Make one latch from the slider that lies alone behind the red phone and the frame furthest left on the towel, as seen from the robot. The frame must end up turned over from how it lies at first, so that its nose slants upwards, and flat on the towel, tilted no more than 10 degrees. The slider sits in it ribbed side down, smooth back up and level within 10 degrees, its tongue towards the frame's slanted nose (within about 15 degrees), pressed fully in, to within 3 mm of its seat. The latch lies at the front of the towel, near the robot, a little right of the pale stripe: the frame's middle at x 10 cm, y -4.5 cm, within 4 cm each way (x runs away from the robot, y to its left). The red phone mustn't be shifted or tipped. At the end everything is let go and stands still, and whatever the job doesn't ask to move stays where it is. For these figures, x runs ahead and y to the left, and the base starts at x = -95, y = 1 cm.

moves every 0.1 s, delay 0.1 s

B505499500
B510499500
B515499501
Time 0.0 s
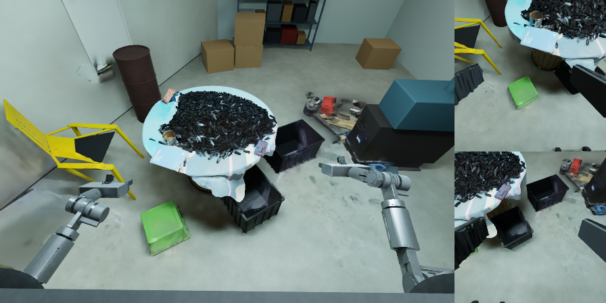C548 R626705414499568573600501500096e631666279 L373718396503567574600498498096e366669258 E500548

B519499501
B521499502
B522499502
B522499502
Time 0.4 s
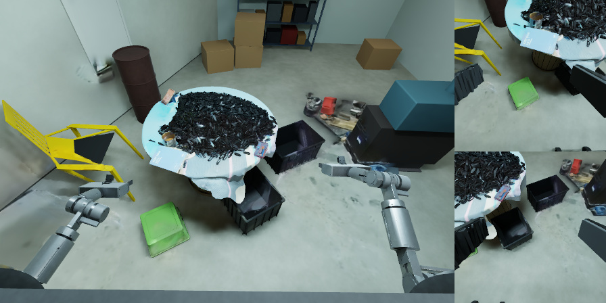C548 R626705414499568573600501500096e631666278 L373718396503567574600498498096e366669258 E500548

B522498502
B522498502
B522498502
B522498502
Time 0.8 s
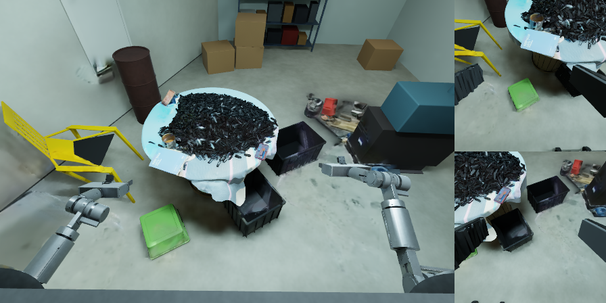C548 R626705414499568573600501500096e631666278 L373718396503567574600498498096e366669258 E500548

B522498502
B522498502
B521498502
B521497502
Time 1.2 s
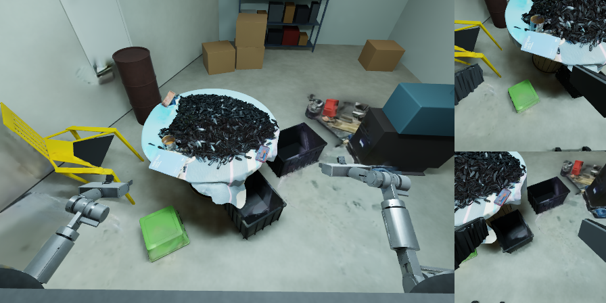C548 R626705414499568573600501500096e631666278 L373718396503567574600498498096e366669258 E500548

B521497502
B522497502
B522497502
B522497502
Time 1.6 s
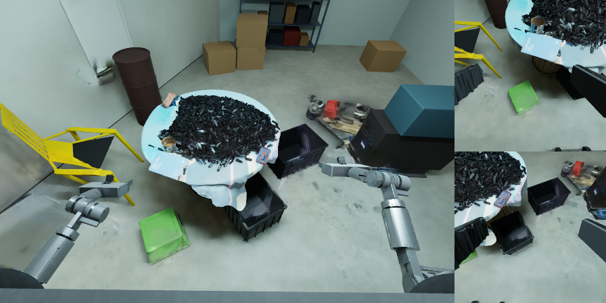C548 R626705414499568573600501500096e631666278 L373718396503567574600498498096e366669258 E500548

B522497502
B522497502
B522498502
B522498502
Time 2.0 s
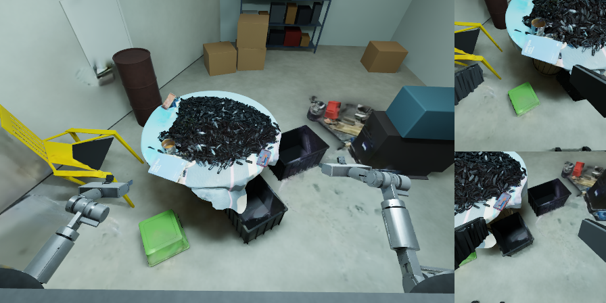C548 R626705414499568573600501500096e631666278 L373718396503567574600498498096e366669258 E500548

B522498502
B522498503
B522497503
B522497503
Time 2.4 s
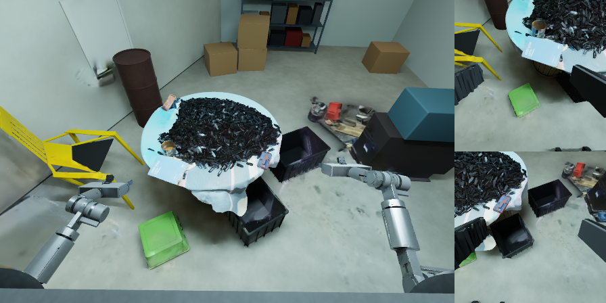C548 R626705414499568573600501500096e631666278 L373718396503567574600498498096e366669258 E500548

B522497502
B522497502
B522497502
B522497502
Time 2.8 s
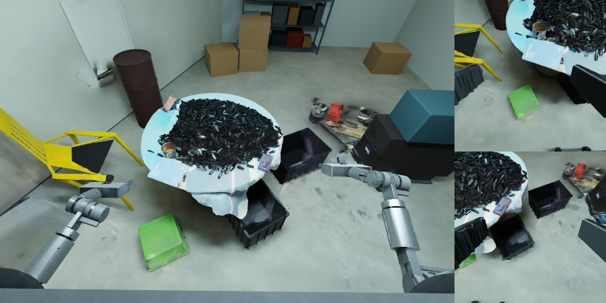C548 R626705414499568573600501500096e631666278 L373718396503567574600498498096e366669258 E500548

B522497502
B522497502
B522498502
B521498502
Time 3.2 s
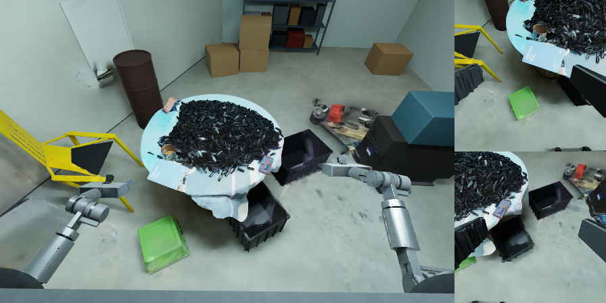C548 R626705414499568573600501500096e631666278 L373718396503567574600498498096e366669258 E500548

B521498502
B521498502
B522497503
B522497502
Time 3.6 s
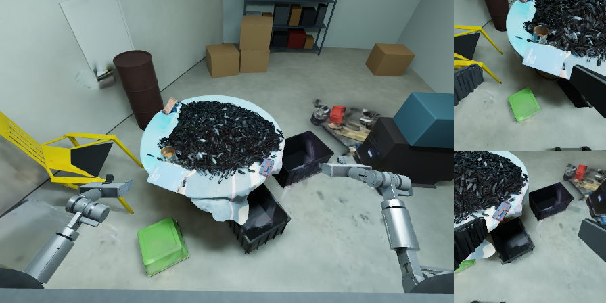C548 R626705414499568573600501500096e631666278 L373718396503567574600498498096e366669258 E500548

B522497502
B522497502
B522497502
B522498502
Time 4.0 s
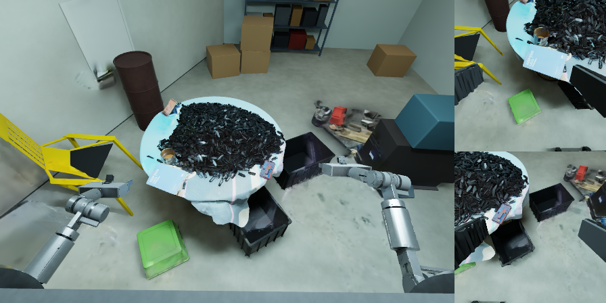C548 R626705414499568573600501500096e631666278 L373718396503567574600498498096e366669258 E500548

B522498502
B522498502
B522498502
B522498503
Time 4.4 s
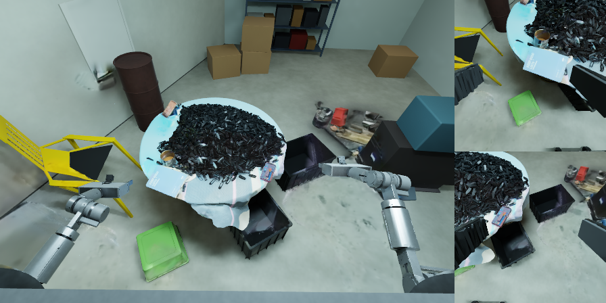C548 R626705414499568573600501500096e631666278 L373718396503567574600498498096e366669258 E500548

B522498503
B522498502
B522498502
B521498502
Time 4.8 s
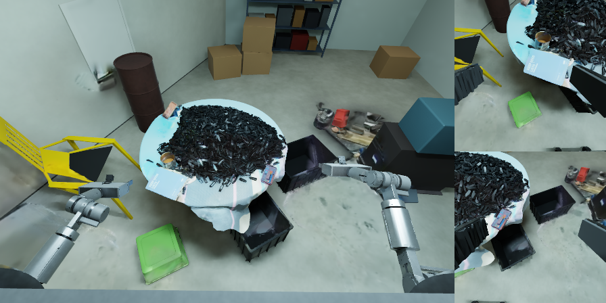C548 R626705414499568573600501500096e631666278 L373718396503567574600498498096e366669258 E500548

B521498502
B521498502
B522498502
B522498502
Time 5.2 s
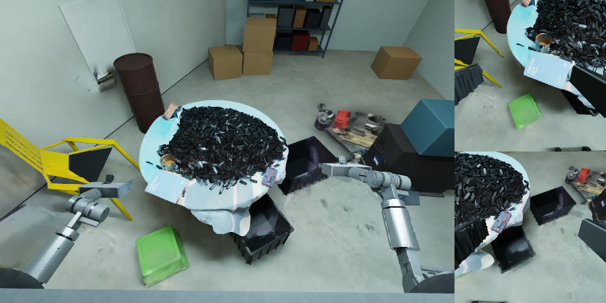C548 R626705414499568573600501500096e631666278 L373718396503567574600498498096e366669258 E500548

B522498502
B522498502
B522498503
B522498503
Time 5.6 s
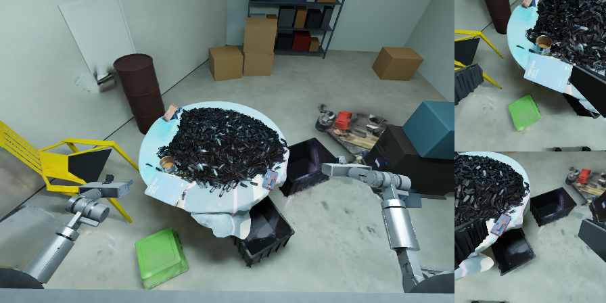C548 R626705414499568573600501500096e631666278 L373718396503567574600498498096e366669258 E500548

B522498502
B522498502
B522498502
B522498502
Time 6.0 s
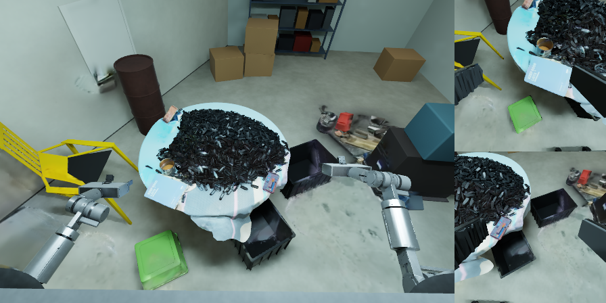C548 R626705414499568573600501500096e631666278 L373718396503567574600498498096e366669258 E500548

B522498502
B522498502
B522498502
B522498502
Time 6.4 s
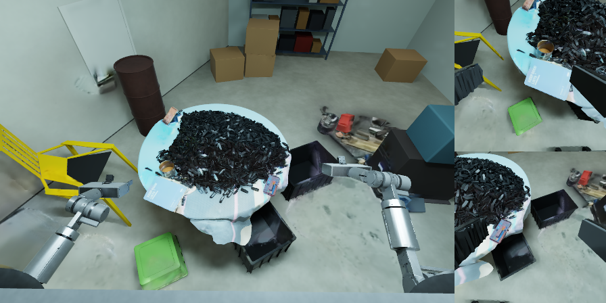C548 R626705414499568573600501500096e631666278 L373718396503567574600498498096e366669258 E500548

B521499502
B521499502
B521499503
B522499503
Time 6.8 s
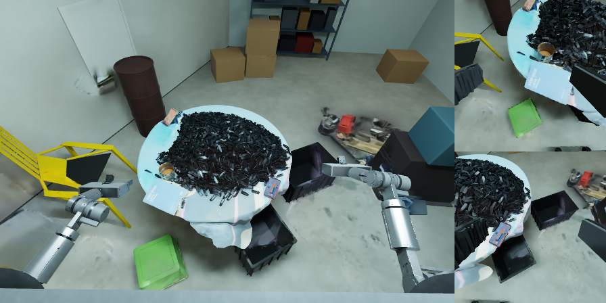C548 R626705414499568573600501500096e631666278 L373718396503567574600498498096e366669258 E500548

B522499502
B522499502
B522499502
B522499502
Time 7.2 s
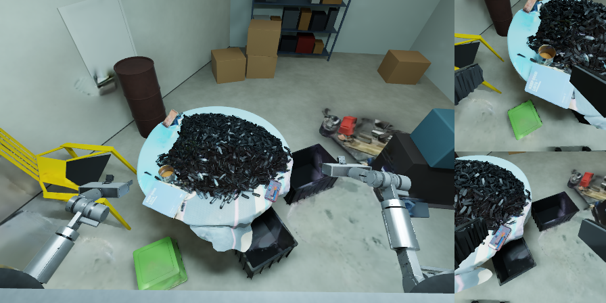C548 R626705414499568573600501500096e631666278 L373718396503567574600498498096e366669258 E500548

B522499502
B522499502
B522499502
B522500502
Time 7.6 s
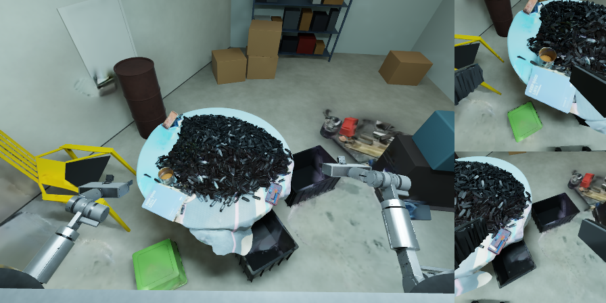C548 R626705414499568573600501500096e631666278 L373718396503567574600498498096e366669258 E500548

B522500502
B522500502
B522500503
B522500503
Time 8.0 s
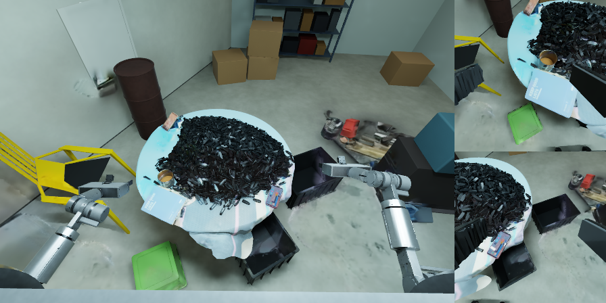C548 R626705414499568573600501500096e631666278 L373718396503567574600498498096e366669258 E500548

B522500503
B522500502
B522501502
B522501502
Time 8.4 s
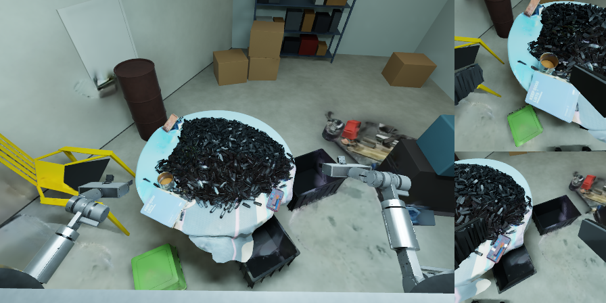C548 R626705414499568573600501500096e631666278 L373718396503567574600498498096e366669258 E500548

B522501502
B522501502
B522501502
B522501502
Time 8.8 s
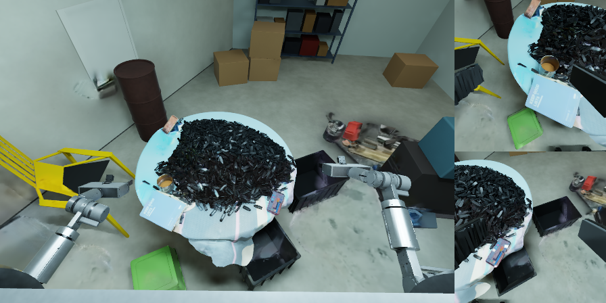C548 R626705414499568573600501500096e631666278 L373718396503567574600498498096e366669258 E500548

B522501502
B522501502
B522501502
B522501503
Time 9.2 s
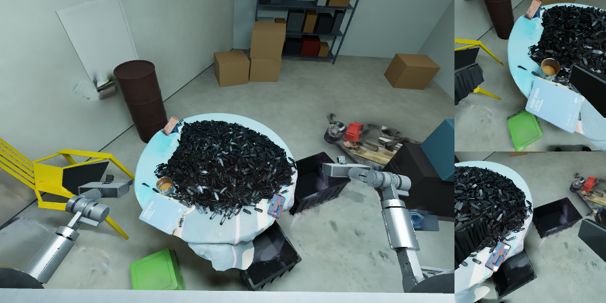C548 R626705414499568573600501500096e631666278 L373718396503567574600498498096e366669258 E500548

B522502503
B522502502
B522502502
B522501502
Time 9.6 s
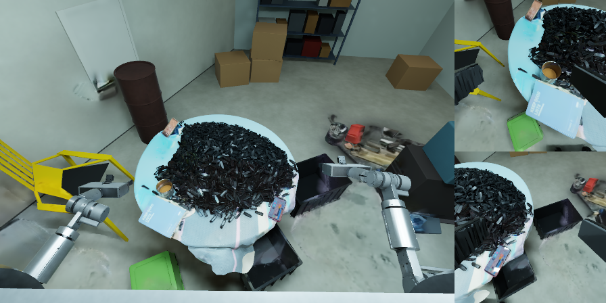C548 R626705414499568573600501500096e631666278 L373718396503567574600498498096e366669258 E500548

B522501502
B517501502
B512502501
B507502501
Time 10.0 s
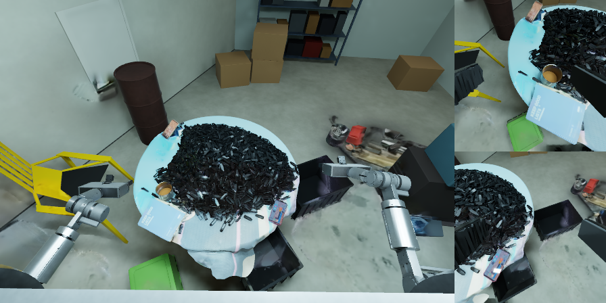C548 R626705414499568573600501500096e631666278 L373718396503567574600498498096e366669258 E500548

hold
hold
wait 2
L503503500499499499500e502500502
L513514500496498496500e507500507
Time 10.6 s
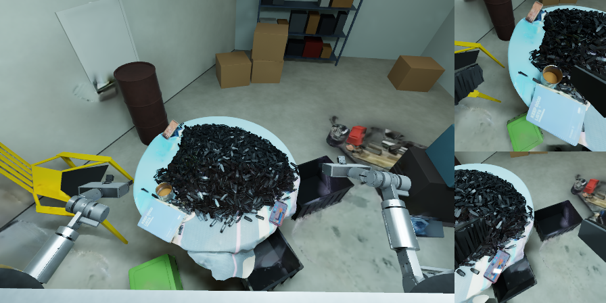C548 R626705414499568573600501500096e631666278 L373719396503567574600498498096e367669259 E500548

L527527500492497493500e514500515
L539537500489495490500e520500522
L550543498486493488500e526498527
L558547495484491488500e530496532
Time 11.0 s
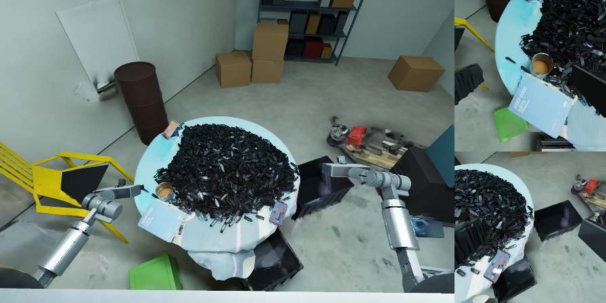C548 R626705414499568573600501500096e631666278 L387733395507577564599485506096e374669266 E500548

L565545493482491489500e533493536
L569540488480491490500e536489539
L567534484480489492500e537486538
L564526482481489495500e537482538
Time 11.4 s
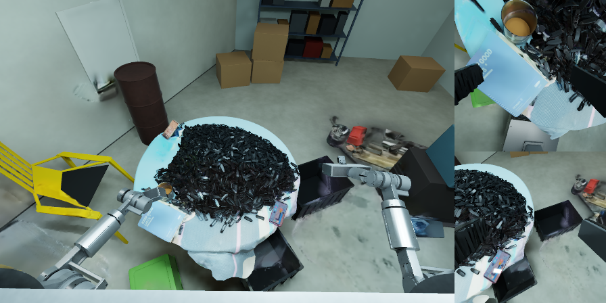C548 R626705414499568573600501500096e631666278 L415754390513591540593475528096e388665281 E500548

L557518480482490497500e536479537
L548511480483490500500e534477535
L539505481485490503500e531475533
L529499483488491504500e528476527
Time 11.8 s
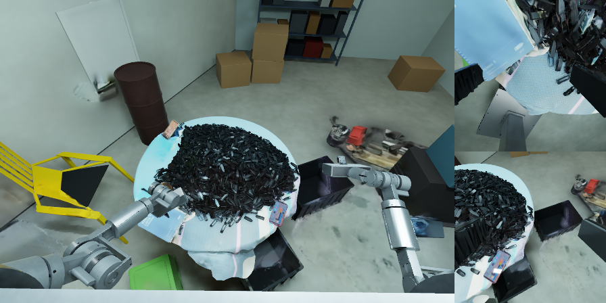C548 R626705414499568573600501500096e631666278 L436762381511598518586482547096e402658295 E500548

L519495485490492505500e523478522
L513494488492493505500e519480518
L507494493495495504500e514485513
L504496497498497502500e507491507
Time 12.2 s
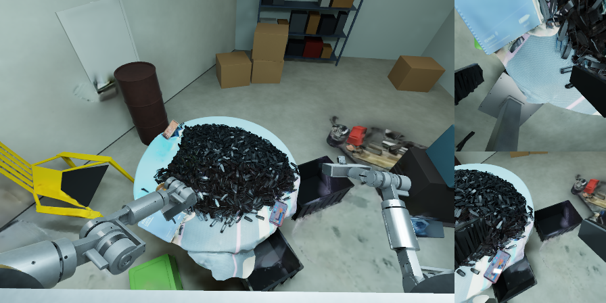C548 R626705414499568573600501500096e631666278 L445762373502600502580497560096e413648306 E500548

L502498500e502496503
hold
hold
hold
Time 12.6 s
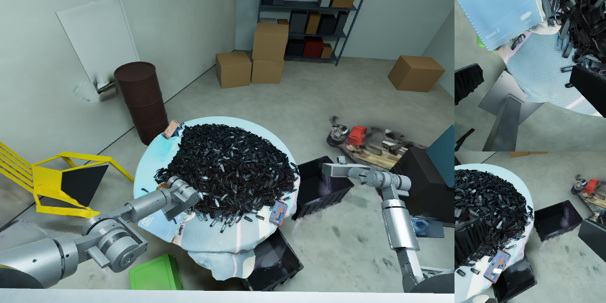C548 R626705414499568573600501500096e631666278 L446761372500600500579500562096e415646307 E500548

hold
L502504503500500500475
L504509506499500500475
L504509507499500500493
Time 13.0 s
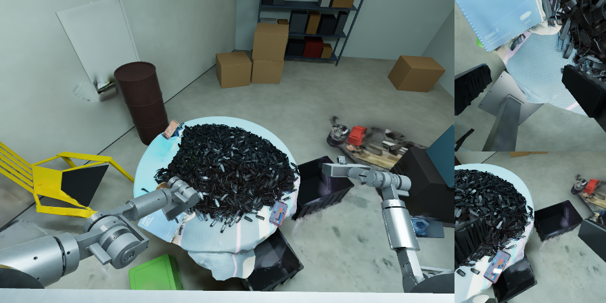C548 R626705414499568573600501500096e631666278 L446762372500600500579500562078e415645309 E500548

L504506510e510482526
L507507507
L506513507
L505513508
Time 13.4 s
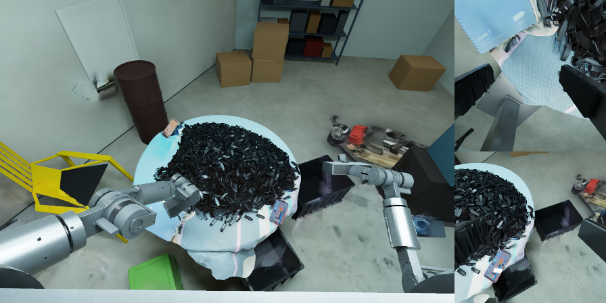C548 R625701414499569573600501500096e631666279 L448762375501600499578500562071e420633320 E500548

R500496500 L504511506
R500494500 L504511506500500500475
R500492499 L504512507500500500475
R500493499 L504513507500500500493
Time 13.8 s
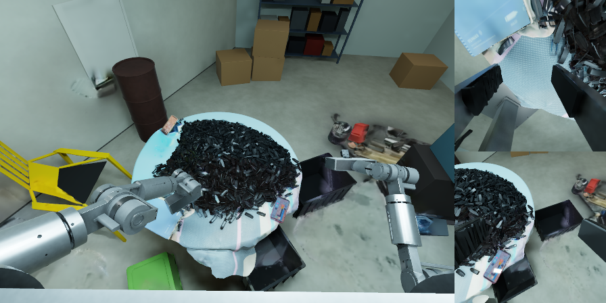C548 R625693414499569573600501500096e631665281 L450757379500600499578500562051e422630322 E500548

R500493500 L505513507
R500492500 L505513507
R501492499 L505513507
R501491499 L505513508
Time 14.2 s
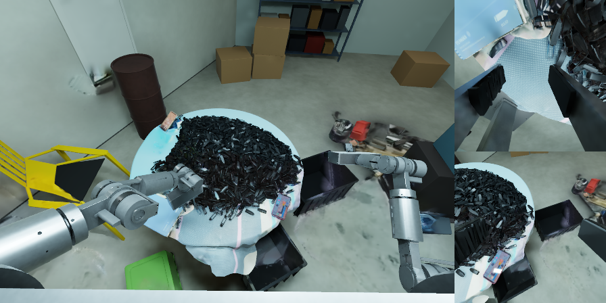C548 R625684414499569573600501500096e631664285 L452753381500600499578500562047e422627324 E500548

R500491499 L504510506
R500491499 L504510506500499500480
R500490499 L504512507500499500480e502521501
R500492499 L505514507500500500495e502522501
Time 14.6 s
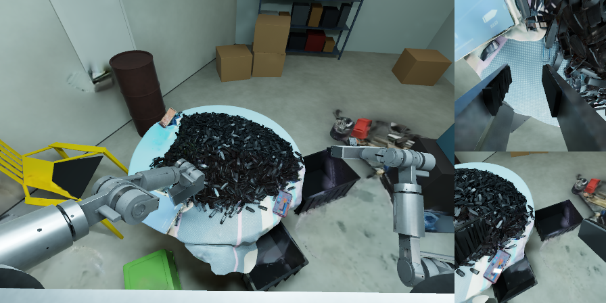C548 R625675414499569573600501500096e631663288 L454748384500600499578500563031e423625326 E500548

R500492499 L505513507
R500492499 L505512507
R500491499 L505513507
R500491499 L504513507
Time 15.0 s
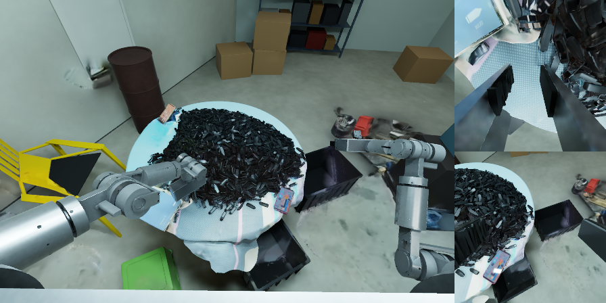C548 R625666414499568573600501500096e630661294 L456743387500600499578500563028e424622327 E500548

R500491499 L504511506
R500491499 L503510505
R500490499 L502510504
R500490499 L502509504
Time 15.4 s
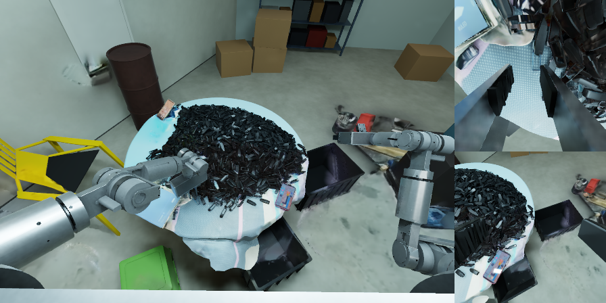C548 R625657414499568573600501500096e630659299 L457738389500600499578500563028e425620329 E500548

R501491499 L502509503
R501492499 L502508503
R500493500 L502507503
R500494500 L502507503
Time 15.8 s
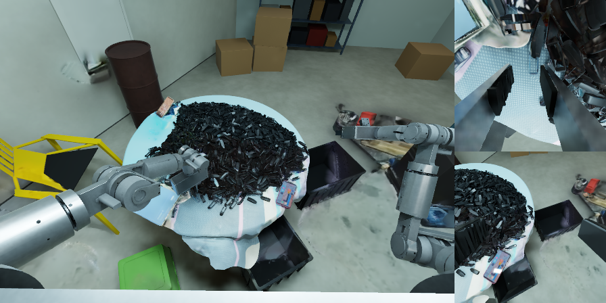C548 R625651414499568573600501500096e630657303 L458736391500600499578500563028e425618330 E500548

R500494499 L501506502
R500494499 L501504501
R500496500 L501505502
R500496500 L501504502
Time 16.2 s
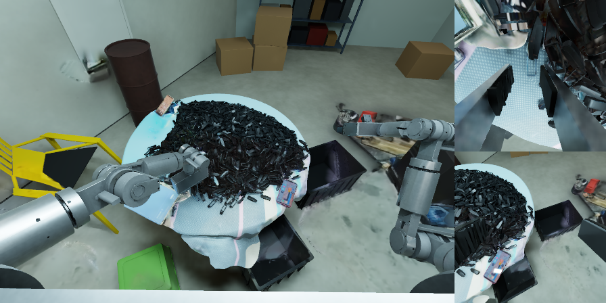C548 R625647414499568573600501500096e630655306 L459735391500600499578500562028e425617330 E500548

R500497500 L501505502
R500496499 L501504501
R500498500 L501504501
R500497500 L501503501
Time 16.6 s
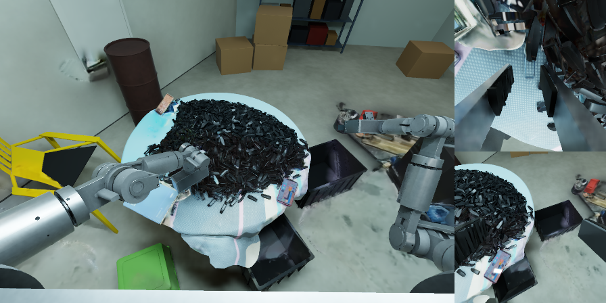C548 R625644414499568573600501500096e630654308 L459734392500600499578500562028e424617331 E500548

R500498500 L501503501
L501503501
L501502501
R500498500 L500503501
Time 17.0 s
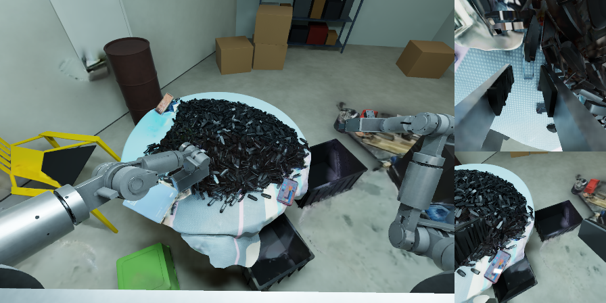C548 R625643414499568573600501500096e629653309 L459733392500600499578500562028e424617331 E500548

L500503501
L501503502
L501503501
L501503501
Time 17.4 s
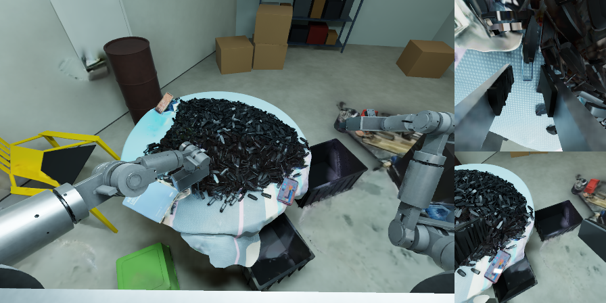C548 R625641414499569573600501500096e629653310 L460732393500600499578500562028e424616332 E500548

L501503501
L500502501
hold
hold
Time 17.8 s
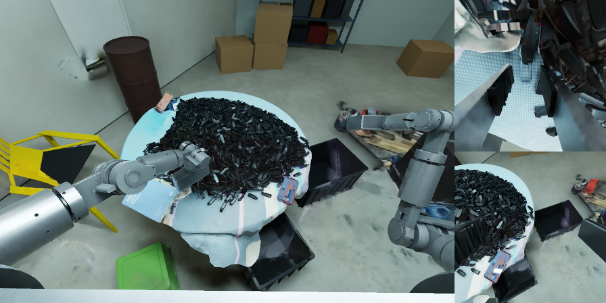C548 R625640414499568573600501500096e629652311 L460732393501600500578500562028e423617332 E500548

hold
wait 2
L499505501
L499508501
Re500503502 L499511502
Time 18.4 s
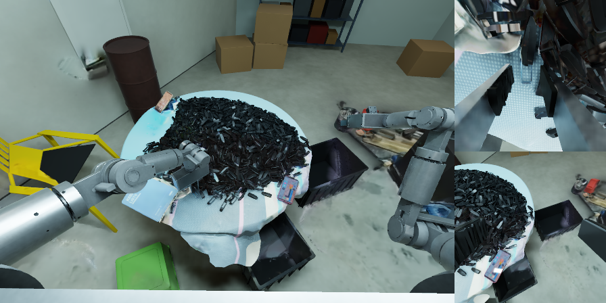C548 R625638414499569573600501500096e629651312 L460732393500600499578500563028e423616332 E500548

L499510501500501500500
Re499503505 L501511501e499507500
R500497499 L499510500
R500497500 L499510501
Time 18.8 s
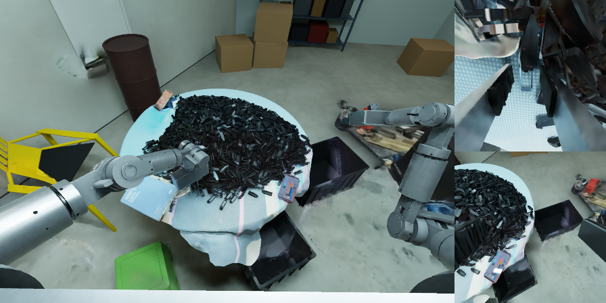C548 R625635414499568573600501500096e629650315 L459732394501600500578500562028e422617333 E500548

R500497500 L500509499
R500498500 L500508500
R500496499 L500506500
R500497500 L500504500
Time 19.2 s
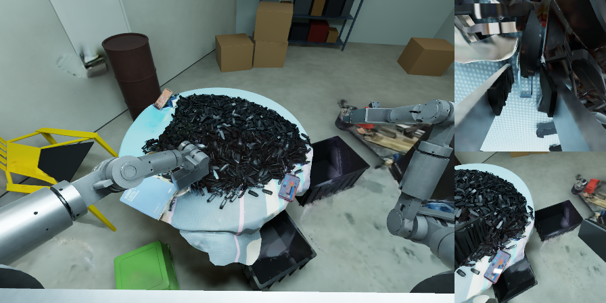C548 R625632414499569573600501500096e629648316 L459732394501600500578500562028e422617333 E500548

L500502501
R500498499 L500500500500500500495
R500497500 L500501500500500500495
R500498500 L500501500500501500495
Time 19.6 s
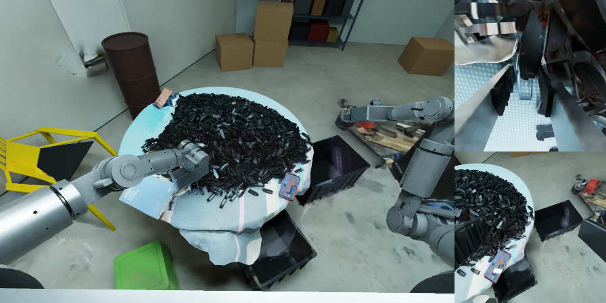C548 R625631414499568573600501500096e629647318 L459732394500600500578500562024e422617333 E500548

L500500500500501500495
L500501500500500500495
L500501500500500500495
L500500500500500500495
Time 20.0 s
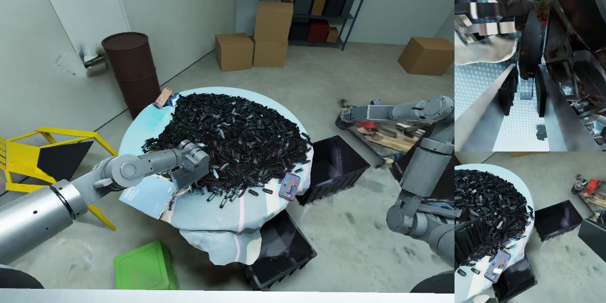C548 R625630414499568573600501500096e629647318 L459731394500600499579500562017e422617333 E500548

L500501500500500500495
L500501500500500500495
L500500500500500500495
L500501500500500500508
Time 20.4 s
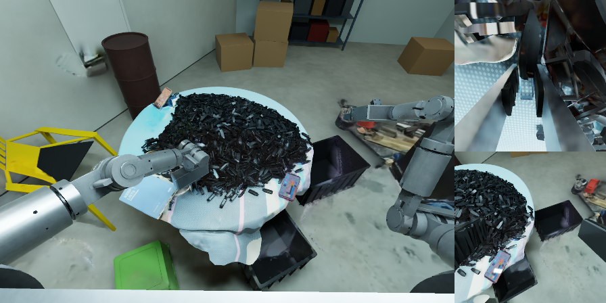C548 R625630414499568573600501500096e629647318 L459731394500600500579500562015e422617333 E500548

L502500497
L504499494
L505499493
L505498491
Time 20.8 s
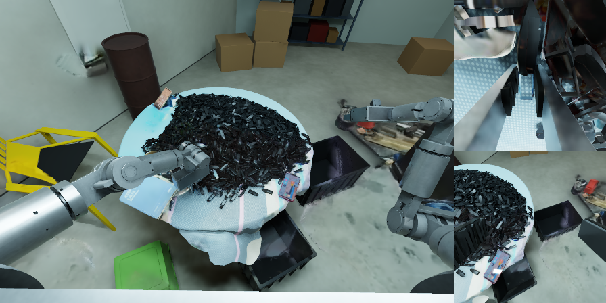C548 R625632414499568573600501500096e629648317 L460733393500600499579500562015e422616334 E500548

L505497492e489468525
L503493494e490474520
L505489495
L502487497
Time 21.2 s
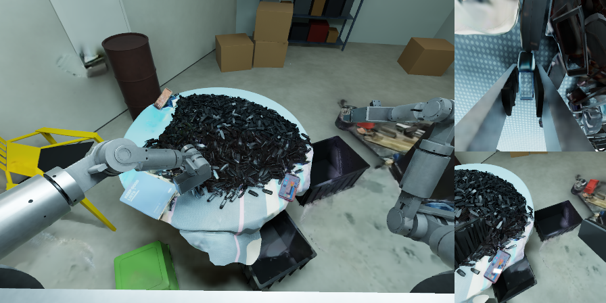C548 R626632414499568573600501500096e629648317 L463732388501600499579500562015e420607339 E500548

L502486499
L501486499
L500486500
L501485501
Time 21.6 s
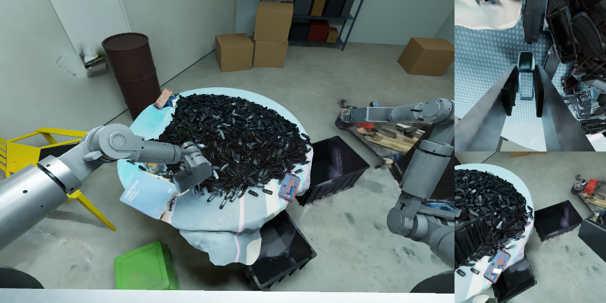C548 R626632414499568573600501500096e629648317 L463727387500600499579500562015e419599343 E500548

L501485500
L500489500e493490507
L500495501e494498504
hold
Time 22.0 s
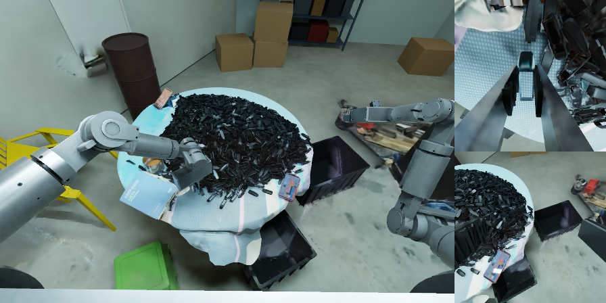C548 R626632414499568573600501500096e629648317 L463721387500600500579500562014e418593346 E500548

hold
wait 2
L501500499e501501499
L504501497498500499500e502504498
L508503493496500497500e503509496
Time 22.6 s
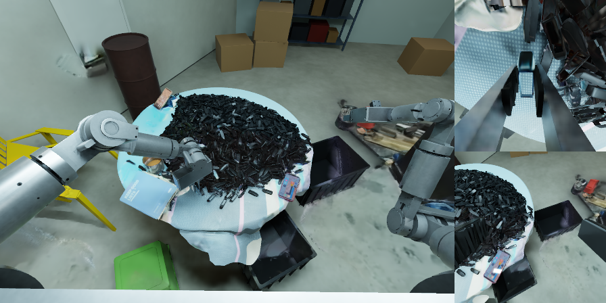C548 R626632414499568573600501500096e629648317 L464721387501600499579500562015e417594345 E500548

L513505489494500496500e503514494
L518505487492500494500e505519492
L523505483491500491500e505521491
L528503481490500489500e504522489
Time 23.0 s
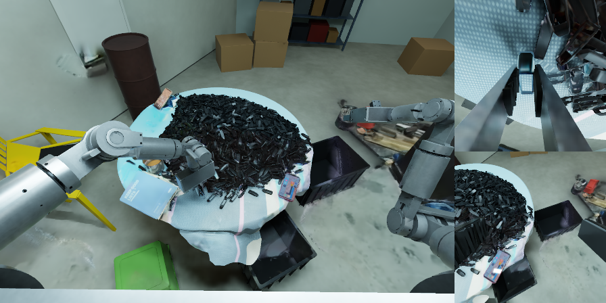C548 R626632414499568573600501500096e629648317 L470723382509599488579500562013e419600342 E500548

L532500478489501486500e505526486
L536498478490502482500e505529484
L538493478491503480500e505532480
R500498500 L539485478491502477500e505530480
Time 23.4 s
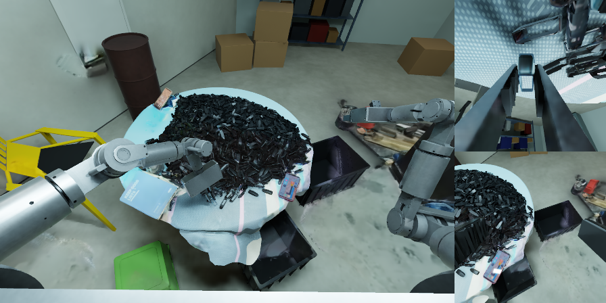C548 R626632414499568573600501500096e629648317 L486722373532590472579490560015e421612337 E500548

L538479484494503474500e503531480
L535473488497503472500e503532478
L533466492499501470500e505530474
L526462495503501469500e502528474
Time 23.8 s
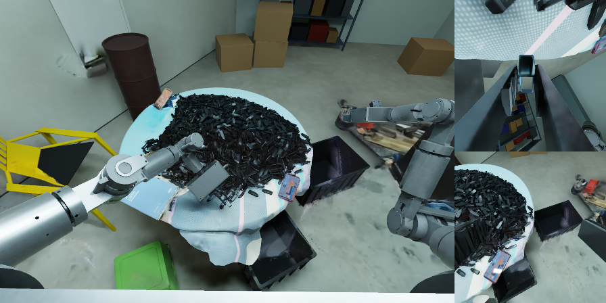C548 R626632414499568573600501500096e629648317 L501713367560571464574466558015e423623328 E500548

L514462501508500471500e502527474
L508461501510499472500e502525473
L501461502512498473500e501522475
L493461503513497475500e501519476
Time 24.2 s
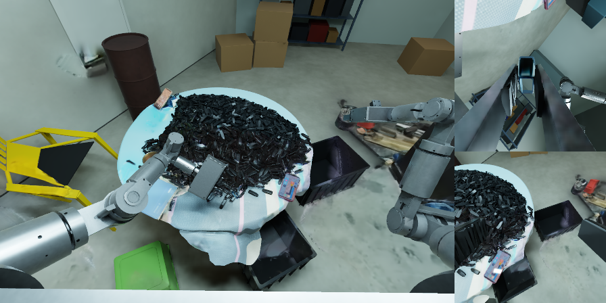C548 R626632414499568573600501500096e629648317 L509691367589535470546426550015e425636316 E500548

L488464503514496478500e501517478
L486468502514495481500e500515479
L485473500513496485500e500512482
L486480499511497488500e499509487
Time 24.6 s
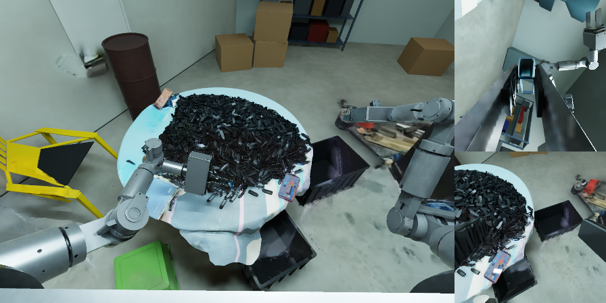C548 R626632414499568573600501500096e629648317 L504674368598509480515407533015e425643307 E500548

L490486499508497492500e499506490
L494493500504498496500e500504493
L498499499e499501498
hold
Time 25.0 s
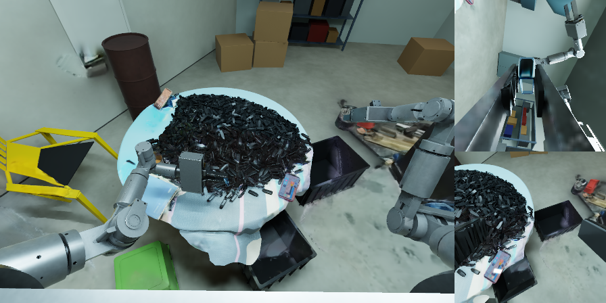C548 R626632414499568573600501500096e629648317 L501668368599500484504403524015e425645303 E500548

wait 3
R495504500499499501500e499501500
R482514501496495504500e496502499
R464528502493491508500e491504497
R447539499490487511500e487505495
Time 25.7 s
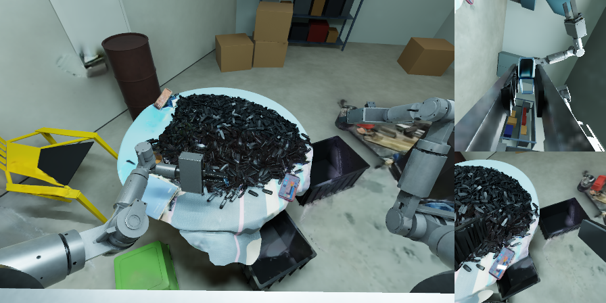C548 R619636415492571570600506506096e628648317 L500669368599500484504403524015e425645303 E500548

R431546493487484515500e484506493
R419550486485482520500e481507492
R410549476483482523500e478507490
R405544466481482525500e476506490
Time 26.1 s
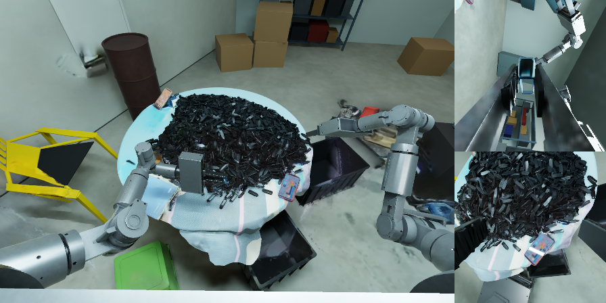C548 R587656410456576547590535526096e620651314 L500669368599500484504403524015e425645303 E500548

R405537458479483528500e475506489
R407527452478484530500e475506488
R413517449477487530500e476505487
R421508450477490529500e476505486
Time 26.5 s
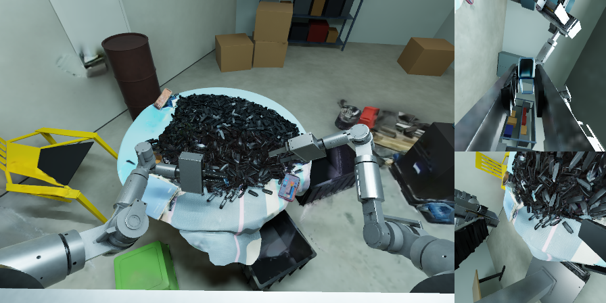C548 R545670391418556509557578527097e609653308 L500669368599500484504403524015e425645303 E500548

R432501453477492527500e477504486
R442497458477494525500e478503487
R452495465479497522500e480502487
R463495472481498519500e484502488
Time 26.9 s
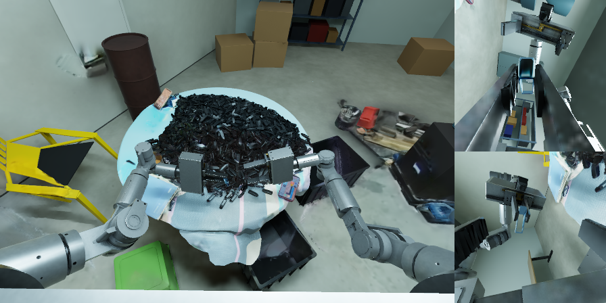C548 R518670373403521487521598503097e601654303 L500669368599500484504403524015e425645303 E500548

R472496479484499515500e487501492
R481497486488500510500e490501493
R489499492493500505500e495501496
R496500498e498500499
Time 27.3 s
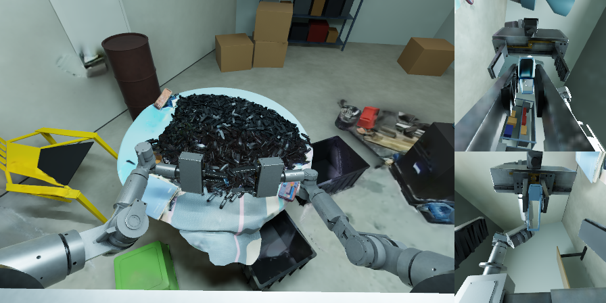C548 R505667363402494484497597478097e595655299 L500669368599500484504403524015e425645303 E500548

hold
hold
hold
hold
R498501499500500500486
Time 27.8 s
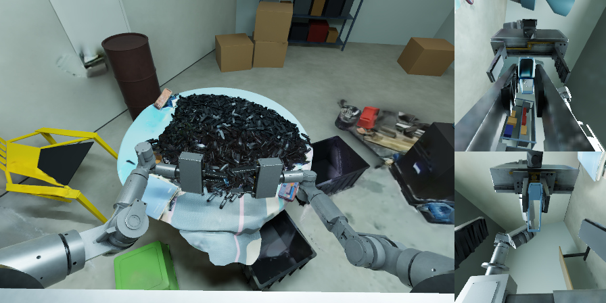C548 R504667363402493484497597476097e594655299 L500669368599500484504403524015e425645303 E500548

R496501498500500500486
R498501499500500500495
R498500499500500500485
R497500499500500500485
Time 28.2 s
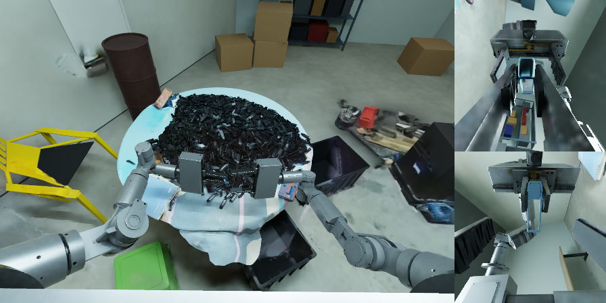C548 R503667362402493484497597476079e594655298 L500669368599500484504403524015e425645303 E500548

R497501499500500500495
R497501499500500500485
R497500499500500500485
R498500499500500500495
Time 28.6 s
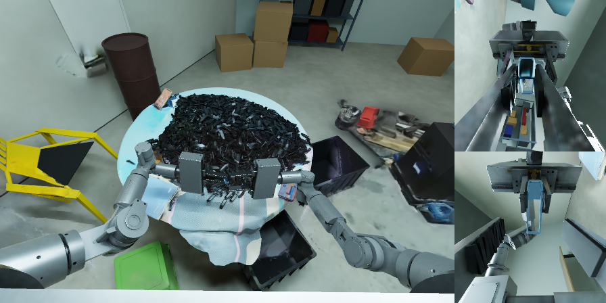C548 R502667362402493484496597476059e593655298 L500669368599500484504403524015e425645303 E500548

R498501499
R498501499500499500485
R498500499500499500485
R498500500500500500495
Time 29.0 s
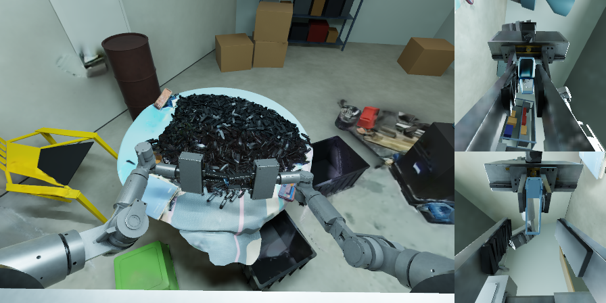C548 R501667362402492483497597476045e592654298 L500669368599500484504403524015e425645303 E500548

R498501499
R498501499
R498501499500500500486
R498500499500500500486
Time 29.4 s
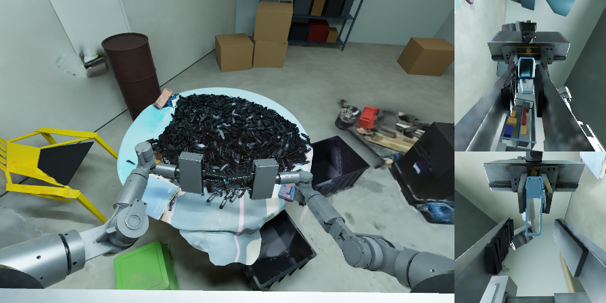C548 R500667361402492484497597476042e592654298 L500669368599500484504403524015e425645303 E500548

R498500499500500500495
R498501499
R498501500
hold
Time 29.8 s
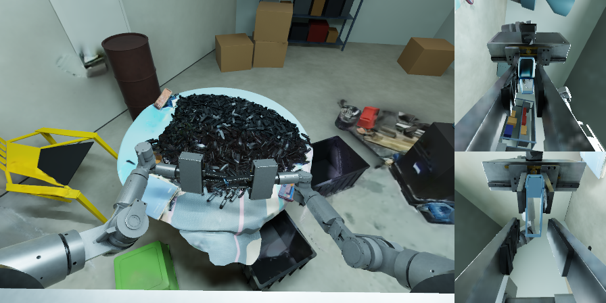C548 R499667361402492484496597476029e592654298 L500669368599500484504403524015e425645303 E500548

hold
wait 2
R500501500500500500495
R500501500500500500495
R500500500500500500495
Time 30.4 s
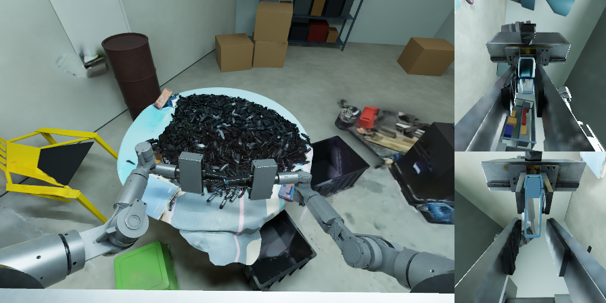C548 R499667361402492484497597476026e592654298 L500669368599500484504403524015e425645303 E500548

R500500500500500500495
R500501500500500500495
R500501500500500500495
R500500500500500500495
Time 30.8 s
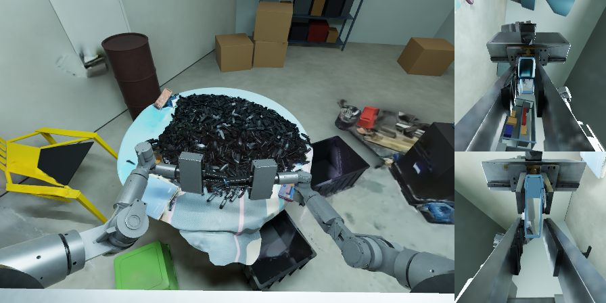C548 R499667361402492484496597476019e591654298 L500669368599500484504403524015e425645303 E500548

R500500500500500500495
R500501500500500500495
R500501500500500500495
R500501500500500500495
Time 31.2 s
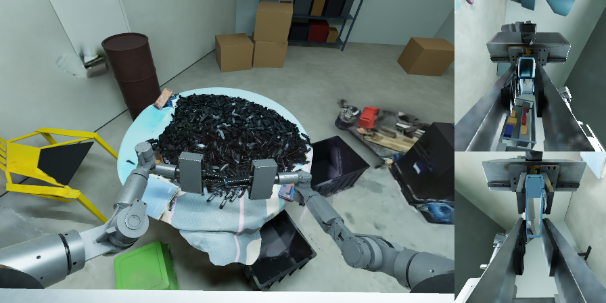C548 R499667361402492484496597476015e591654298 L500669368599500484504403524015e425645303 E500548

R500501500500500500508
hold
hold
hold
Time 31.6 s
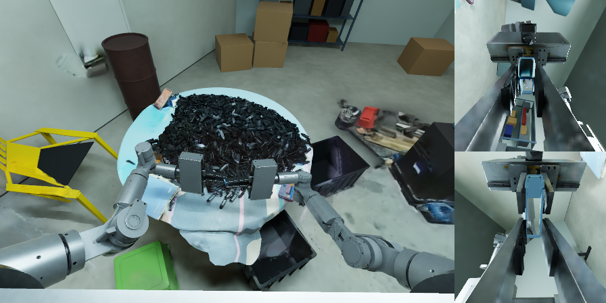C548 R499667361402492484496597476015e591654298 L500669368599500484504403524015e425645303 E500548

hold
L500500500500500500538
L500500500500500500538
L500501500500500500514
hold
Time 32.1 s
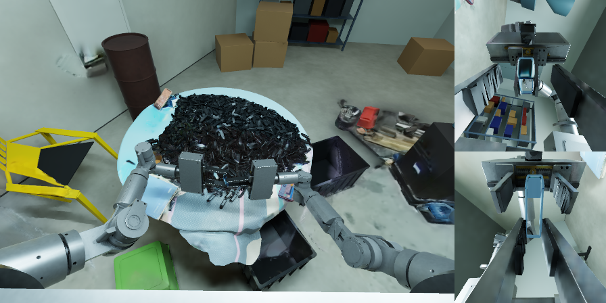C548 R499667361402492484496597476015e591654298 L500669368599500484504403524053e424646303 E500548

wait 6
L474507511501500506500e488502509
L416518532503501519500e461504528
L373521543503500529500e441503539
L395513533501498524500e451501529
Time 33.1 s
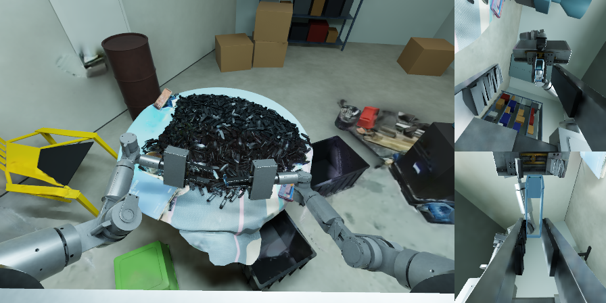C548 R499667361402492484496597476015e591654298 L476674376597520483523405521053e416646309 E500548

L454504514501498510500e479500512
L493501502
hold
hold
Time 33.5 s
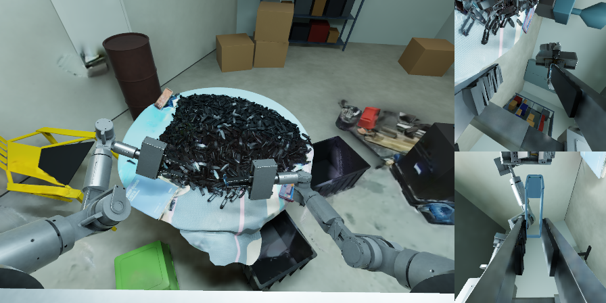C548 R499667361402492484496597476015e591654298 L457675382593534485537409521053e405646315 E500548

hold
R499502498502499499500e500501500
R497507494508497496500e501500502
R494514490516495493500e503500505
R493521487523491490500e505499508
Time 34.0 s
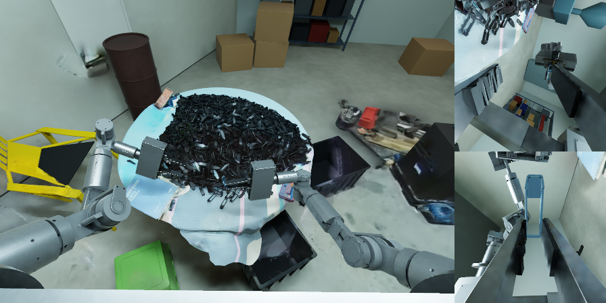C548 R498669359402498480501599485015e592654299 L457676382593534485537409521053e405646315 E500548

R496529484529488486500e506498511
R500536485533485485500e507498511
R506543487536481484500e508497515
R515546492539478484500e510497515
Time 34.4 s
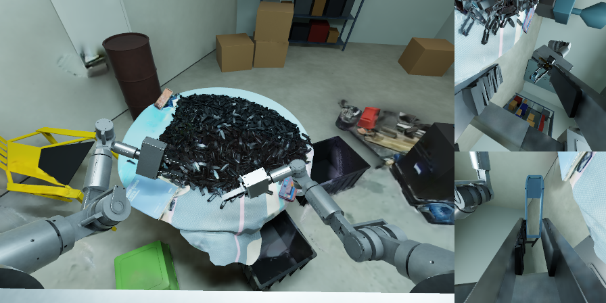C548 R497684352411532467520592534015e595653303 L457676382593534485537409521053e405646315 E500548

R523549497539474483500e511496516
R531550504538472482500e511495517
R537547511536471482500e512496516
R541542516532470482500e513495515
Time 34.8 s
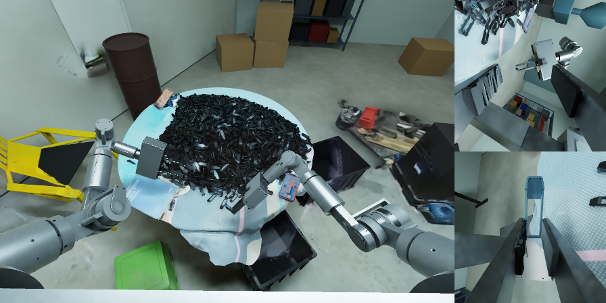C548 R508706352440573468513549586015e599651310 L457676382593534485537409521053e405646315 E500548

R543535521529470483500e512495515
R543528523525472484500e512496512
R540522522520476485500e511496511
R532516520515480488500e509496510
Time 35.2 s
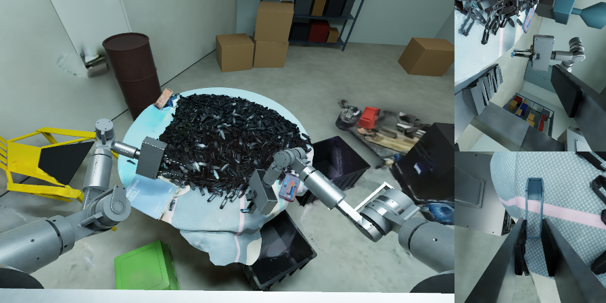C548 R527720361474595485478509597015e604649316 L457676382593534485537409521053e405646315 E500548

R524510516510485491500e506497507
R514505509505492494500e503498504
R505502503502497498500e501500502
hold
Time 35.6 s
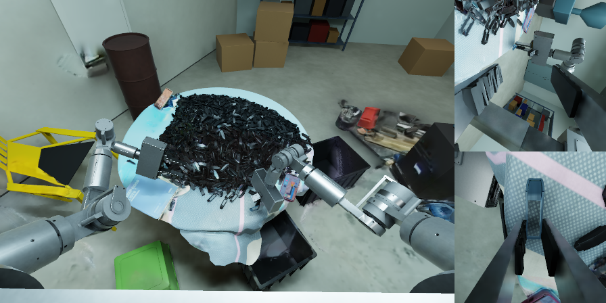C548 R536724367487599494461500592015e607647319 L457676382593534485537409521053e405646315 E500548

hold
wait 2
R499505500
R499510500
R499511499
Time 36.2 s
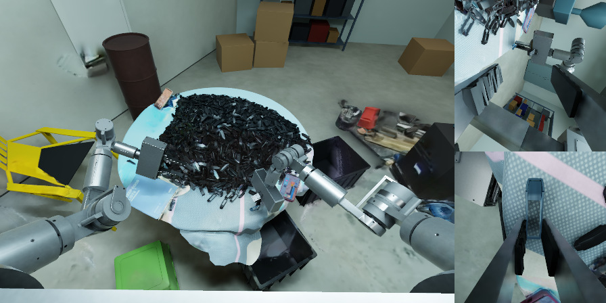C548 R536725367487599495460500592015e607647319 L457676382593534485537409521053e405646315 E500548

R499510500500501499500
R499510500
R498511499
R499509499
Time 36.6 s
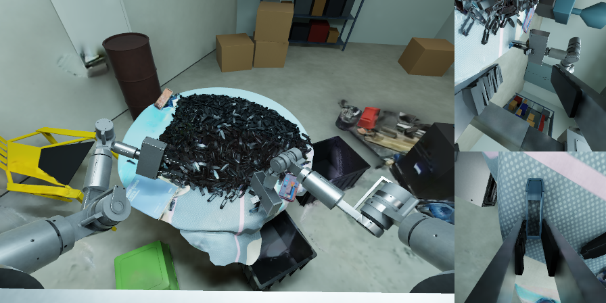C548 R536730367488599495461500592015e605648318 L457676382593534485537409521053e405646315 E500548

R499507499
R500506500
R500505500
R500503500
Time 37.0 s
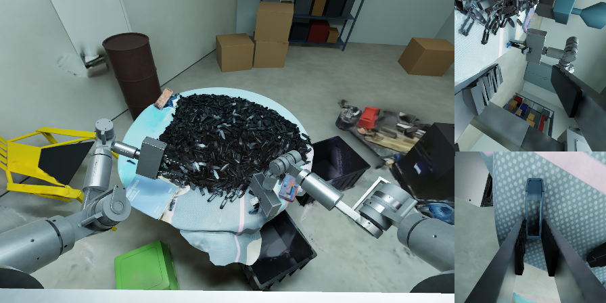C548 R536733368488599495461500592015e604648317 L457676382593534485537409521053e405646315 E500548

hold
R500501499500500500517
R500501499500500500517
hold
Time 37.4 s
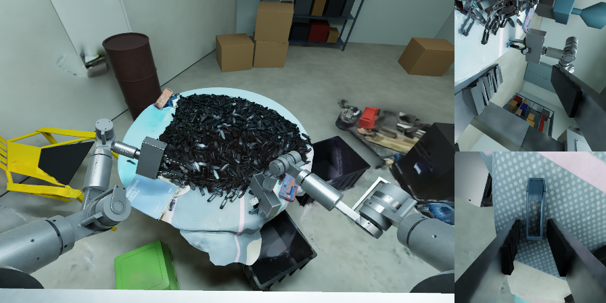C548 R536733367488599495461500592030e604648317 L457676382593534485537409521053e405646315 E500548

hold
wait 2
R500495500500500500505
R500488500500500500505
R500487501
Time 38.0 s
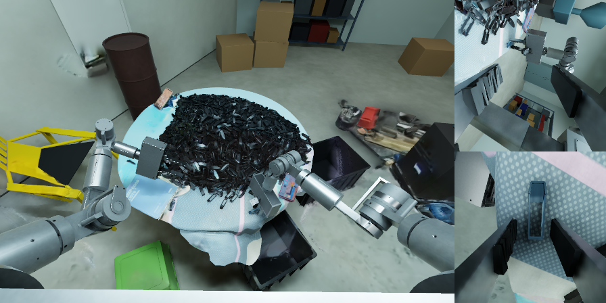C548 R535731367488599495460500592036e604648317 L457676382593534485537409521053e405646315 E500548

R499490501
R500490501500500500505
R500488501500500500505
R500487501
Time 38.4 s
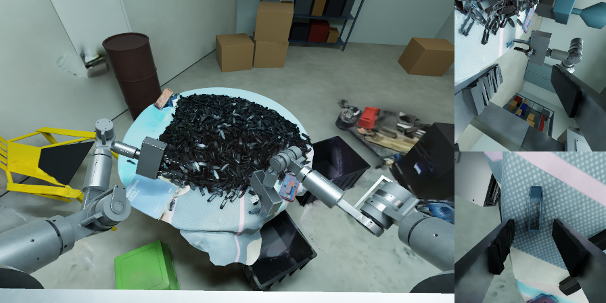C548 R535726367488599495460500592040e605647318 L457676382593534485537409521053e405646315 E500548

R500490500
R500496500
hold
hold
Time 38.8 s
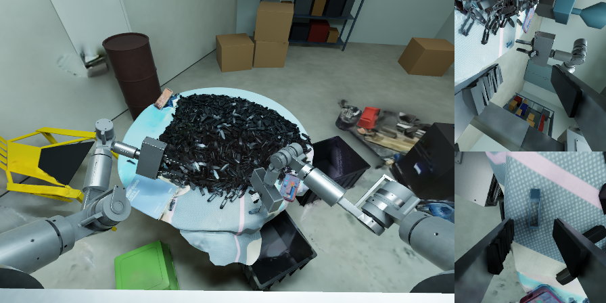C548 R535723367488599495460500592041e606647319 L457676382593534485537409521053e405646315 E500548

hold
R507501510e502498504
R526502534502499498500e508491513
R551501560504499496500e514482524
R572497578504500496500e520475530
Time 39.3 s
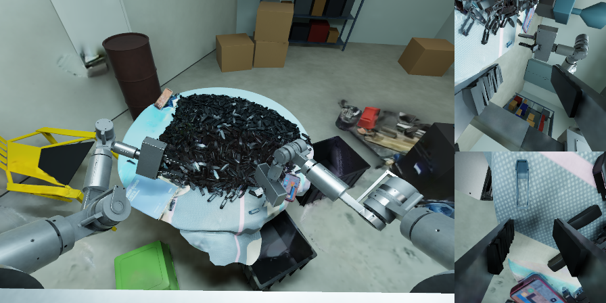C548 R544723378490599497459499591041e609643323 L457676382593534485537409521053e405646315 E500548

R587492583504501496500e523470533
R591486576505501496500e524468531
R588485563504501496500e523470526
R571486545502501497500e517474520
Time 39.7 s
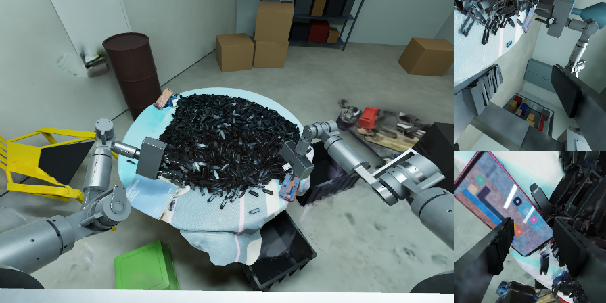C548 R576720408496600503459496591041e617633335 L457676382593534485537409521053e405646315 E500548

R542490525e510484512
R515496509e505496503
R503500501
hold
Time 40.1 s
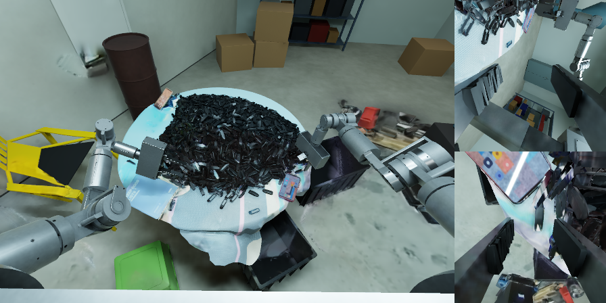C548 R596716420498600504460495592041e621625341 L457676382593534485537409521053e405646315 E500548

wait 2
R500504502501500500495
R501507503501501500495
R501508502500501500495
R500507502500500500495
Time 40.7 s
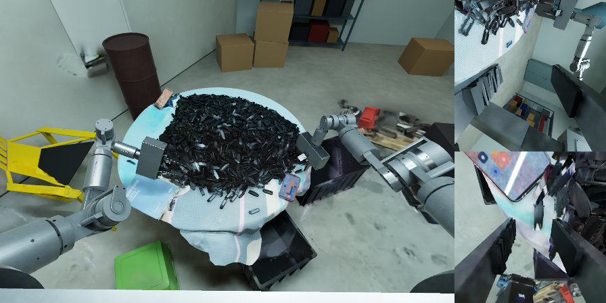C548 R597718421498600505461494592036e621624341 L457676382593534485537409521053e405646315 E500548

R499505503500500500495
R500505502500500500495
R500504502
R500504502
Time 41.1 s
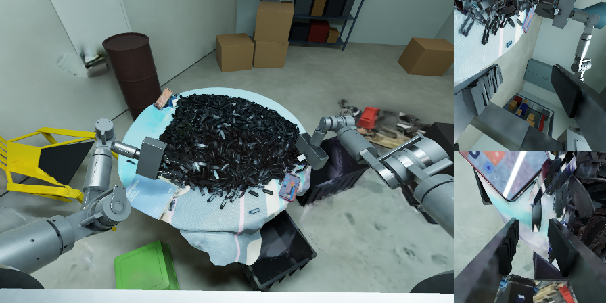C548 R597720422498600505461494592030e617622342 L457676382593534485537409521053e405646315 E500548

R499504502
R500504501
R500503501500501500500
R500503501
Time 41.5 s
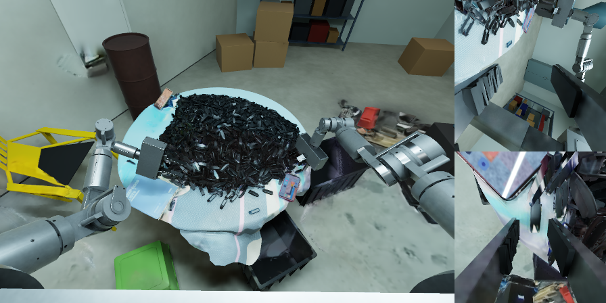C548 R597722423498600505461494592030e614620343 L457676382593534485537409521053e405646315 E500548

R499502501
R499502501
R499502501
R500502501
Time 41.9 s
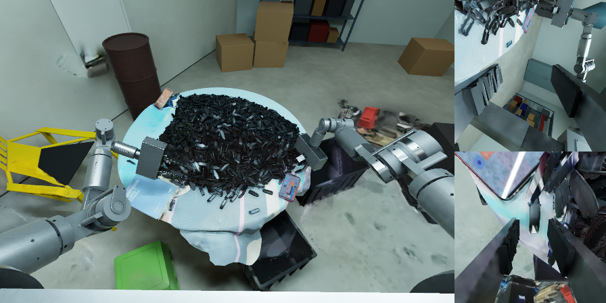C548 R597723423498600505462494592030e612618344 L457676382593534485537409521053e405646315 E500548

R500502501
R500503501
R500503501
R500502501e503506501
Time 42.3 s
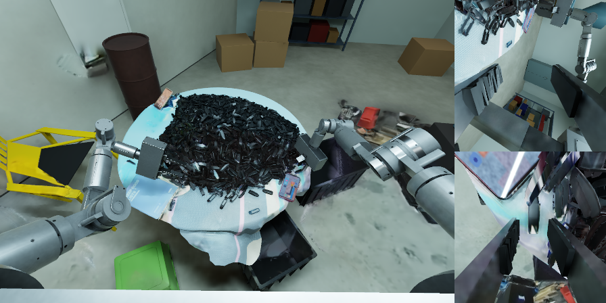C548 R597723424498600506462494592030e609616345 L457676382593534485537409521053e405646315 E500548

R501504502 L500502501
R499503501
R500502501
R501503501
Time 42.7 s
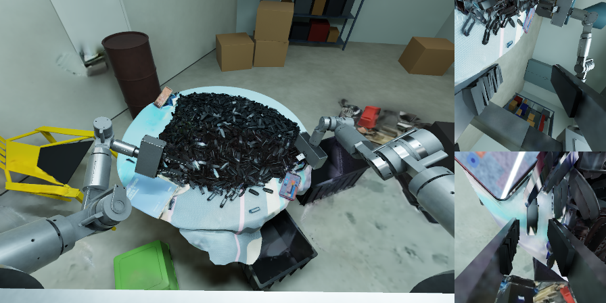C548 R597721424498600505462494592030e611616345 L457673382593534485537409521053e406646316 E500548

hold
L500498500
hold
hold
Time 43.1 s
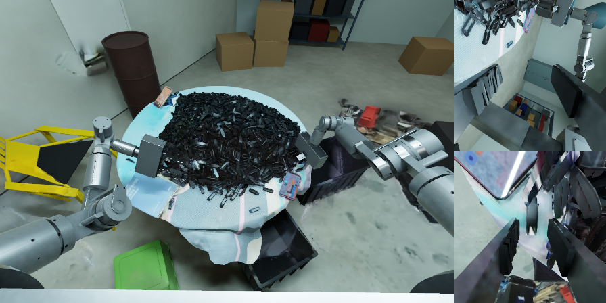C548 R597721424498600506462494592030e611616345 L457673382593534485537409521053e406646316 E500548

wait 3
R500505500500501500500
R500509500
R499509499499501501500
R500511500 L500502500
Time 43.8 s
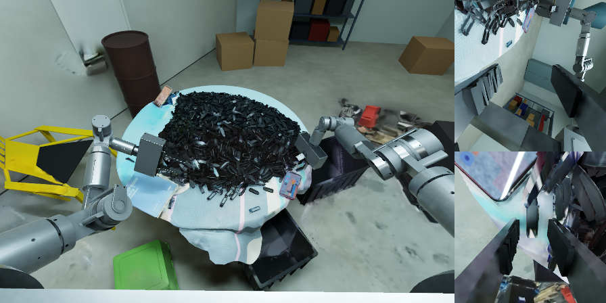C548 R597721424498600506463494593030e611616345 L457671382593534485537409521053e407646316 E500548

R500509500e504519500 Le505514503
R500510501
R501509500 L500498500
R500506499 L500496500
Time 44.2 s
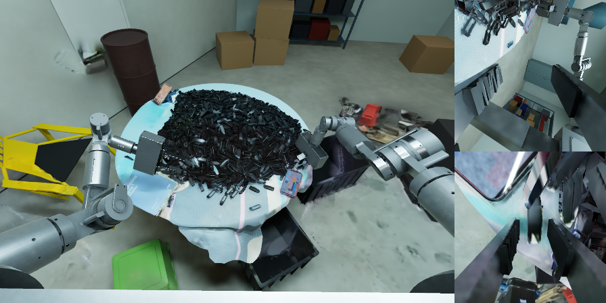C548 R598721424497600505463494593030e612616345 L457668382593534485537409521053e407645316 E500548

R500503500 L500495500
Re505511501 L500497500e504508503
R499500501499500499495e505511501 Le504508503
R500503501500500500495
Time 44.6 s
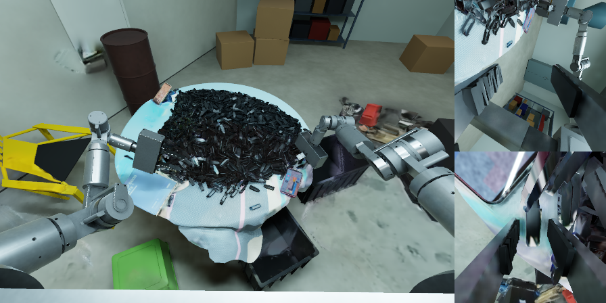C548 R597720424498600505463494593028e612616345 L457665382593534485537409521053e408644317 E500548

R501501500500500500495 L500498500
R500500500499500500495 L500498500
R500500500500500500495
R501503501501500500495e497497500
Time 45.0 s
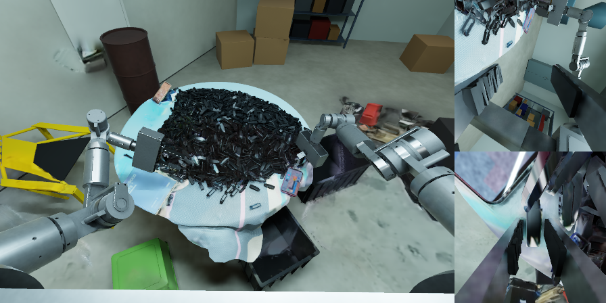C548 R597718424498600504463495593022e612616345 L457664382593534485537409521053e409644317 E500548

R501500499499500500495e491487503 L500498500
R497493500499500500495 L499495499
R500499500500500500495 L500498500
R500501500500500500495
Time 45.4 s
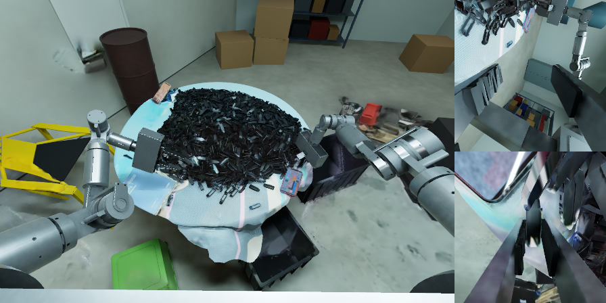C548 R597719424498600505463494593015e612616345 L457664382593534485537409521053e409644317 E500548

R501501500500500500495
R501500499500500500495
R503500501500500500508
R506500502e500496502
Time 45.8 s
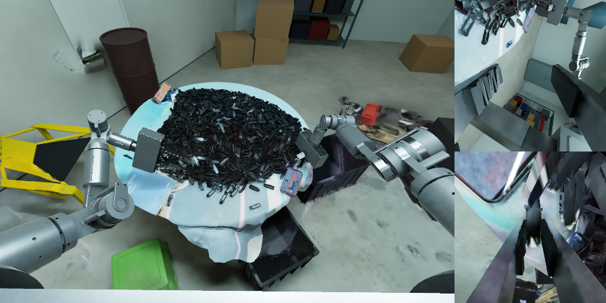C548 R597719424497600505463494593015e613617345 L457664382593534485537409521053e409644317 E500548

R505496502
R505495502
R504491502
R502487502
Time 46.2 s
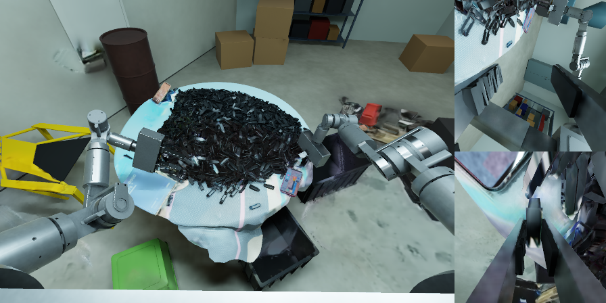C548 R599719425498600505463494593015e614616345 L457664382593534485537409521053e409644317 E500548

R502488501
R502488500
R501487500
R500486501
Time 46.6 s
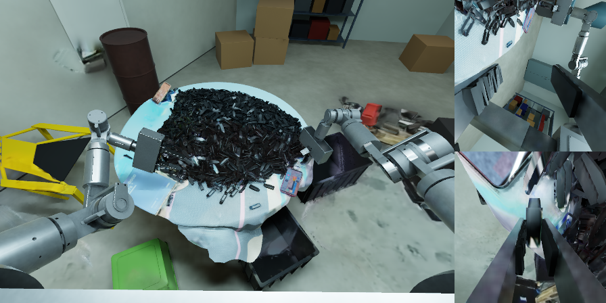C548 R600712425497600505463494593015e619618345 L457664382593534485537409521053e409644317 E500548

R501486501
R500490501
R500497500e497502499
Re496503499
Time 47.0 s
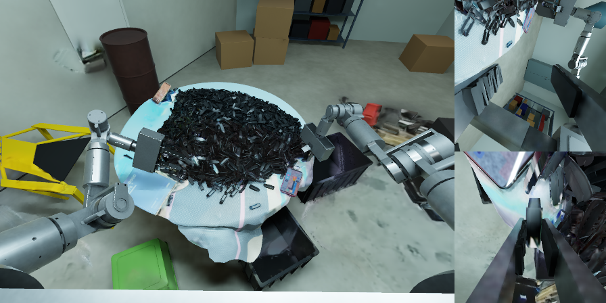C548 R601708426498600505463494593015e622619344 L457664382593534485537409521053e409644317 E500548

hold
hold
hold
hold
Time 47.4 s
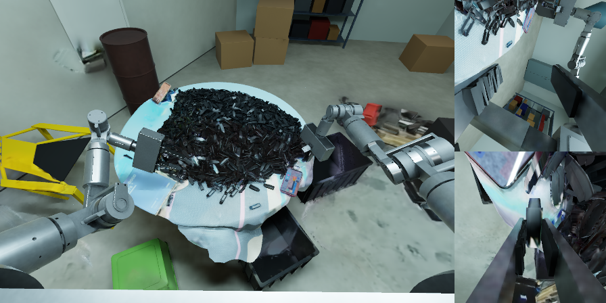C548 R600708425497600505463494593015e621619344 L457664382593534485537409521053e409644317 E500548

hold
hold
hold
R496500498e497499500
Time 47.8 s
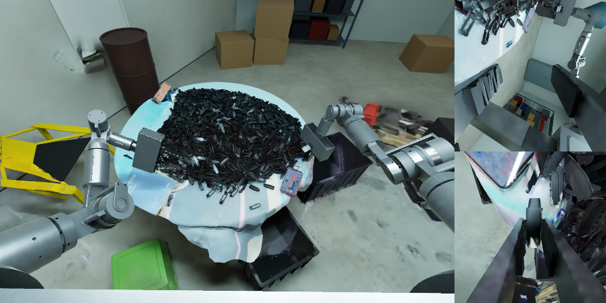C548 R600708425498600505464494593015e621620344 L457664382593534485537409521053e409644317 E500548

R483502492499499499500e493505496
R467505482e489513492
R454506472500498498500e487522485
R444508462499498498500e484526481
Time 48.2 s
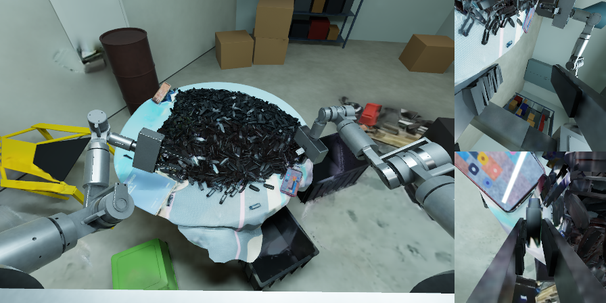C548 R590709420499600504462496593015e617624341 L457664382593534485537409521053e409644317 E500548

R438509452e482528478
R436507444500499499500e483530473
R438505439e483529471
R442502437e484527470
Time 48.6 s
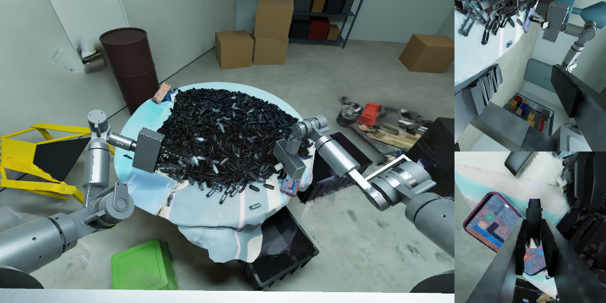C548 R563712398501600504461497592015e610636331 L457664382593534485537409521053e409644317 E500548

R451499439500499502500e486524471
R461498447e490520474
R471498458500501501500e492514480
R483497476e496508488
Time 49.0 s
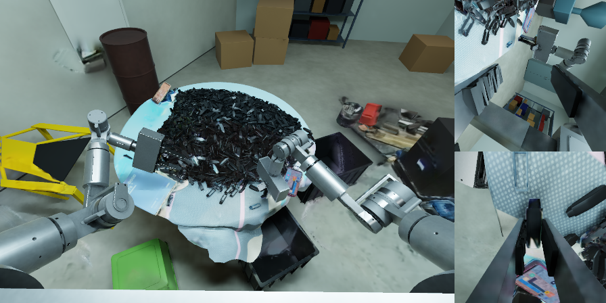C548 R543711373499600504461496592015e605646320 L457664382593534485537409521053e409644317 E500548

R494498492e499503495
hold
hold
hold
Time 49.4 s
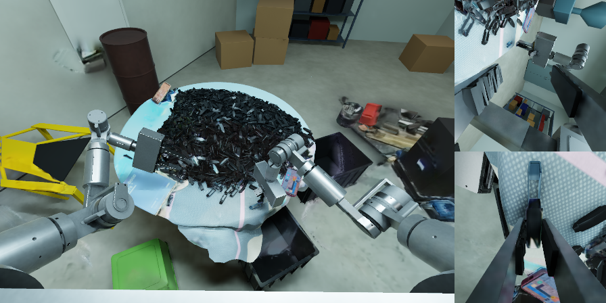C548 R540711369499600504462496592015e603648317 L457664382593534485537409521053e409644317 E500548

hold
R497500499500500501500
R493501497
R491502496
R491502496500499501500
R491501497
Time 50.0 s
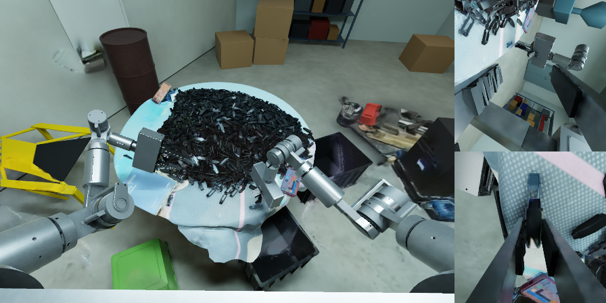C548 R537712368498600504461496592015e601648316 L457664382593534485537409521053e409644317 E500548

R491501497
R492503497
R492504497500500501500
R494504498
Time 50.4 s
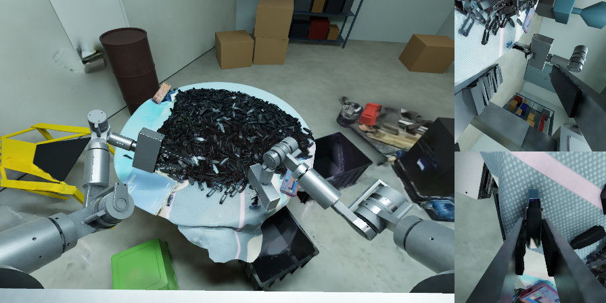C548 R533713367497600504461495592015e599648316 L457664382593534485537409521053e409644317 E500548

R497505498
R499505499
R500504500
R500504500
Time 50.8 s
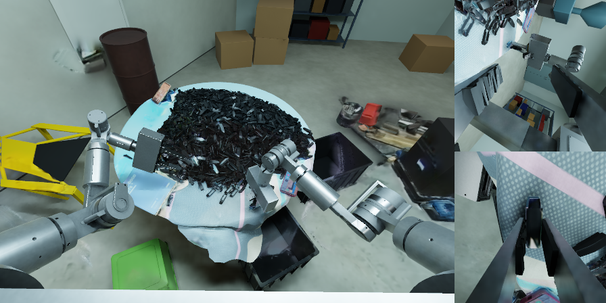C548 R532715366496600504461495592015e598648315 L457664382593534485537409521053e409644317 E500548

R500503500
R500503499
R500503499
R500503500
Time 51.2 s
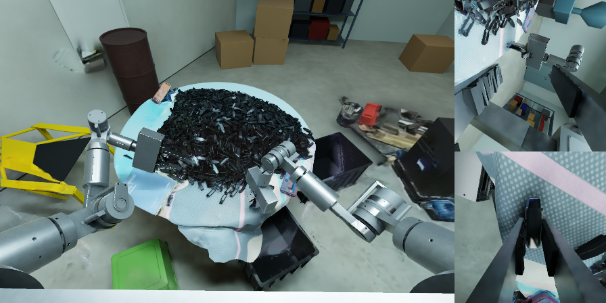C548 R532717366496600504461495592015e598648315 L457664382593534485537409521053e409644317 E500548

R500503500
R500502500
R500502500
hold
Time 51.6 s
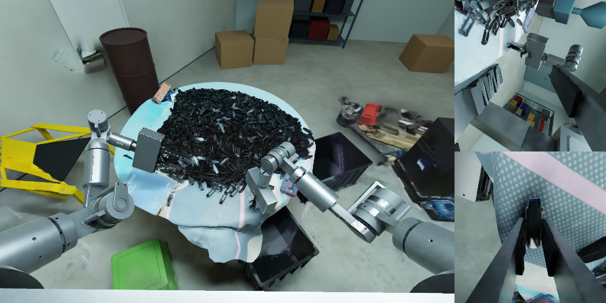C548 R532718366496600504461495592015e598648314 L457664382593534485537409521053e409644317 E500548

hold
R501500500
R502500501
R503500501
R503499501
R502499501
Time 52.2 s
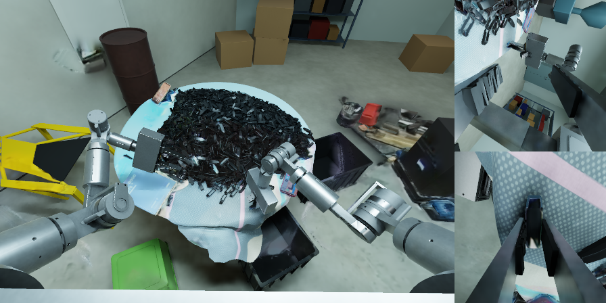C548 R533718366496600504461495592015e599648314 L457664382593534485537409521053e409644317 E500548

hold
R500500500500500500514
R500500500500500500510
hold
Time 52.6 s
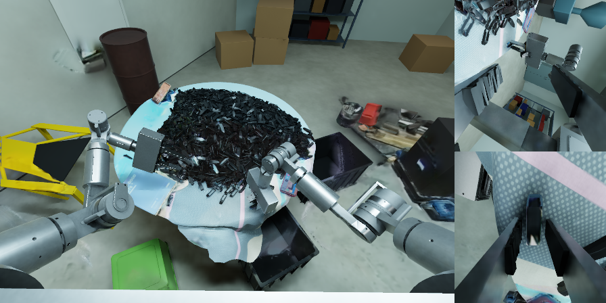C548 R533718367497600504461495592025e599649314 L457664382593534485537409521053e409644317 E500548

hold
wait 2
R500496500
R500492500
R500491500
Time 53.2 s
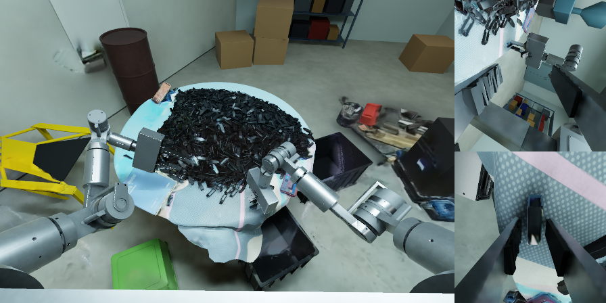C548 R533718366497600504461495592025e599648314 L457664382593534485537409521053e409644317 E500548

R500491501
R500494501
R500498500
hold
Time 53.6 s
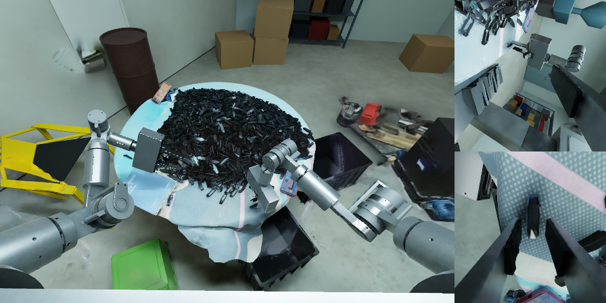C548 R533715366497600504461495592025e599648315 L457664382593534485537409521053e409644317 E500548

hold
hold
R501500501498500498482
R502500502496500496482
R501501502498500498500
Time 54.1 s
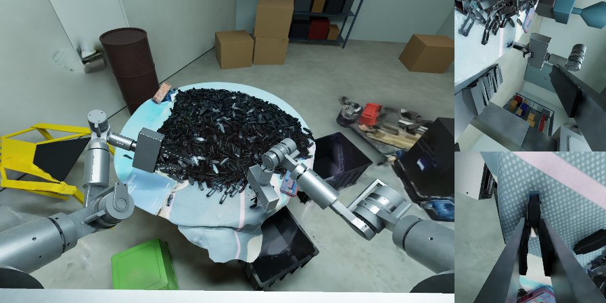C548 R534715367499600502461498592009e598647316 L457664382593534485537409521053e409644317 E500548

R501503501
R501503500
R500503500
R500503500
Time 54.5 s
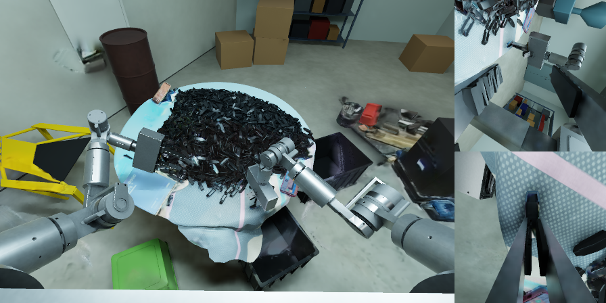C548 R534716367499600501461499592006e597646317 L457664382593534485537409521053e409644317 E500548

R501503499
R501503499
R501502500
R501501500
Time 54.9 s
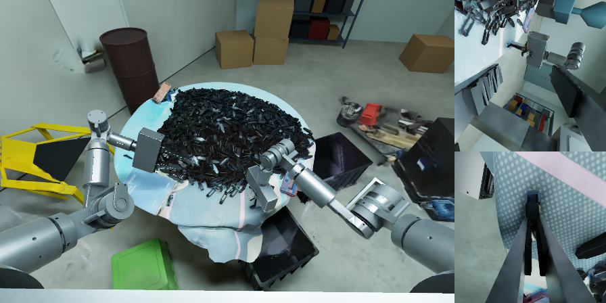C548 R534717367499600501461499592006e597646316 L457664382593534485537409521053e409644317 E500548

R500501500
hold
hold
hold
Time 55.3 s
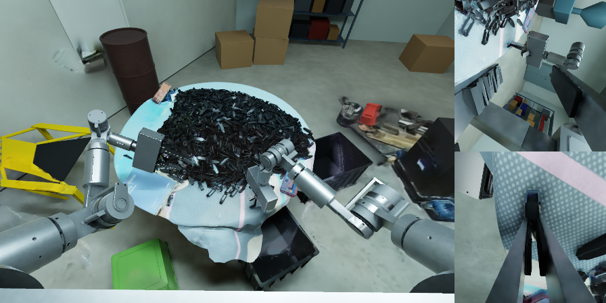C548 R534718367499600501461499592006e597646316 L457664382593534485537409521053e409644317 E500548

hold
R500494500
R500488500
R500486501
R500488501
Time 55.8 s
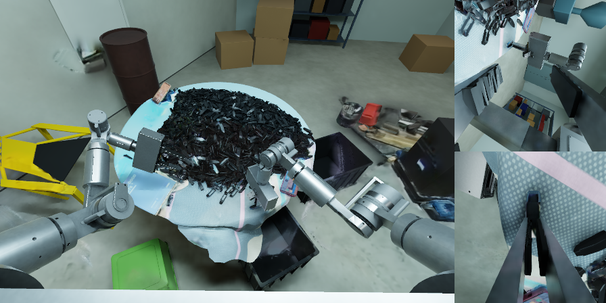C548 R534715367500600500460499592006e597646317 L457664382593534485537409521053e409644317 E500548

R500488500500500500534
R500487500500500500535
R500486501500500500510
R500486501
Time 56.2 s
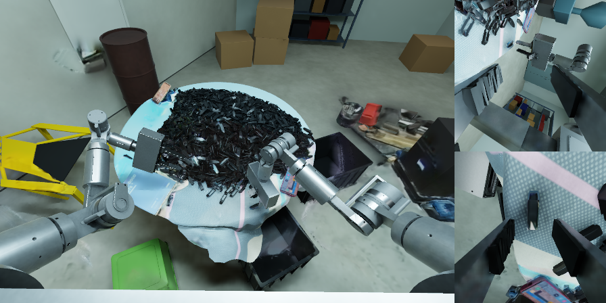C548 R534710367500600500460500592040e597645318 L457664382593534485537409521053e409644317 E500548

R499486501
R499492501
R500498501
hold
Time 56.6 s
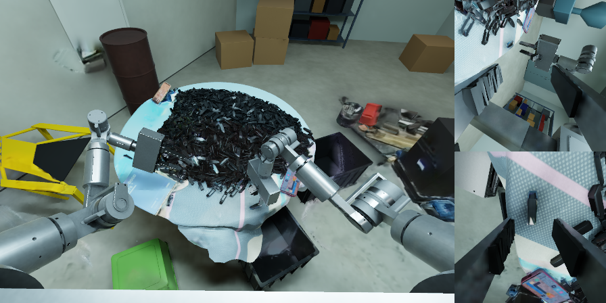C548 R534705367500600501460500592040e597644319 L457664382593534485537409521053e409644317 E500548

hold
hold
hold
hold
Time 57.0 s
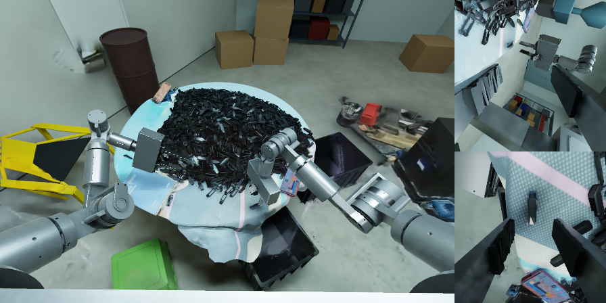C548 R534705367500600501460500592040e597644319 L457664382593534485537409521053e409644317 E500548

hold
hold
hold
hold
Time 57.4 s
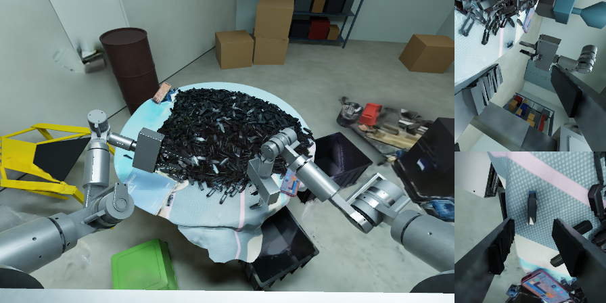C548 R534705367500600501460500592040e597644319 L457664382593534485537409521053e409644317 E500548

hold
hold
hold
hold
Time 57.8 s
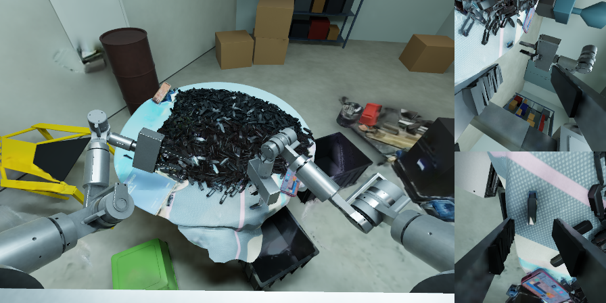C548 R534705367500600500460500592040e597644319 L457664382593534485537409521053e409644317 E500548

done
